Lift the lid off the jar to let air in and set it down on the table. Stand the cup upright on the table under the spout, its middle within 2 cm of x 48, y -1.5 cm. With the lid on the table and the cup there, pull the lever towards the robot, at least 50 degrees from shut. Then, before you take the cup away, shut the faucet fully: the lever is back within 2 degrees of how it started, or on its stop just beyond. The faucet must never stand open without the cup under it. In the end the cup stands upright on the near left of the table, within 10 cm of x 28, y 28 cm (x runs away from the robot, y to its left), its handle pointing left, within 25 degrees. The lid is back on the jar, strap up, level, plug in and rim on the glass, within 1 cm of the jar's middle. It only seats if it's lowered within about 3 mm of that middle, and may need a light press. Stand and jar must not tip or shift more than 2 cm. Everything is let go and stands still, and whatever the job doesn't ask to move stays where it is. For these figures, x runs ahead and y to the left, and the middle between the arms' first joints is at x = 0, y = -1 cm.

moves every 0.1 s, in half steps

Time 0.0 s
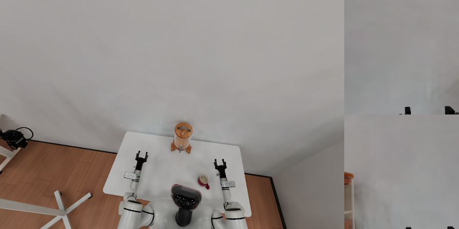C551 R605790362494486599599509507060e597753263 L445780373518475595597491480059e443756272

R467472517489492497500
R436444533476484496500
R414418535467476492500e611436372
R396404535462472489500e595432403
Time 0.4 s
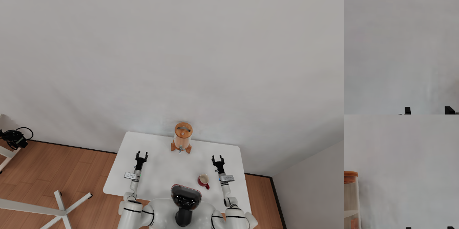C551 R598784369489497599599508512060e608749252 L445780373518475595597491480059e443756272

R382394537462468487500e574440442
R379396536463468485500e550456479
R393406532467470486495e525482518
R407424532470474489495
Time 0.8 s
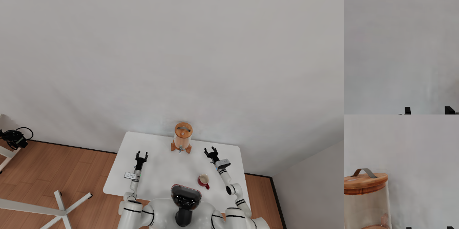C551 R578765377471522593596504529058e617741250 L445780373518475595597491480059e443756272

R414430535474478488500
R413428537476478488500e523466622
R413426539478476485500e538428645
R424420542482476478500
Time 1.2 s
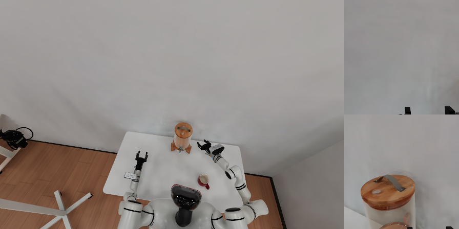C551 R561752384460542582591504542056e620734273 L445780373518475595597491480059e443756272

R422420543480478480500
R422420543480478480500
R451444527491486488500
R482474511
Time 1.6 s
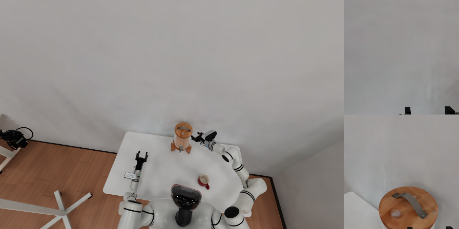C551 R549739391456554572585500552056e618717295 L445780373518475595597491480059e443756272

R502504499
hold
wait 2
R480506520498488501500
R457510540498476499500
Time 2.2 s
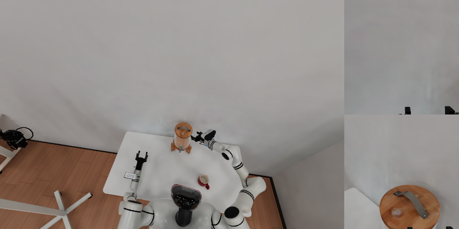C551 R547741393453555569582498558056e616716297 L445780373518475595597491480059e443756272

R461504533497482503500
R456502530497480503500
R451508542496474499500
R457502532497484503500
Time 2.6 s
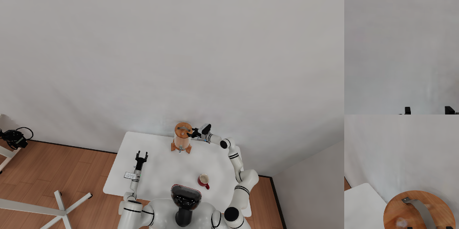C551 R540743401443557559572498570056e607712306 L445780373518475595597491480059e443756272

R459502525497490505500
R463508526498490501500
R465508524496492501500
R467504517499492502500
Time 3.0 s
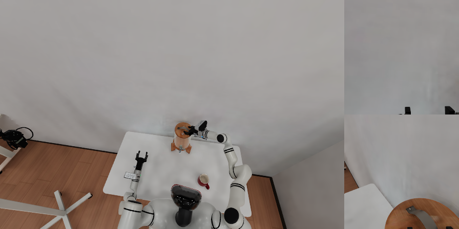C551 R534744406439558555567499574056e599710311 L445780373518475595597491480059e443756272

R475506515
R480508511
R482506511
R484504508
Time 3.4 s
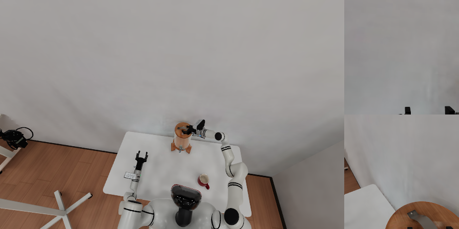C551 R531746408439558554566500575056e594709313 L445780373518475595597491480059e443756272

R484502508
R486504508
R486504510
R489502505
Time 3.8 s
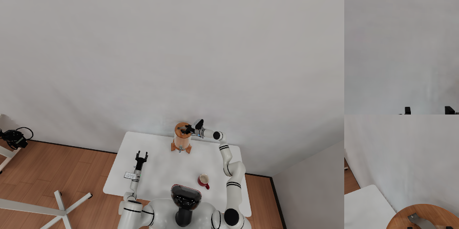C551 R529747410439558554566500575056e591708314 L445780373518475595597491480059e443756272

R492498502
hold
hold
hold
R498500499500500500460
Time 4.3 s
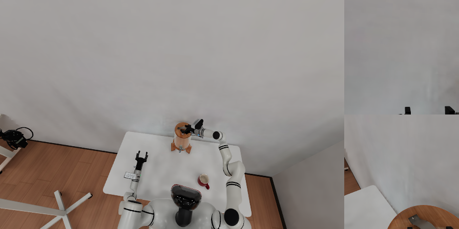C551 R528746410438557554566500575050e591708314 L445780373518475595597491480059e443756272

R498500501500500500460
R500500500500500500460
R499502498500500500471
R501504498500500500478
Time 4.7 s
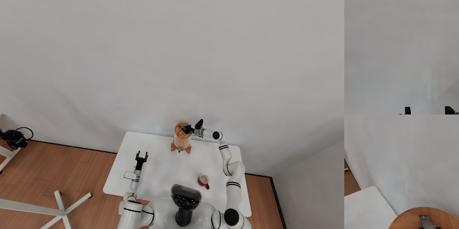C551 R528746410438557554566500575020e591708314 L445780373518475595597491480059e443756272

R502504499500500500481
R502504499499500498481
R502504499498500499481
hold
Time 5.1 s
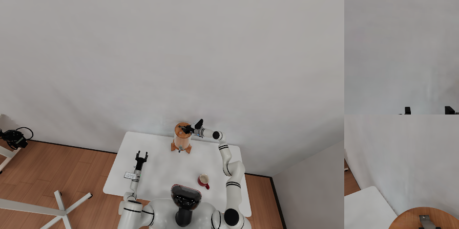C551 R528746410438557554566500575020e590708314 L445780373518475595597491480059e443756272

R501504498
R501504498
R501504498
R501504498
R501504498
R501504498
R501504498
R501504498
R501504498
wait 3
R497490503
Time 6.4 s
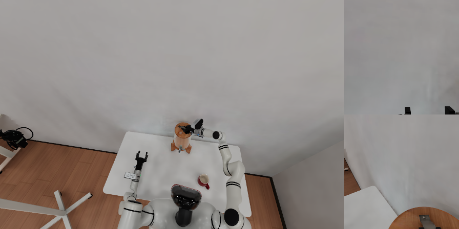C551 R528746410438557554566500575020e590707315 L445780373518475595597491480059e443756272

R493478506
R493466506
R492454508
R505430503505502505490
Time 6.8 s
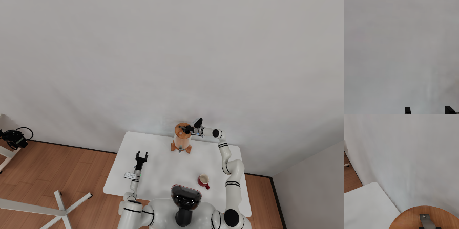C551 R528744409440561551566502575020e590704315 L445780373518475595597491480059e443756272

R514408498508502506490
R537426490509504504490
R557476475504506501490
R569494472504506501490
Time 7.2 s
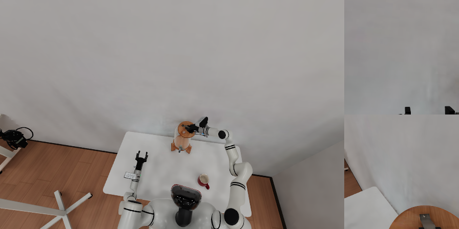C551 R535736404440559554567501574020e599704312 L445780373518475595597491480059e443756272

R546492486504504501490
R542486487505504503490
R550484477505504503490
R565490473504508501490
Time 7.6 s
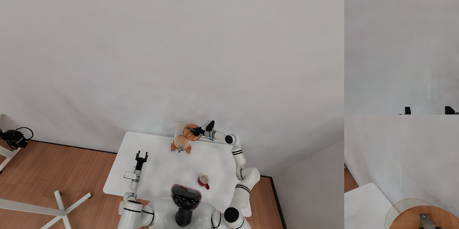C551 R546737399442559556569500572020e609707306 L445780373518475595597491480059e443756272

R542488485503506503490
R541488483505504503490
R550486477505504503490
R565490471504506501490
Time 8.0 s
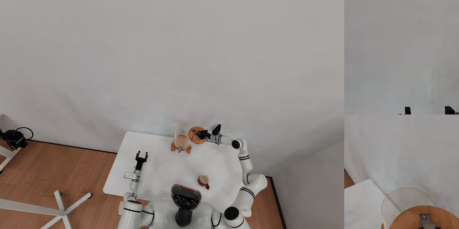C551 R556737393443559558571500570020e617710299 L445780373518475595597491480059e443756272

R542488485505506503490
R539496484503506503490
R546502478505506503490
R561508474505508503490
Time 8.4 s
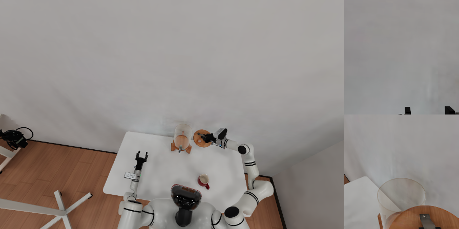C551 R566740387445559559574500567020e623712291 L445780373518475595597491480059e443756272

R538500486505506503490e524502465
R528514495505506503490e517506469
R527528493505506503490
R538548486502510501490
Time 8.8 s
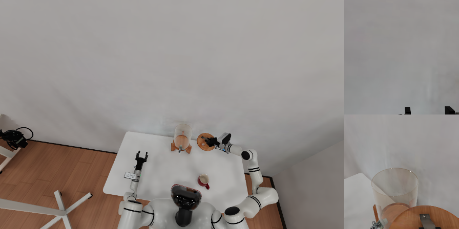C551 R573747383448559562577500564020e627716283 L445780373518475595597491480059e443756272

R519524495502506501490
R508530500505504503490
R505542505507506502490
R508562500503508503490
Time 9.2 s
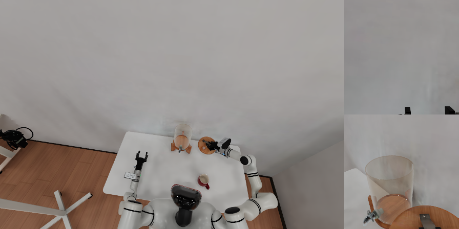C551 R576758381451559564579500561020e627722278 L445780373518475595597491480059e443756272

R502530506503506503490
R500532508503506503490
R503544510507506502490
R505562503503508503490
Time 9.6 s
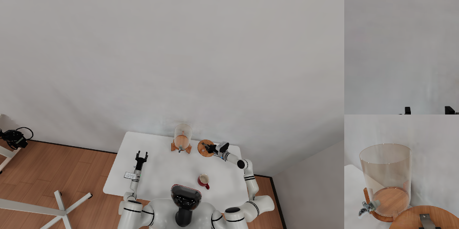C551 R577770381453559565581500559020e624728275 L445780373518475595597491480059e443756272

R503532505503506503490
R503530510505506503490
R505544511506508500490
R505564503502508501490
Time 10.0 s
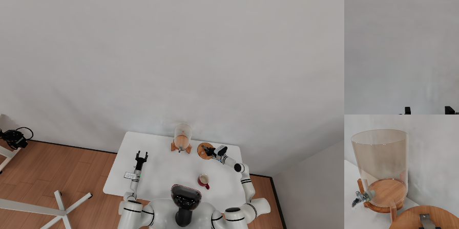C551 R578781380455559567583500556020e621734272 L445780373518475595597491480059e443756272

R502534508503506503490
R503532510503508503490
R505544511507508502490
R505564505504508501490
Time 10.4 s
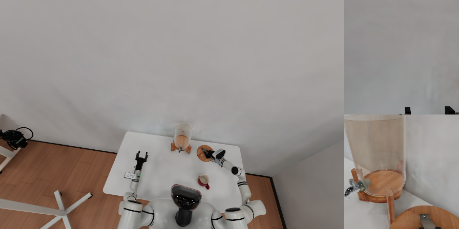C551 R579793380458559569585499553020e617739270 L445780373518475595597491480059e443756272

R502536508503508503490
R502532508503506503490
R507546511505508503490
R508562506503510503490
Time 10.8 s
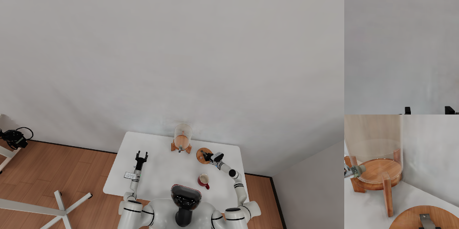C551 R580805379460559570586499550020e612744269 L445780373518475595597491480059e443756272

R503534510503508503490
R505528511503508503490
R507530513504508501490
R504534509501508504490
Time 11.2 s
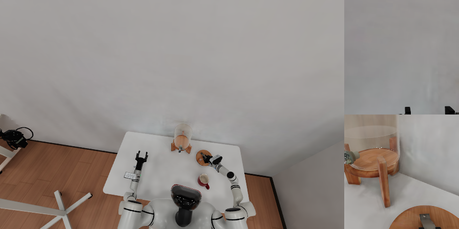C551 R581814378462559571588499547020e607747269 L445780373518475595597491480059e443756272

R501522512503506503490
R503516512503506503490
R503508510502504501490
R503504512
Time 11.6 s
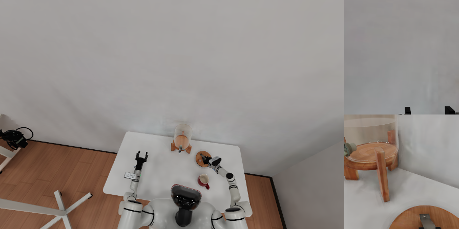C551 R581819378463559572589500546020e604749271 L445780373518475595597491480059e443756272

R504502514
R503504512
R501504512
R501506512
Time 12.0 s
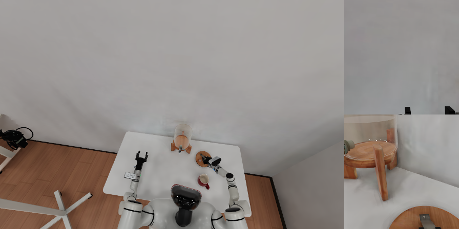C551 R581821379463558572589500546020e602749272 L445780373518475595597491480059e443756272

R502508508
R503506503501504502525
R502506501500502500525
R502504501500502500521
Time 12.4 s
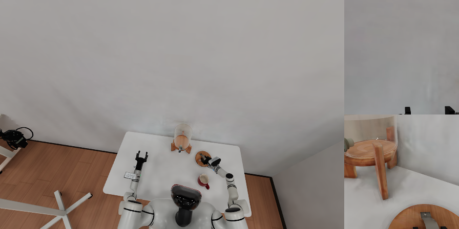C551 R580823379463558572589500546040e601750273 L445780373518475595597491480059e443756272

R504496507502502499506
R504494509
R506494509
R504494507
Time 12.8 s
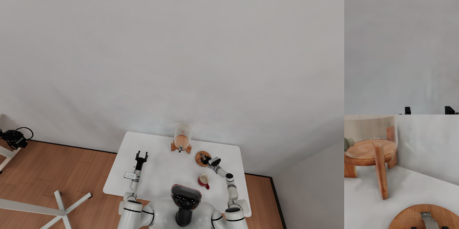C551 R580822379462558572589500546043e601750273 L445780373518475595597491480059e443756272

R504494507
R506496507
R508498506
R506498507
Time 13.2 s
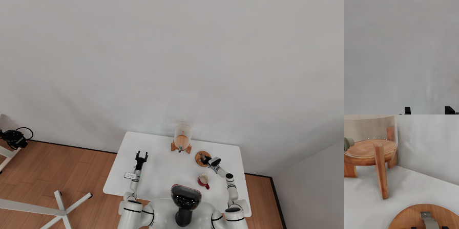C551 R580823379463558572589500546043e601750273 L445780373518475595597491480059e443756272

R504494507
R504494507
R506496507
R508498506
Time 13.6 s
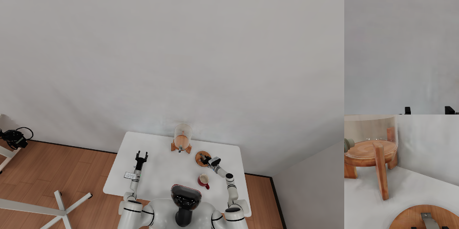C551 R580822379462558572589500546043e601750273 L445780373518475595597491480059e443756272

R506496507
R504494507
R506496507
R508498506
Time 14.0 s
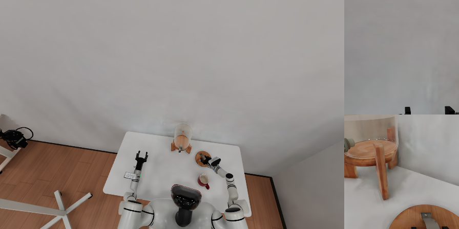C551 R580822379462558572589500546043e601750273 L445780373518475595597491480059e443756272

R506496507
R504494509
R506496507
R506496507
R506496507
R512472497
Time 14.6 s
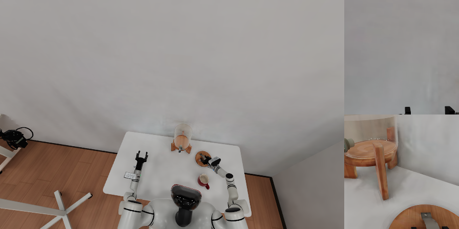C551 R580821379462558572589501546043e602749272 L445780373518475595597491480059e443756272

R515446488
R526432473501502496500
R527432460500502494500
R522432441497502488500
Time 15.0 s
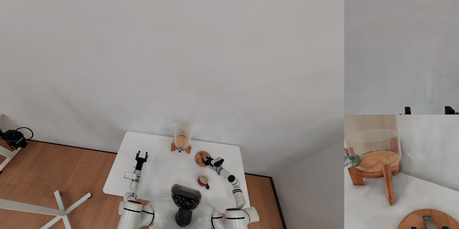C551 R581809371463560571590504544043e611746261 L445780373518475595597491480059e443756272

R516430426493502489500
R514446428495498487500
R515470432495500489500
R510476435494500493500
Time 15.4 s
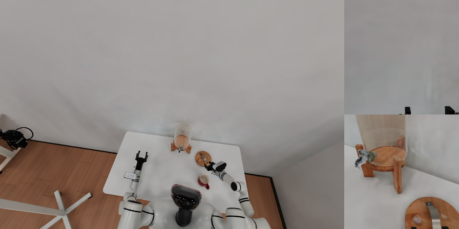C551 R582801355466566567590501544043e617741247 L445780373518475595597491480059e443756272

R510486435495500495500
R512494437497502495500
R511500433495502495500
R509500432495502495500e509470448
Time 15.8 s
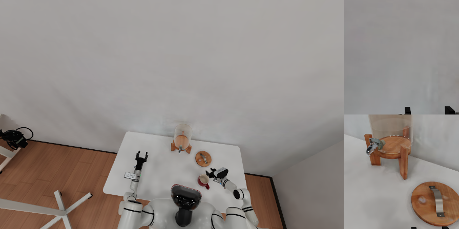C551 R583801340468571563590501544043e618738236 L445780373518475595597491480059e443756272

R511500433495502495500e509466448
R514500434494500493500
R512500435495502495500
R509500432493502496500
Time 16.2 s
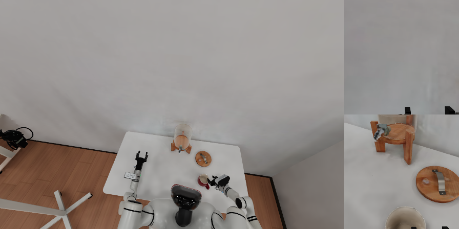C551 R584802326471575559590501543043e618731225 L445780373518475595597491480059e443756272

R510500433493502496500
R510502433495500495500
R509502432495500495500
R509500438495502497500
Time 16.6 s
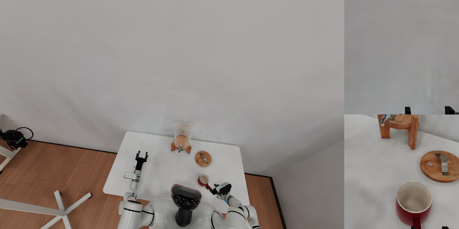C551 R585803311473579555590500543043e615724215 L445780373518475595597491480059e443756272

R505498466
R506498474498502499500
R504496474499502496500
R505498472499502496500e500470484
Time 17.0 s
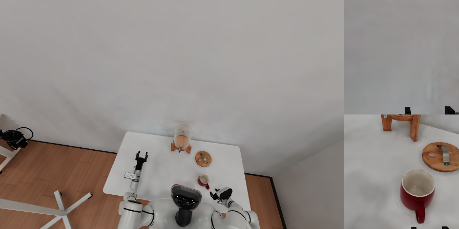C551 R586804303475582552591501542043e613719210 L445780373518475595597491480059e443756272

R505496480e506470490
R507494488499498498500
R504496491
R502496491
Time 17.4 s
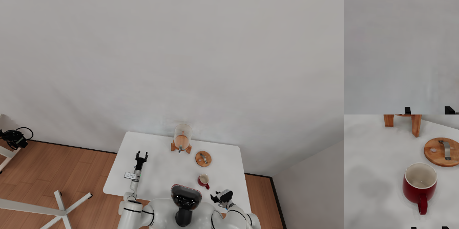C551 R586804299475583551590501543043e614715208 L445780373518475595597491480059e443756272

R504496491501502498500
R504496493
R503496495
R502496501
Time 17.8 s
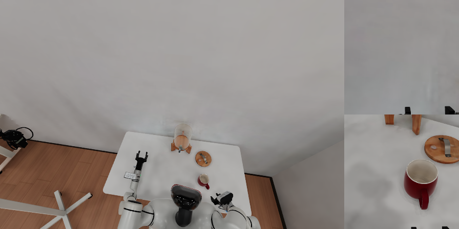C551 R586804296476583550591500542043e613713206 L445780373518475595597491480059e443756272

R503496505
R504496509
R504496509
R503494510
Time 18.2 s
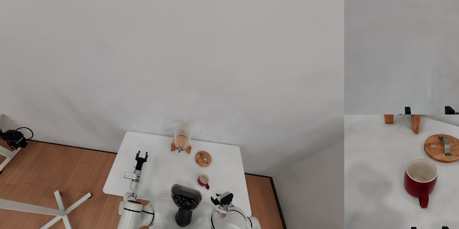C551 R586804296476583550591500542043e613713206 L445780373518475595597491480059e443756272

R503494510
R503494510
R503494510
R503494510
R503494510
R503494510
R502494508
R504496507
R503498503
hold
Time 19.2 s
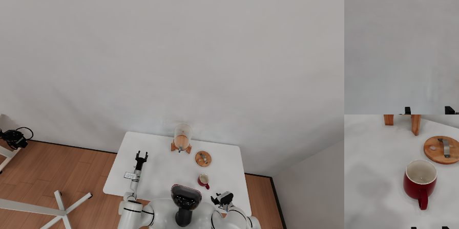C551 R586804296476583551591500542043e613713206 L445780373518475595597491480059e443756272

hold
hold
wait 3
R492514527493498498500
R484526552486496495500
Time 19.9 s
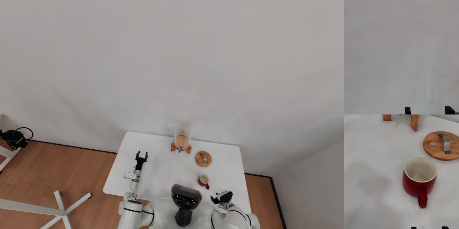C551 R586806298478585547591501542043e613718209 L445780373518475595597491480059e443756272

R478518559492494494500
R478520549497494497500
R481524538498496499500
R486524533496498499500
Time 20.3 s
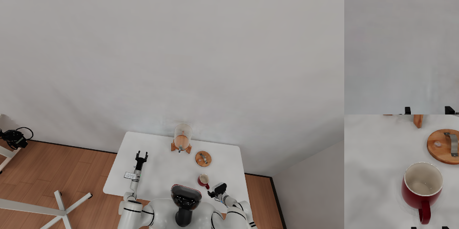C551 R583811307479588543590500544043e615731220 L445780373518475595597491480059e443756272

R488518526
R489516520
R490516511
R492514508
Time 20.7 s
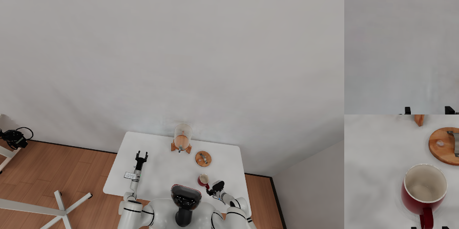C551 R582814310479588542590500544043e614735225 L445780373518475595597491480059e443756272

R492512510
R492510510
R492512510
R492512510
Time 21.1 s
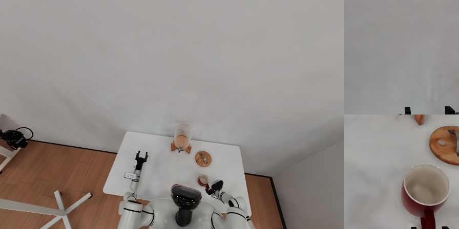C551 R581817312479588542590500544043e613737226 L445780373518475595597491480059e443756272

R493506506
R495500503
hold
hold
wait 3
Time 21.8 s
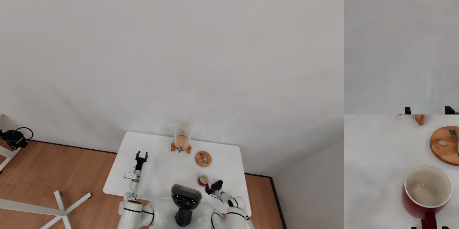C551 R581817313479588542590500544043e613738227 L445780373518475595597491480059e443756272

hold
hold
hold
R500500500499500498460
R500500500499500498460
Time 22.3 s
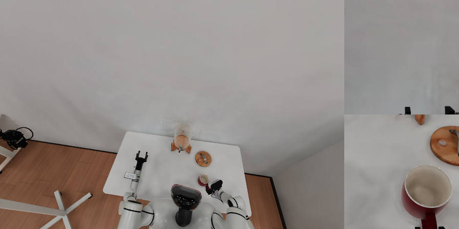C551 R581817313479588542590500544023e613738227 L445780373518475595597491480059e443756272

R500500500500500500469
R500500500500500500487
R500500500500500500487
R500500500500500500487
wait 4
R487478514
R472456528
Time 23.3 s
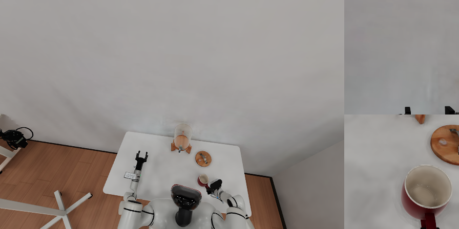C551 R579815313480589541590500544015e612740230 L445780373518475595597491480059e443756272

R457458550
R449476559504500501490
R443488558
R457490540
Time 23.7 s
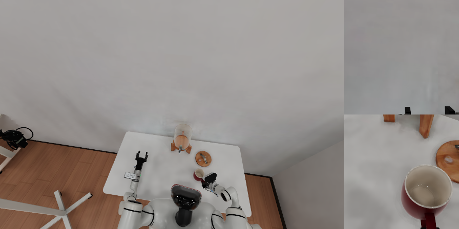C551 R570811323480589541590500543015e609747242 L445780373518475595597491480059e443756272

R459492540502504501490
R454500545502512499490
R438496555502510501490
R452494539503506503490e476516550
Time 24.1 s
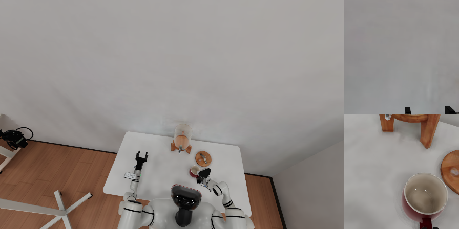C551 R561811331482588543593500537006e601753252 L445780373518475595597491480059e443756272

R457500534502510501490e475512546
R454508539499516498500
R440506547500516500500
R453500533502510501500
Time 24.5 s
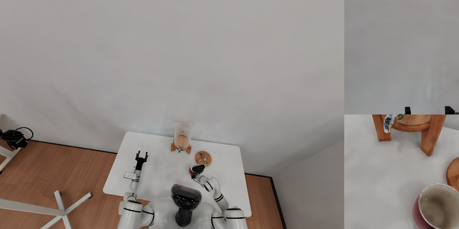C551 R552812339487588545596500527000e592755262 L445780373518475595597491480059e443756272

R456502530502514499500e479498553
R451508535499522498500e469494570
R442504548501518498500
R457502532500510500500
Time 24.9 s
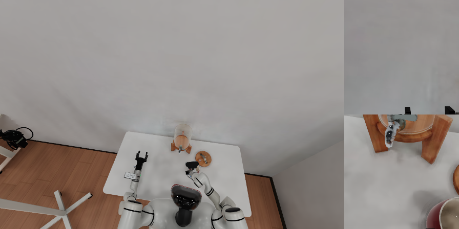C551 R543813346494588547599500513000e584755273 L445780373518475595597491480059e443756272

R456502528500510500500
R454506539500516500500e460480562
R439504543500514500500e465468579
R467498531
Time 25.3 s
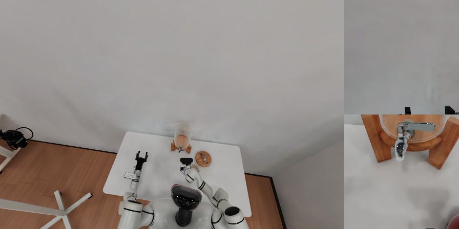C551 R534814353499588547600500503000e576751284 L445780373518475595597491480059e443756272

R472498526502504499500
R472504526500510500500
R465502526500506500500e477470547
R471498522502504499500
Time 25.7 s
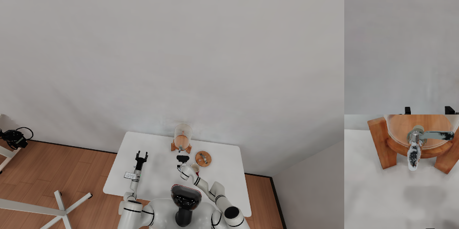C551 R528815357501588547600500497000e571747291 L445780373518475595597491480059e443756272

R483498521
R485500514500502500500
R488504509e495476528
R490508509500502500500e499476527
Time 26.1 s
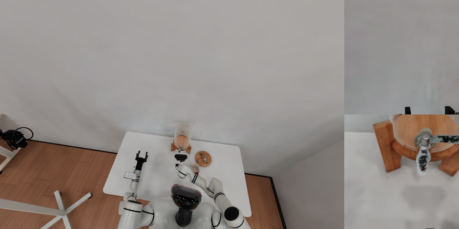C551 R525815360502588547600500495000e569743295 L445780373518475595597491480059e443756272

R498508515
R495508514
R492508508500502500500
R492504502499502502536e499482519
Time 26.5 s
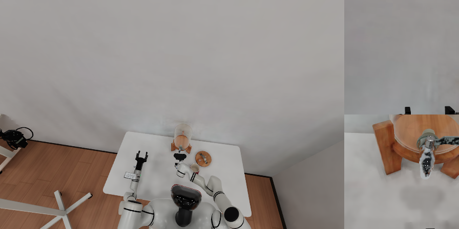C551 R524817361503588547600500494004e567741297 L445780373518475595597491480059e443756272

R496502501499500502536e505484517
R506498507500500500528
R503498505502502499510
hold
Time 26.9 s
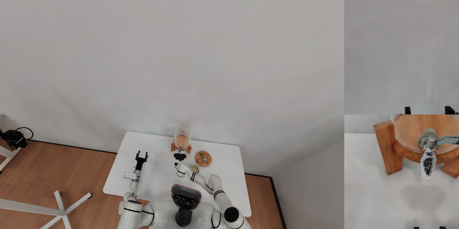C551 R523817362503588547600500494035e568739299 L445780373518475595597491480059e443756272

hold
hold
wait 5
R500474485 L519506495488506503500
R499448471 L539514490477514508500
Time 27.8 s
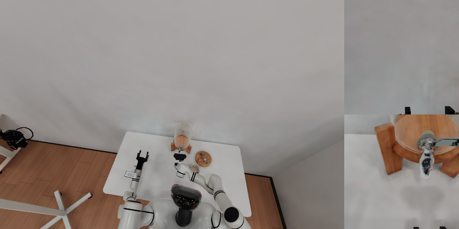C551 R523813360503588547600500494036e569739300 L449781373522480595597491476059e443756266

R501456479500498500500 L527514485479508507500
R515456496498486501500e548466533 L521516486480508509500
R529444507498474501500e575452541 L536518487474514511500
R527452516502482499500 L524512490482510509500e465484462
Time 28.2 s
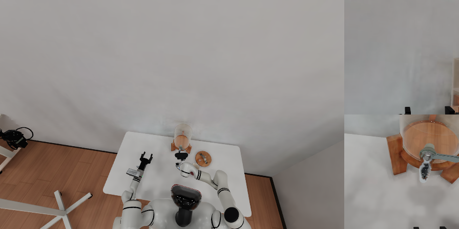C551 R525804358497588547600500505036e578734304 L457784371531496595595492469059e439754251

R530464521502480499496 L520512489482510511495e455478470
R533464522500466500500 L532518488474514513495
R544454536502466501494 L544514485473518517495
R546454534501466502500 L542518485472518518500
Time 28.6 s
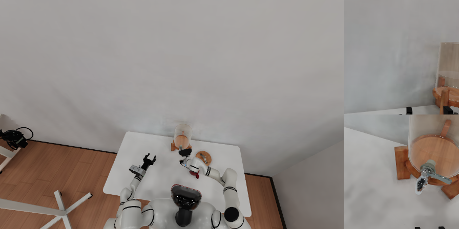C551 R531796363486588545595500530031e591728306 L465787368541516590591492460054e428749248

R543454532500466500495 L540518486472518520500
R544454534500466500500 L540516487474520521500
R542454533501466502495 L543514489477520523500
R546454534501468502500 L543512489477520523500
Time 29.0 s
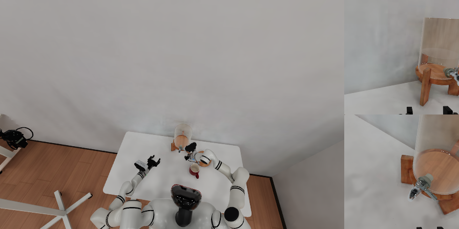C551 R538787368474589539583499556026e602719306 L475791365549539578586494449053e413737258

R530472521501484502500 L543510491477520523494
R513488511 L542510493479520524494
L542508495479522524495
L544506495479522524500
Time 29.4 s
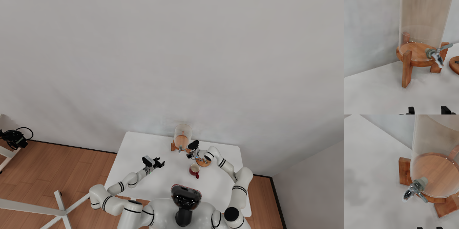C551 R541785370472588538581500559025e605716306 L485796361552559562578496438047e405722281

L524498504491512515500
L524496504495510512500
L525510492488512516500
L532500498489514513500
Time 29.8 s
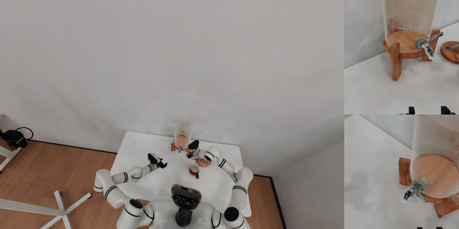C551 R541785370472588538581500559025e605716306 L491797359550569552573498431047e409711297

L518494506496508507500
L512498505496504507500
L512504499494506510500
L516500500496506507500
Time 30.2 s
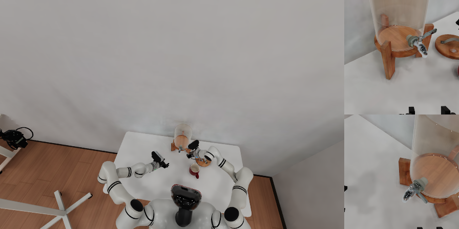C551 R541785370472588538581500559025e605716306 L494798359549574546569499428047e414704306

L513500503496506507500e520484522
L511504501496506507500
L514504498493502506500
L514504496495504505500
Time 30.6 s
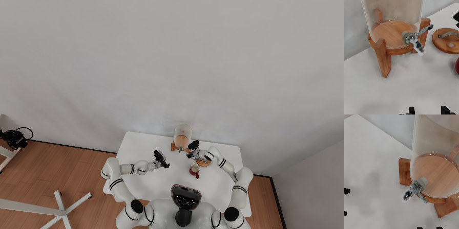C551 R541785370472588538581500559025e605716306 L496798359546578542567500426047e418701310

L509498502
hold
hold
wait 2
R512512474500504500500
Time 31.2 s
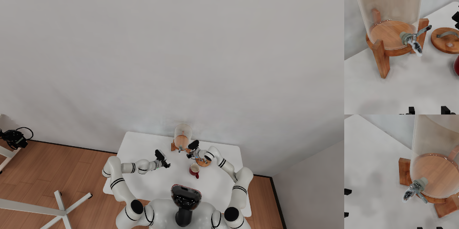C551 R541785369472588538581500559025e606717305 L497798359546579541566500425047e420699311

R524524450500510500500
R532534442499512498500
R532532442499512498507
R534530440499512498507
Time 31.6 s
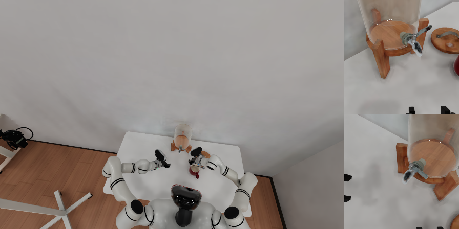C551 R546790358475588541586500551028e612722298 L497798359546579541566500425047e420699311

R532530442499512498505
R532532442499512498505
R532532440499512498500
R530532441498512499500
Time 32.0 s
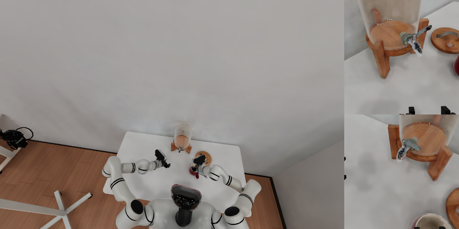C551 R553796346480588543590500543034e617727288 L497798359546579541566500425047e420699311

R528530441498512501505
R528530441500512500500
R527528443500512500500
R516518465500506500500
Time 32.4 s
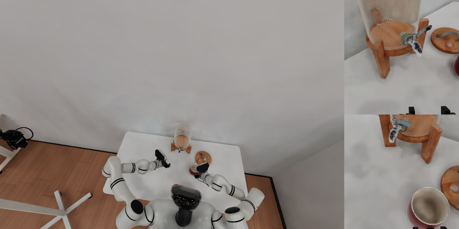C551 R558801336483588544593500536038e620732278 L497798359546579541566500425047e420699311

R513516472498506501500
R511514472500506500500
R511514470500506500500
R509512477
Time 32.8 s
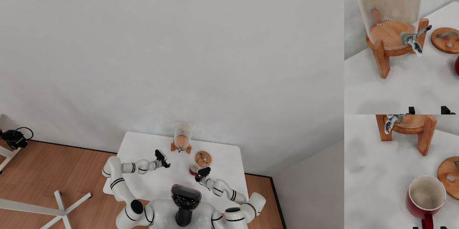C551 R560804331485588545595500532038e621734272 L497798359546579541566500425047e420699311

R508510481500504500500
R506508484
R505508486498504501500
R505506486
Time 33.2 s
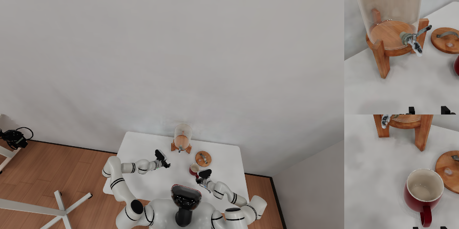C551 R562805328486588545595500530038e622735269 L497798359546579541566500425047e420699311

R505506488
R505506488500502500500
R504504493
R501502498
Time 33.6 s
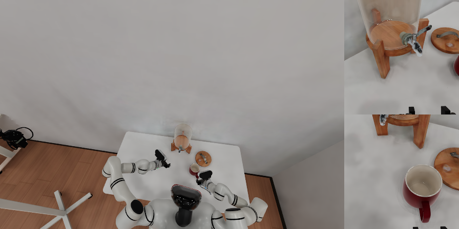C551 R563806326486588545596500529038e622735266 L497798359546579541566500425047e420699311

hold
hold
R497518513
R496532524500498500500
R494532524
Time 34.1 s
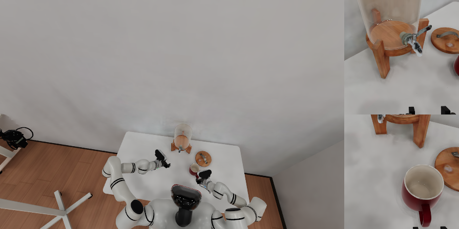C551 R563810329486588545596500530038e621736267 L497798359546579541566500425047e420699311

R495524520
R494514510
R493512506
R493514506
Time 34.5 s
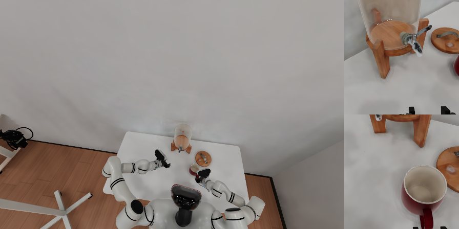C551 R562813331486588545595500530038e620737268 L497798359546579541566500425047e420699311

R494514508
R494512510
R494512508
R496514507
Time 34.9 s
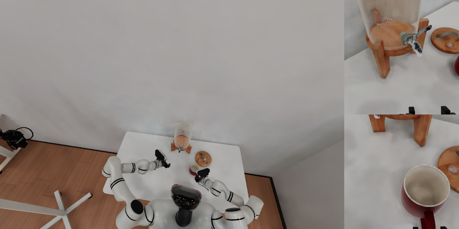C551 R562816333486588545596500530038e619738269 L497798359546579541566500425047e420699311

R495512505
R495506503
R496502501
hold
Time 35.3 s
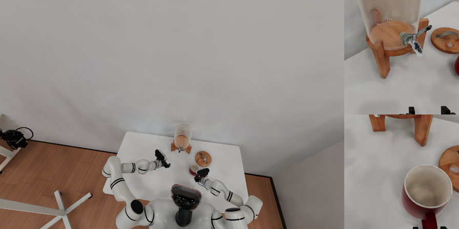C551 R561817334485588545595501530038e618738269 L497798359546579541566500425047e420699311

hold
hold
R498500501499498498462
R498500501499498498462
R498500501500500500475
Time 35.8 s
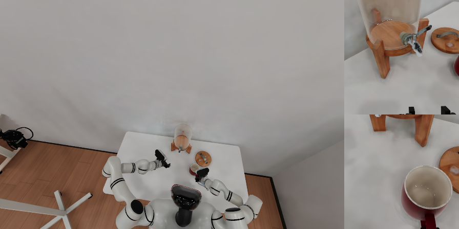C551 R561817334486588545595500531014e618738270 L497798359546579541566500425047e420699311

R499500498500500500487
R499500498500500500487
R499502498500500500487
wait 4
R488476509
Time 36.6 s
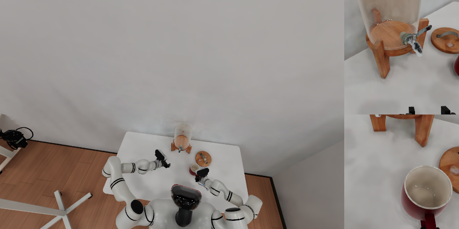C551 R561817334486589544595500530015e618738271 L497798359546579541566500425047e420699311

R476454519
R453458541502502501490
R439476551503504503490
R436488550502506501490
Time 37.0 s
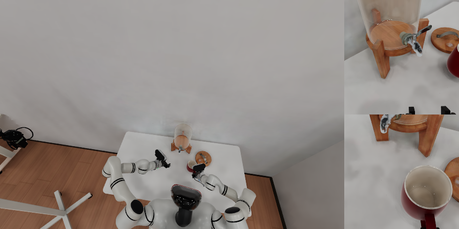C551 R554812340488589544596499527015e611740280 L497798359546579541566500425047e420699311

R434494548502512501490
R432500547502516501490
R431500545502516501490
R431502545502518501490
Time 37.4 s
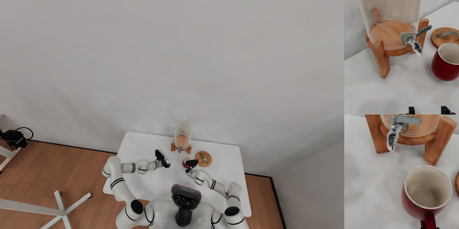C551 R542813349494589545599499514015e595743290 L497798359546579541566500425047e420699311

R431504545502522501490
R434504540502520501490
R443500534502514501490e433480538
R454498529502510501490e450472540
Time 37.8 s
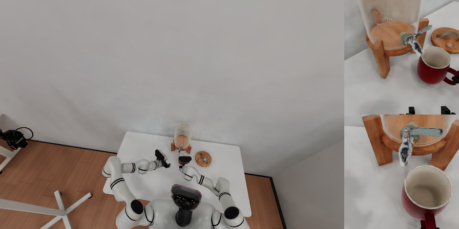C551 R532815356500589546600500500015e580742296 L497798359546579541566500425047e420699311

R464496528502506499490
R469496523502504499490
R473496517502504501490
R477496514502504501490e481476523
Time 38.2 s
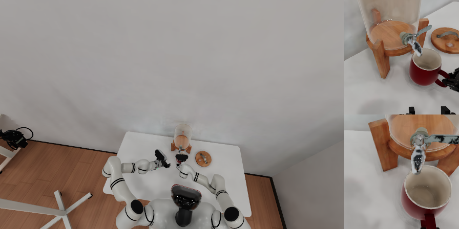C551 R527816359502589546600500495015e573739300 L497798359546579541566500425047e420699311

R483500513e488472526
R488500516
R494502516502502499490
R491504513
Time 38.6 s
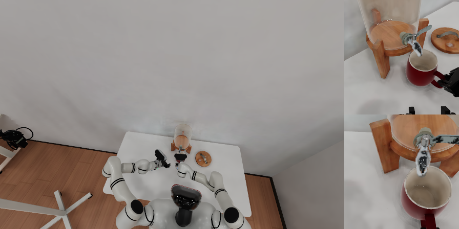C551 R525817361504588547600499494015e570736303 L497798359546579541566500425047e420699311

R487502507e491482515
R491500504e500482515
R497498503
hold
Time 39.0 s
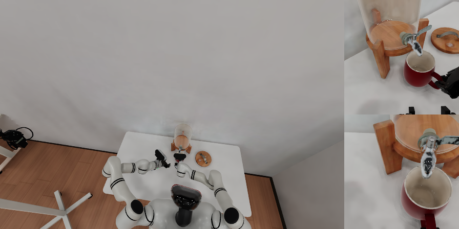C551 R524817362503588547600499494015e569734304 L497798359546579541566500425047e420699311

hold
hold
R498500501501500502523
R498500501501500502522
R500500500500500500518
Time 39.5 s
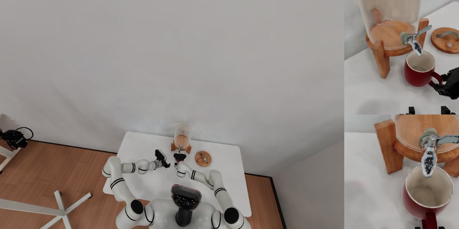C551 R523817362502588547600500494033e569734304 L497798359546579541566500425047e420699311

R502498501500502500505
hold
hold
hold
R501470487
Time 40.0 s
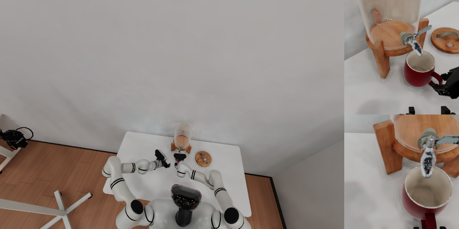C551 R524816361503588547600500494036e571733305 L497798359546579541566500425047e420699311

R499440471
R512428484500484500500
R527430501500470500500e575456528
R545440521502468499496e588450522
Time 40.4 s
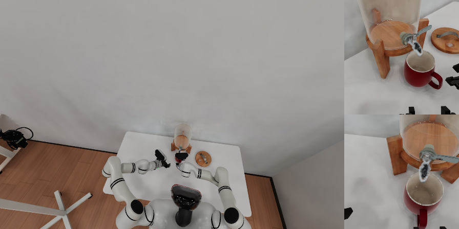C551 R525803358496589546600500509035e580728308 L497798359546579541566500425047e420699311

R545450532502464499500
R546456534502464499494
R547456531502466499500
R545454530500466500495
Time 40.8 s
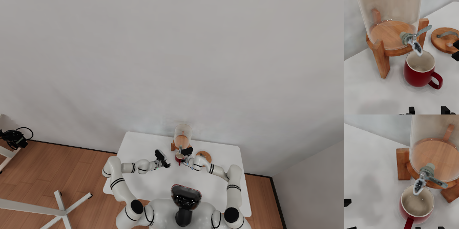C551 R533794363483588544593499537030e596719309 L497798359546579541566500425047e420699311

R545454532501466502500
R546454534501466502495
R547456531500468500500
R528472522501484502500
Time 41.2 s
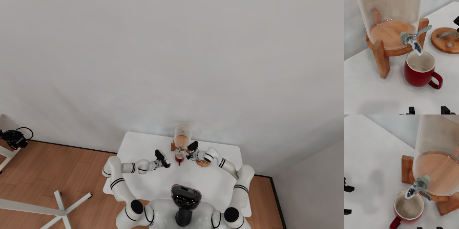C551 R541785369473588538580499560025e606711307 L497798359546579541566500425047e420699311

R513492509
hold
hold
hold
R482500525500496500500
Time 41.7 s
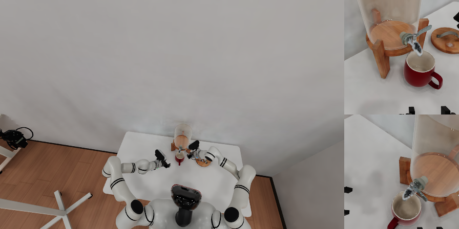C551 R542785370472588538580500560025e606710307 L497798359546579541566500425047e420699311

R465500548500490500500
R461496541501492502500
R465508532499494502500
R467522533498494501500
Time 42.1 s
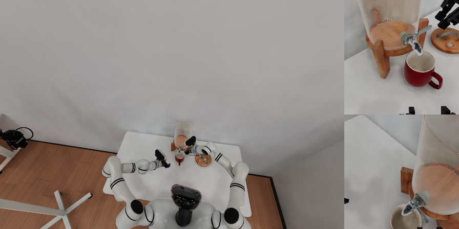C551 R536786379470588536576499565025e598710311 L497798359546579541566500425047e420699311

R474530521
R481532507
R483522484
R479508468
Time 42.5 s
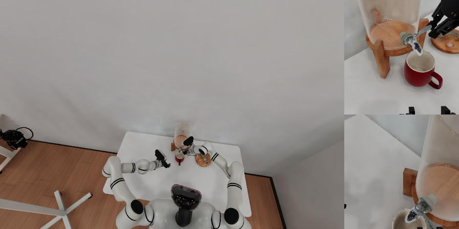C551 R532790379469588536576500565025e594713312 L497798359546579541566500425047e420699311

R479502468
R486500477
R487500483
R485502483
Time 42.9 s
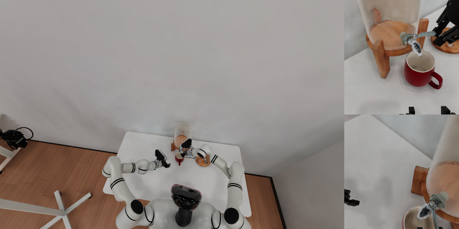C551 R529790375469588536576500565025e595713312 L497798359546579541566500425047e420699311

R491502490
R487502489
R485502489
R482502488
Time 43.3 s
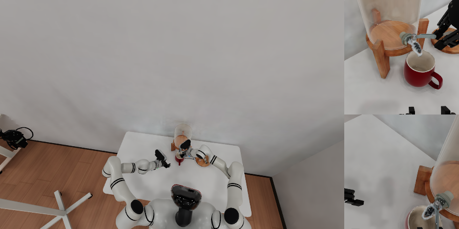C551 R527790373469588536576500565025e594713312 L497798359546579541566500425047e420699311

R483502492
R482502494
R482500494
R488500495
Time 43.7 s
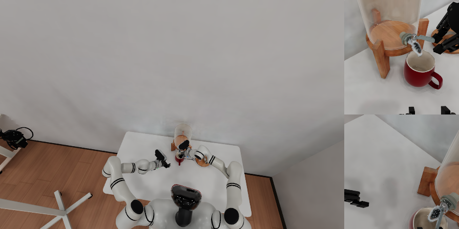C551 R524790372469588536576500565025e593713312 L497798359546579541566500425047e420699311

R493500498
R495502497
R496502499
hold
hold
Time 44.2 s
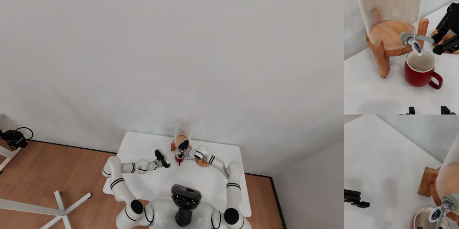C551 R523790372469588535576500565025e592713312 L497798359546579541566500425047e420699311

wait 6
R519500516
R535500532
R543498530
R539498517
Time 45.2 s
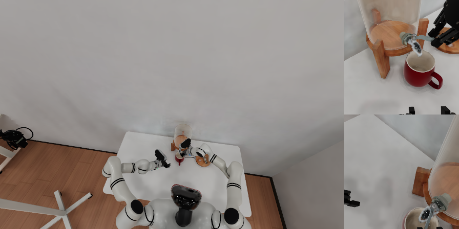C551 R528791376469588535575500566025e593713312 L497798359546579541566500425047e420699311

R537498515
R537498521
R530498527
R526498530
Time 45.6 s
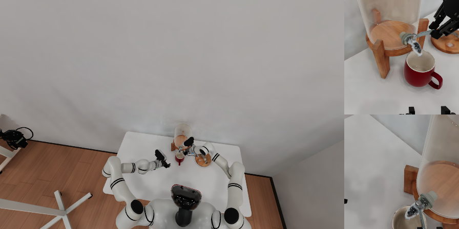C551 R534791380469588535575500566025e595713312 L497798359546579541566500425047e420699311

R517498525
R506498517
R500498508
R499498504
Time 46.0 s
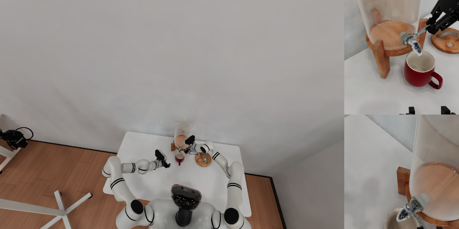C551 R536791383470589535576500565025e595712312 L497798359546579541566500425047e420699311

R510492491
R519486478
R542470472
R556458469
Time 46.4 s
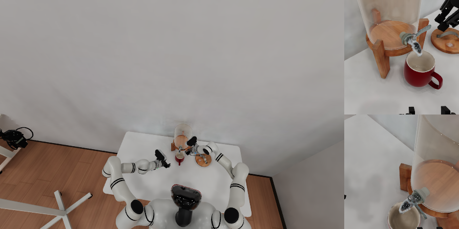C551 R540786378469588535575501566025e600711310 L497798359546579541566500425047e420699311

R541470483
R520490497
R506498498
R504498499
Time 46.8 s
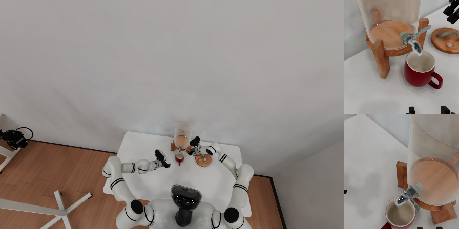C551 R543784376469588535575500566025e605710308 L497798359546579541566500425047e420700311

R504500501
R504500501
R504500501
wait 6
R526512489505504505500 L512504499499490502500
R548526479510506508500 L525510500497480503500
R563536473510508508500 L535512491495480503500
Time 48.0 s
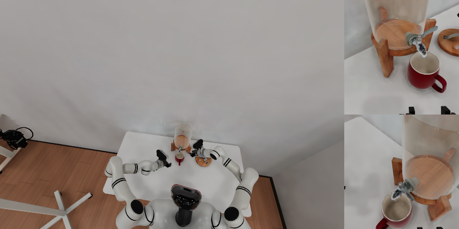C551 R549787374467585540577500563025e612713302 L499799360540580544574500432047e422704313

R561536474510508508505 L532514490495480503500
R561538472510508508505 L535512493497478503500e534560505
R559536472510508508500 L535512493497480503500e536560505
R556536471510508508505 L532516488492478502500
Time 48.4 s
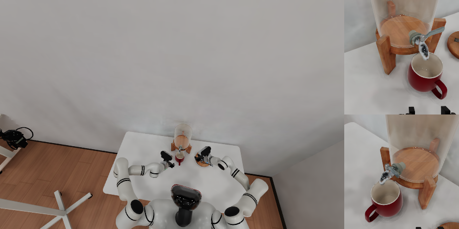C551 R560794369464580549581500559029e622719287 L505801359531582548584501445047e430713315

R558536470511510510500 L531514492492476502500
R556534471511508510500 L534510495496480501500
R559536472510508508500 L533512493496480501500
R558536470510510508500 L533512493495478503500
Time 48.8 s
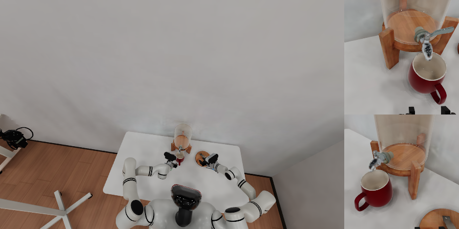C551 R571800364462573558583499555032e628723273 L510804359521584550592500460047e441719317

R558536470510510508500 L535510493494480502500
R556536471511510510507 L535512493494480502500
R561534474511512510507 L531512494494478502500
R558532479508514506500e488538437 L533510493494478502500
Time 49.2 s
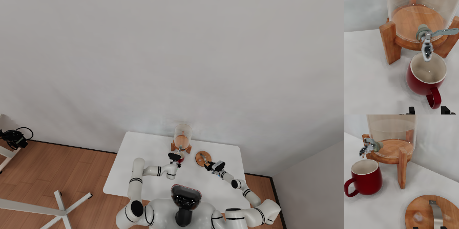C551 R584807359463566566585497552038e629725261 L515806359512586549597500476047e454722318

R533520483503512512500e476550440 L521508493496488501500
R527524476505508511500 L520512497496490501500
R533528477507510511500 L519518503496484501500
R534536471505510513500 L525518502496484501500
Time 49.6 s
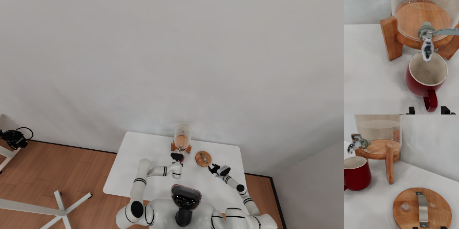C551 R592811355464560571588497547039e623736250 L519808360506587548599500486047e462724317

R523526477505508511500 L522516496496488501500
R509518485501506510500 L515510496498492501500
R497506495 L509514502
L504518507
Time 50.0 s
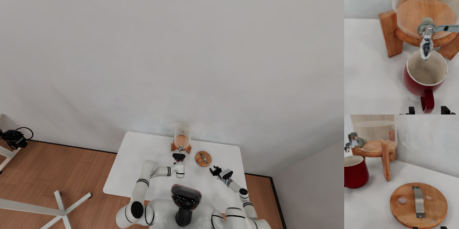C551 R595814353463558573589500545039e618741246 L521811360504588547600500492047e468725316

R496498501 L504516509
R496498501 L505514505
R496498501 L503514505e509492502
R496498501 L503514505e509490504
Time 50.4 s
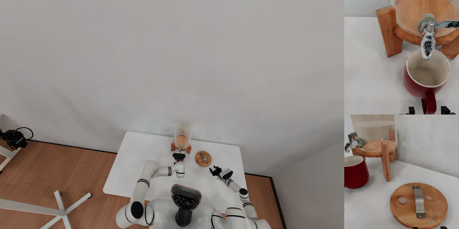C551 R595814353463558573589500545039e618741246 L522814362504588547600500491047e469725316

L504510509499498498500
L502508508
L502506499
L503504497
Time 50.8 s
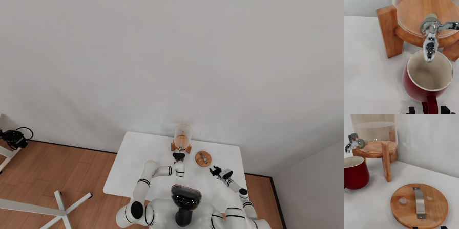C551 R594814353463557573589500545039e618741246 L522815363504588547600500493047e470725316

L503504497
L501502498
L503502497
hold
hold
L503500497
L501500498
L501500498
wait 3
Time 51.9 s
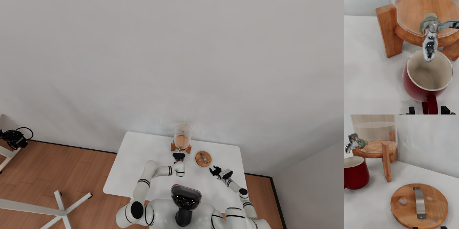C551 R594814353463557573589500545039e618741246 L522815363504588547600500493047e470725316

L501500498500500500460
L499500498500500500460
L500500500500500500467
L500502500500500500487
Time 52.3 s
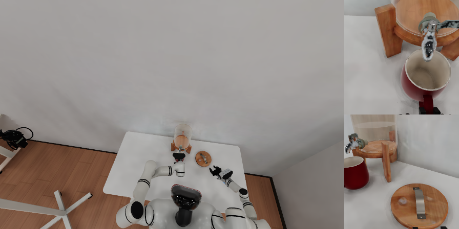C551 R594814353463557573589500545039e618741246 L522815363504588547600500492015e469725316

L500502500500500500487
L498502501500500500487
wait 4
L479490489498508501490
L458480480498516501490
L435482482501520502490
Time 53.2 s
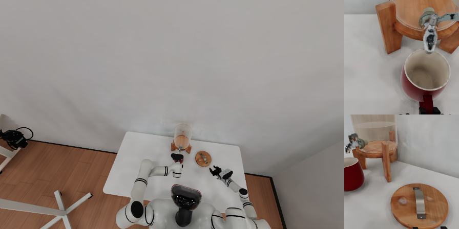C551 R594814353463557573589500545039e618741246 L518814359508589545599499483015e461724317

L428488484504522501490
L430492483502524499490
L431488483502526499490
L429484488504526499490
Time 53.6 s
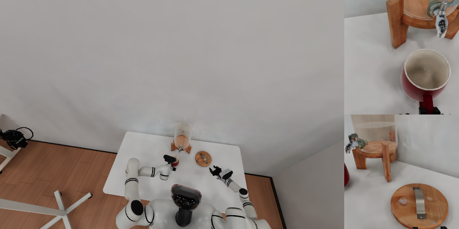C551 R594814353463557573589500545039e618741246 L504813353517589543594500465015e441720317

L440488491502522499490
L440486491502522499490
L437484488502528499490e411472461
L444486490502522499490e426480461
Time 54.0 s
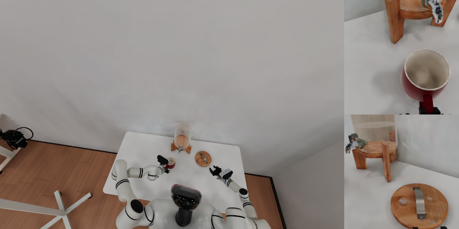C551 R594814353463557573589500545039e618741246 L492811349524589539585500447015e425714311

L442488490501518498490
L440486483502526499490
L444488490502520499490
L443488494502522499490
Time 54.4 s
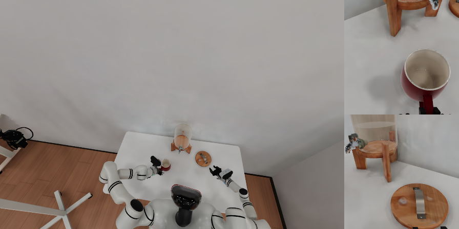C551 R594814353463557573589500545039e618741246 L481810345531589534575500433015e414705305

L439488489501530498490e463442470
L448490499502520499490e473462476
L449492501501516498490
L444494490501528498490
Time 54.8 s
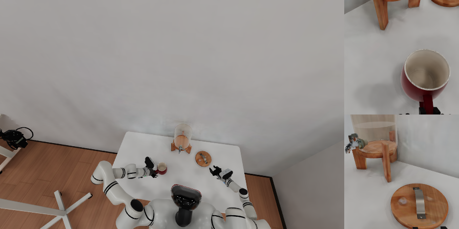C551 R594814353463557573589500545039e618741246 L469810341537589527559500419015e410696302

L456488507502518499490
L458488507499516496490
L447492493497524495490
L447496481494520493490e448556412
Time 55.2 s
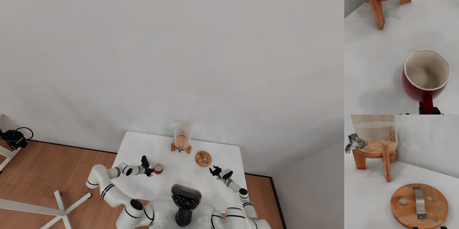C551 R594814353463557573589500545039e618741246 L460809343538589525545505411015e405696295

L443498463491526490490e458556420
L437500465491530490490e476548440
L454506475493514496490
L462508481495516497490
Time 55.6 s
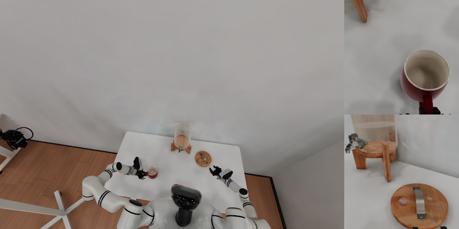C551 R594814353463557573589500545039e618741246 L449809337544589513527501404015e400704285

L457504484499528498490
L458506488498516499490
L470506487497514497490
L473506492499516496490
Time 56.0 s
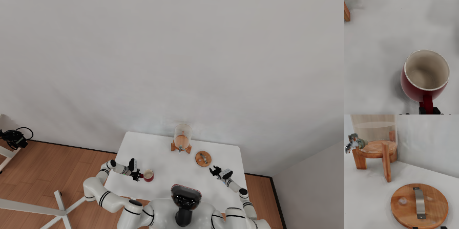C551 R594814353463557573589500545039e618741246 L439811334546589506512500401015e401708285

L473506492499514498490
L484502496499512498490
L491500498499510498490
L496504501
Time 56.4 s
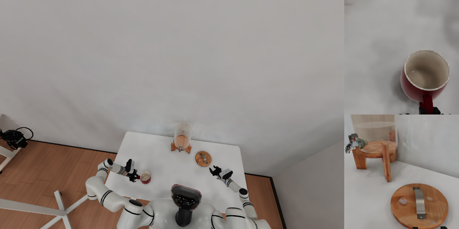C551 R594814353463557573589500545039e618741246 L434813332546589502504500400015e403711287

L501506502
L502508499
L500508500501502498490
L499508498
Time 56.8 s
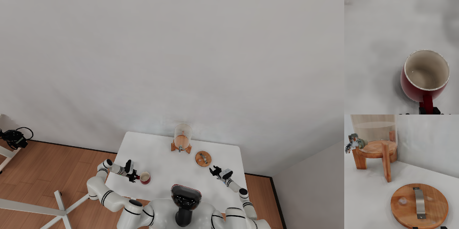C551 R594814353463557573589500545039e618741246 L433815332547588502503501400015e403712287

L499508498
L499506498498502501525
L502502499498502501525
L504500501500500500520
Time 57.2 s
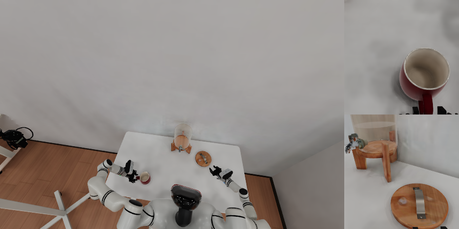C551 R594814353463557573589500545039e618741246 L433816332546589501503500400036e404713288

L504498501
hold
hold
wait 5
R486508526 L492484502
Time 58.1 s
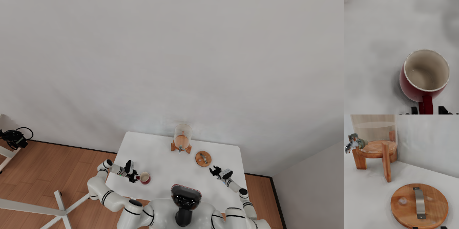C551 R594814354463557573589501545039e617741247 L433815332547588501503500400038e403713287

R474514552 L484470500
R470510553 L482470501
R471510555 L479462497
R468516560 L474450496
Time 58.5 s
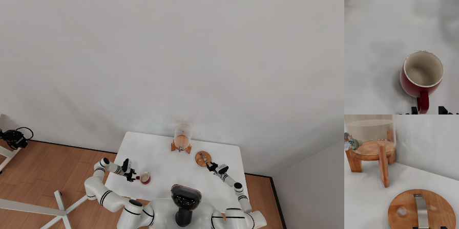C551 R589817364463557573590501544039e615744257 L430808332547588501503500400038e402708286

R470510551 L475456498
R473508540 L477460498
R482512534 L479458497
R483508531 L477460500
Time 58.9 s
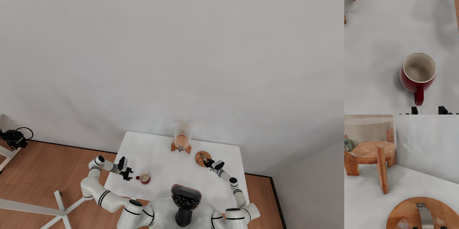C551 R585820372463558573589500545039e611745265 L425799331547588501503500400038e400703285

R486506524 L479468499
R490502517 L488480501
R491504515 L494490502
R492506517
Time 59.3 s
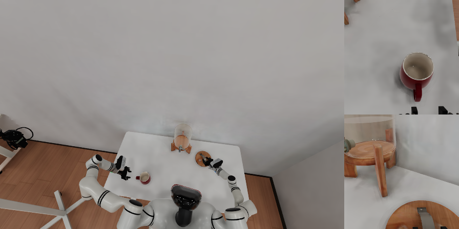C551 R583821376463557573589500545039e609746269 L423796331547589501503500400038e400701285

R489504515
R489504513
R491504515
R491504515
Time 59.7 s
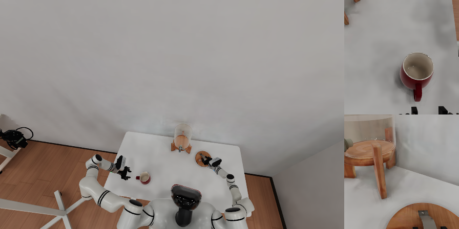C551 R582822378463557573589500545039e607747272 L423796331547588501503500400038e400701285

R493502512
R495500505
hold
hold
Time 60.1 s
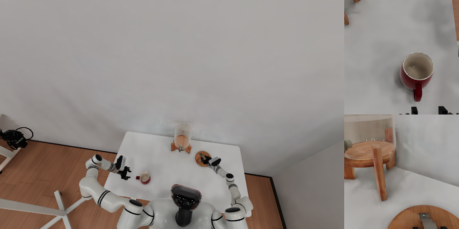C551 R581822379463557573589500545039e606747274 L423796331547588501503500400038e400701285

hold
hold
R500500500500498500461
R500500500500498500461
R501500502500500500474
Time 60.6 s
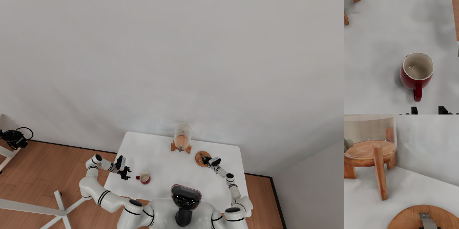C551 R581822379462557573589500546020e606747274 L423796331547588501503500400038e400701285

R501500502500500500482
R501498502500500500481
R500498500500500500481
hold
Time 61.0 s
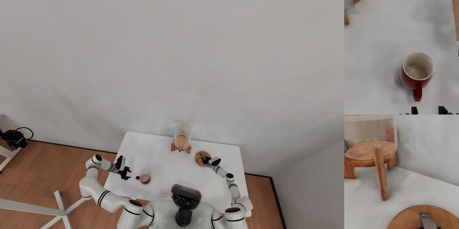C551 R580822379462557573589501546020e606747274 L423796332547588501503500400038e400701285

hold
R504500501
R504500501
hold
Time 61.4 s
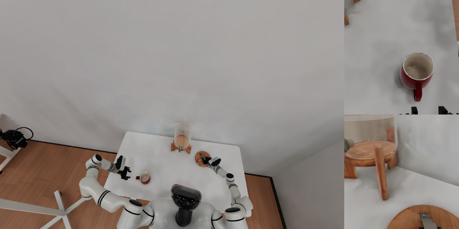C551 R581822379462557573589501546020e607746274 L423796332547588501503500400038e400701285

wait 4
R501468502
R501438502
R501404504505494495490
R503392505505492495490
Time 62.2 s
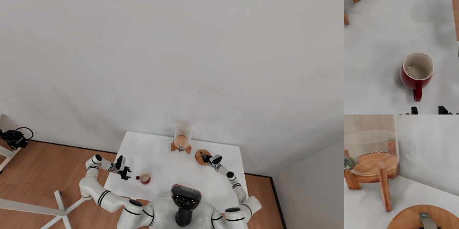C551 R579809379461558572589503546020e616738272 L423796332547588501503500400038e400701285

R502382508505488495490
R503380510503488495490
R500378508503488495490
R498378509505488495490
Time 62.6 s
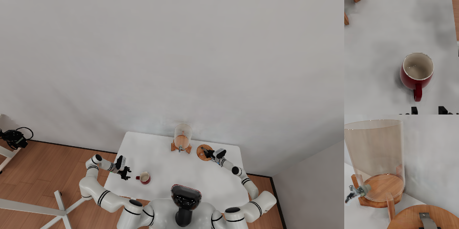C551 R578786380456557569585502552020e629721274 L423796332547588501503500400038e400701285

R496382507503488495490
R495382505501488498490
R496378507503490497490e516438504
R493380506502490499490
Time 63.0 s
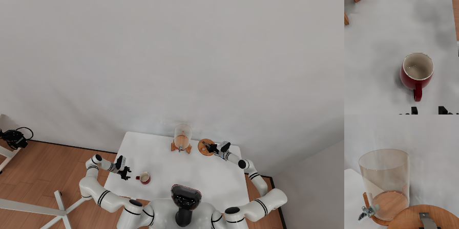C551 R577762381452558566581501559020e633706276 L423796332547588501503500400038e400701285

R489384507501488498490
R488384509502490499490
R467392523502488499490
R445406533502488499490
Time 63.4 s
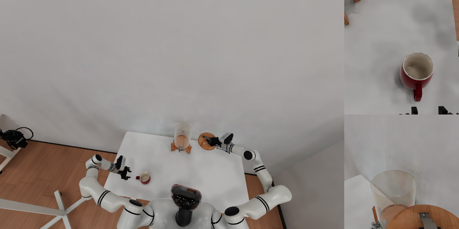C551 R573741384447558562576501565020e632696282 L423796332547588501503500400038e400701285

R430440539502490499490
R431474538502492499490
R431492537500492500490
R452492523501494502490
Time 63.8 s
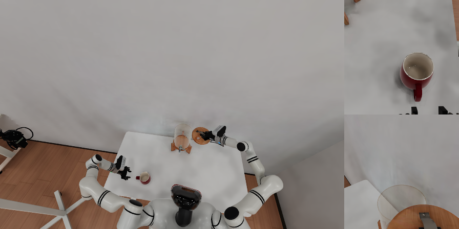C551 R560735391444558559573500569020e625694293 L423796332547588501503500400038e400701285

R452496523502494501490
R446506531
R429506537500494500490
R449500526
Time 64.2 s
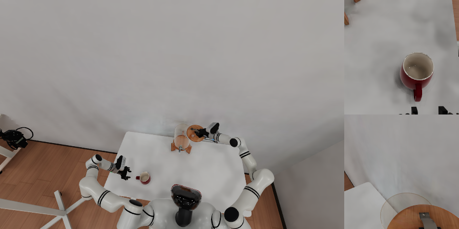C551 R550736397442558558571500571020e618695301 L423796332547588501503500400038e400701285

R450502523501494502490
R444506529
R434508532500494500490
R448502524
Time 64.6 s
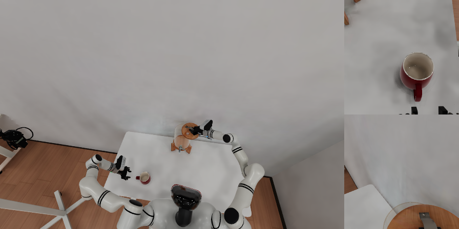C551 R541737403441558556568500573020e609696307 L423796332547588501503500400038e400701285

R457502519
R461504518500496500490
R463502516
R468500512
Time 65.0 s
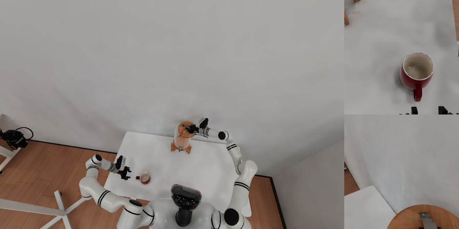C551 R534738407440558555567500574020e602696311 L423796332547588501503500400038e400701285

R473500509
R479502507
R482502509501498502490
R484500508
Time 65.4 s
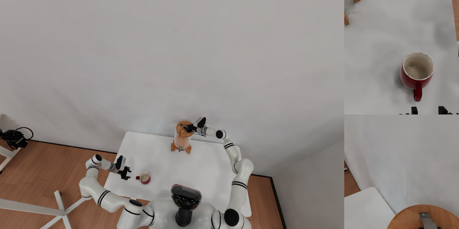C551 R531739408439558555567500574020e598697313 L423796332547588501503500400038e400701285

R481498507
R479498506500496500490
R485498504
R490498501
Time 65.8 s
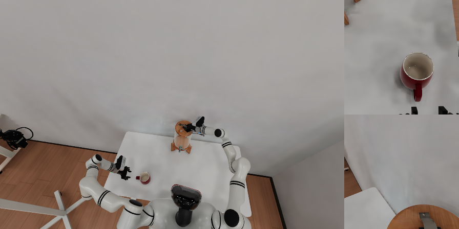C551 R529739410439558554566500575020e595697314 L423796332547588501503500400038e400701285

R494496500
R496496499
R496496499
R496498499
R496498499
R498498501
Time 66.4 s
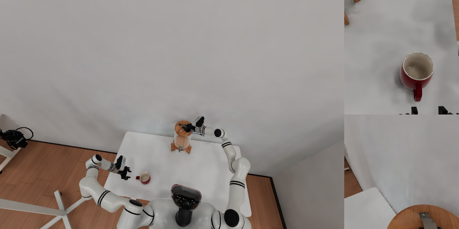C551 R528739409438558553566500576020e595697314 L423796332547588501503500400038e400701285

hold
hold
R496496501
R496496501
R496498499
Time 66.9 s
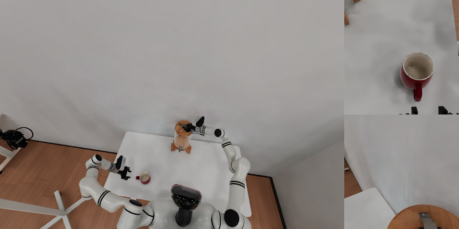C551 R529739410439558554566500575020e595697314 L423796332547588501503500400038e400701285

R496498499
hold
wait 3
R499506498
R501514496
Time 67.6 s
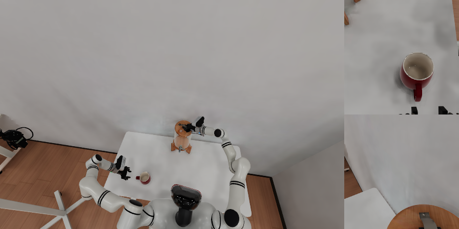C551 R528739409438557554565500576020e595697314 L423796332547588501503500400038e400701285

R503518495
R504518499
R502514501
R502514501
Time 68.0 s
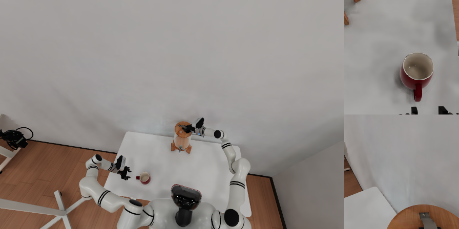C551 R528742409438557553565500576020e596699314 L423796332547588501503500400038e400701285

R502512501
R502512499
R501514502
R500520500
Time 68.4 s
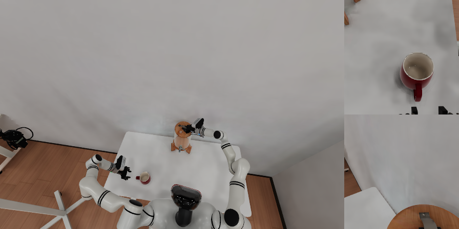C551 R528744410438557554566500575020e595700314 L423796332547588501503500400038e400701285

R499518498
R499516498
R499518498
R499516496
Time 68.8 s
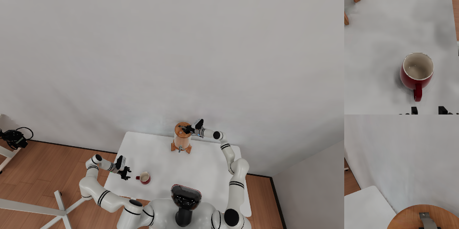C551 R528746410438557554566500575020e595701314 L423796332547588501503500400038e400701285

R501514496
R498512494
R499512496
R499512496
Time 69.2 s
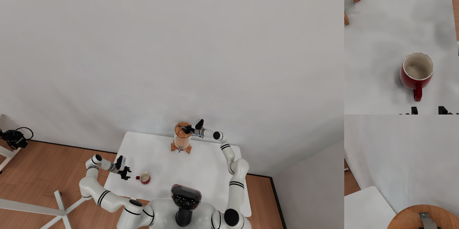C551 R528746410438557554566500575020e595702314 L423796332547588501503500400038e400701285

R498510494
R499504496
R501504496
R501504496
R499504496
R499504498
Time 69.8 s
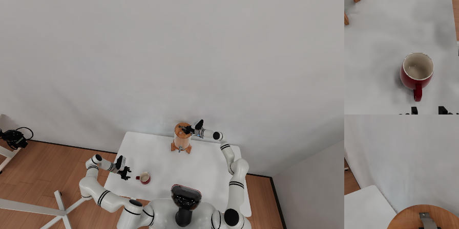C551 R528747410438557554566500575020e595702314 L423796332547588501503500400038e400701285

R501504498
R501504496
R499504496
R499504496
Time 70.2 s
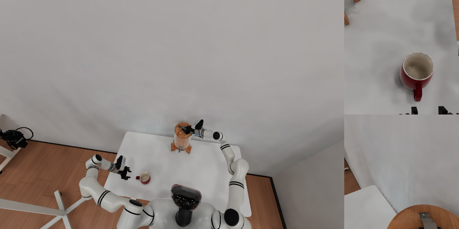C551 R528747410438557554566500575020e595702314 L423796332547588501503500400038e400701285

R501504496
R501504496500500500523
R499504496500500500523
R501504498499500498519
R506506500498500499505
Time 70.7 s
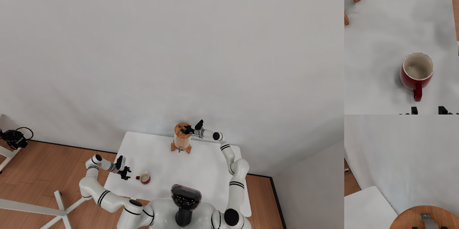C551 R528747409438557554566500575041e595702314 L423796332547588501503500400038e400701285

R504506499
R501506498
R499506496
R528476472
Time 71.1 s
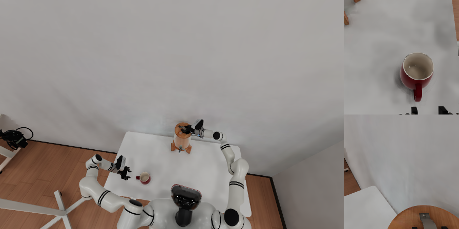C551 R528746408437557554566501575041e597701313 L423795332547588501503500400038e400701285

R557444448
R585430445
R584432443
R553462466
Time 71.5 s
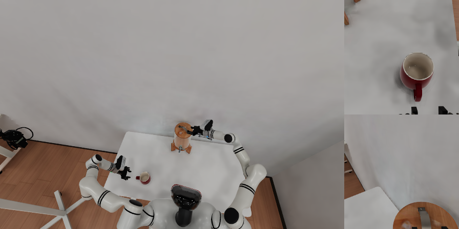C551 R540732398437556554565501576041e612695306 L423795332547588501503500400038e400701285

R527494491
R507510496
R503508497
R504508499
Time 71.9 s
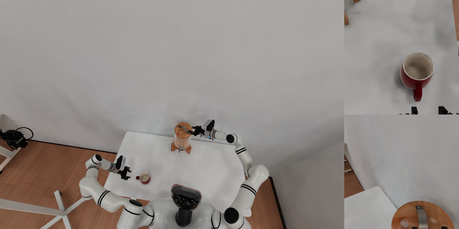C551 R541731397438557554566500576041e613694304 L423795332547588501503500400038e400701285

R506508498
R506508498
R503506497
R503508497
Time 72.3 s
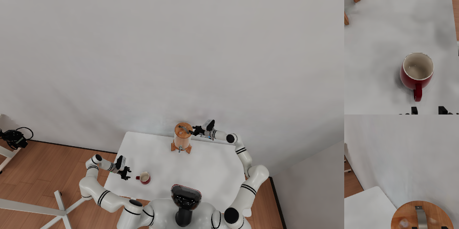C551 R542731397438557554566500575041e613694304 L423795332547588501503500400038e400701285

R503508497
R503508497
R504508499
R506508498
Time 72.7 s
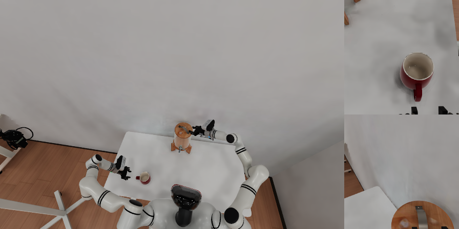C551 R542731397438557554566500575041e613694304 L423795332547588501503500400038e400701285

R506508498
R503508497
R503508497
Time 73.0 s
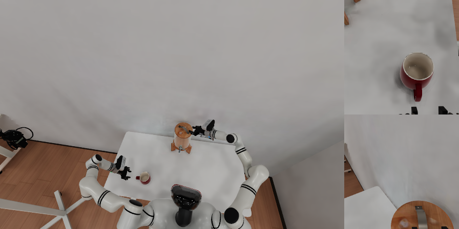C551 R542731397438557554566500575041e613694304 L423795332547588501503500400038e400701285

R503506497
R503508497
R504508499
R506508498
R506508498
R503508497
R503506497
R503508497
R504508499
R506508498
done
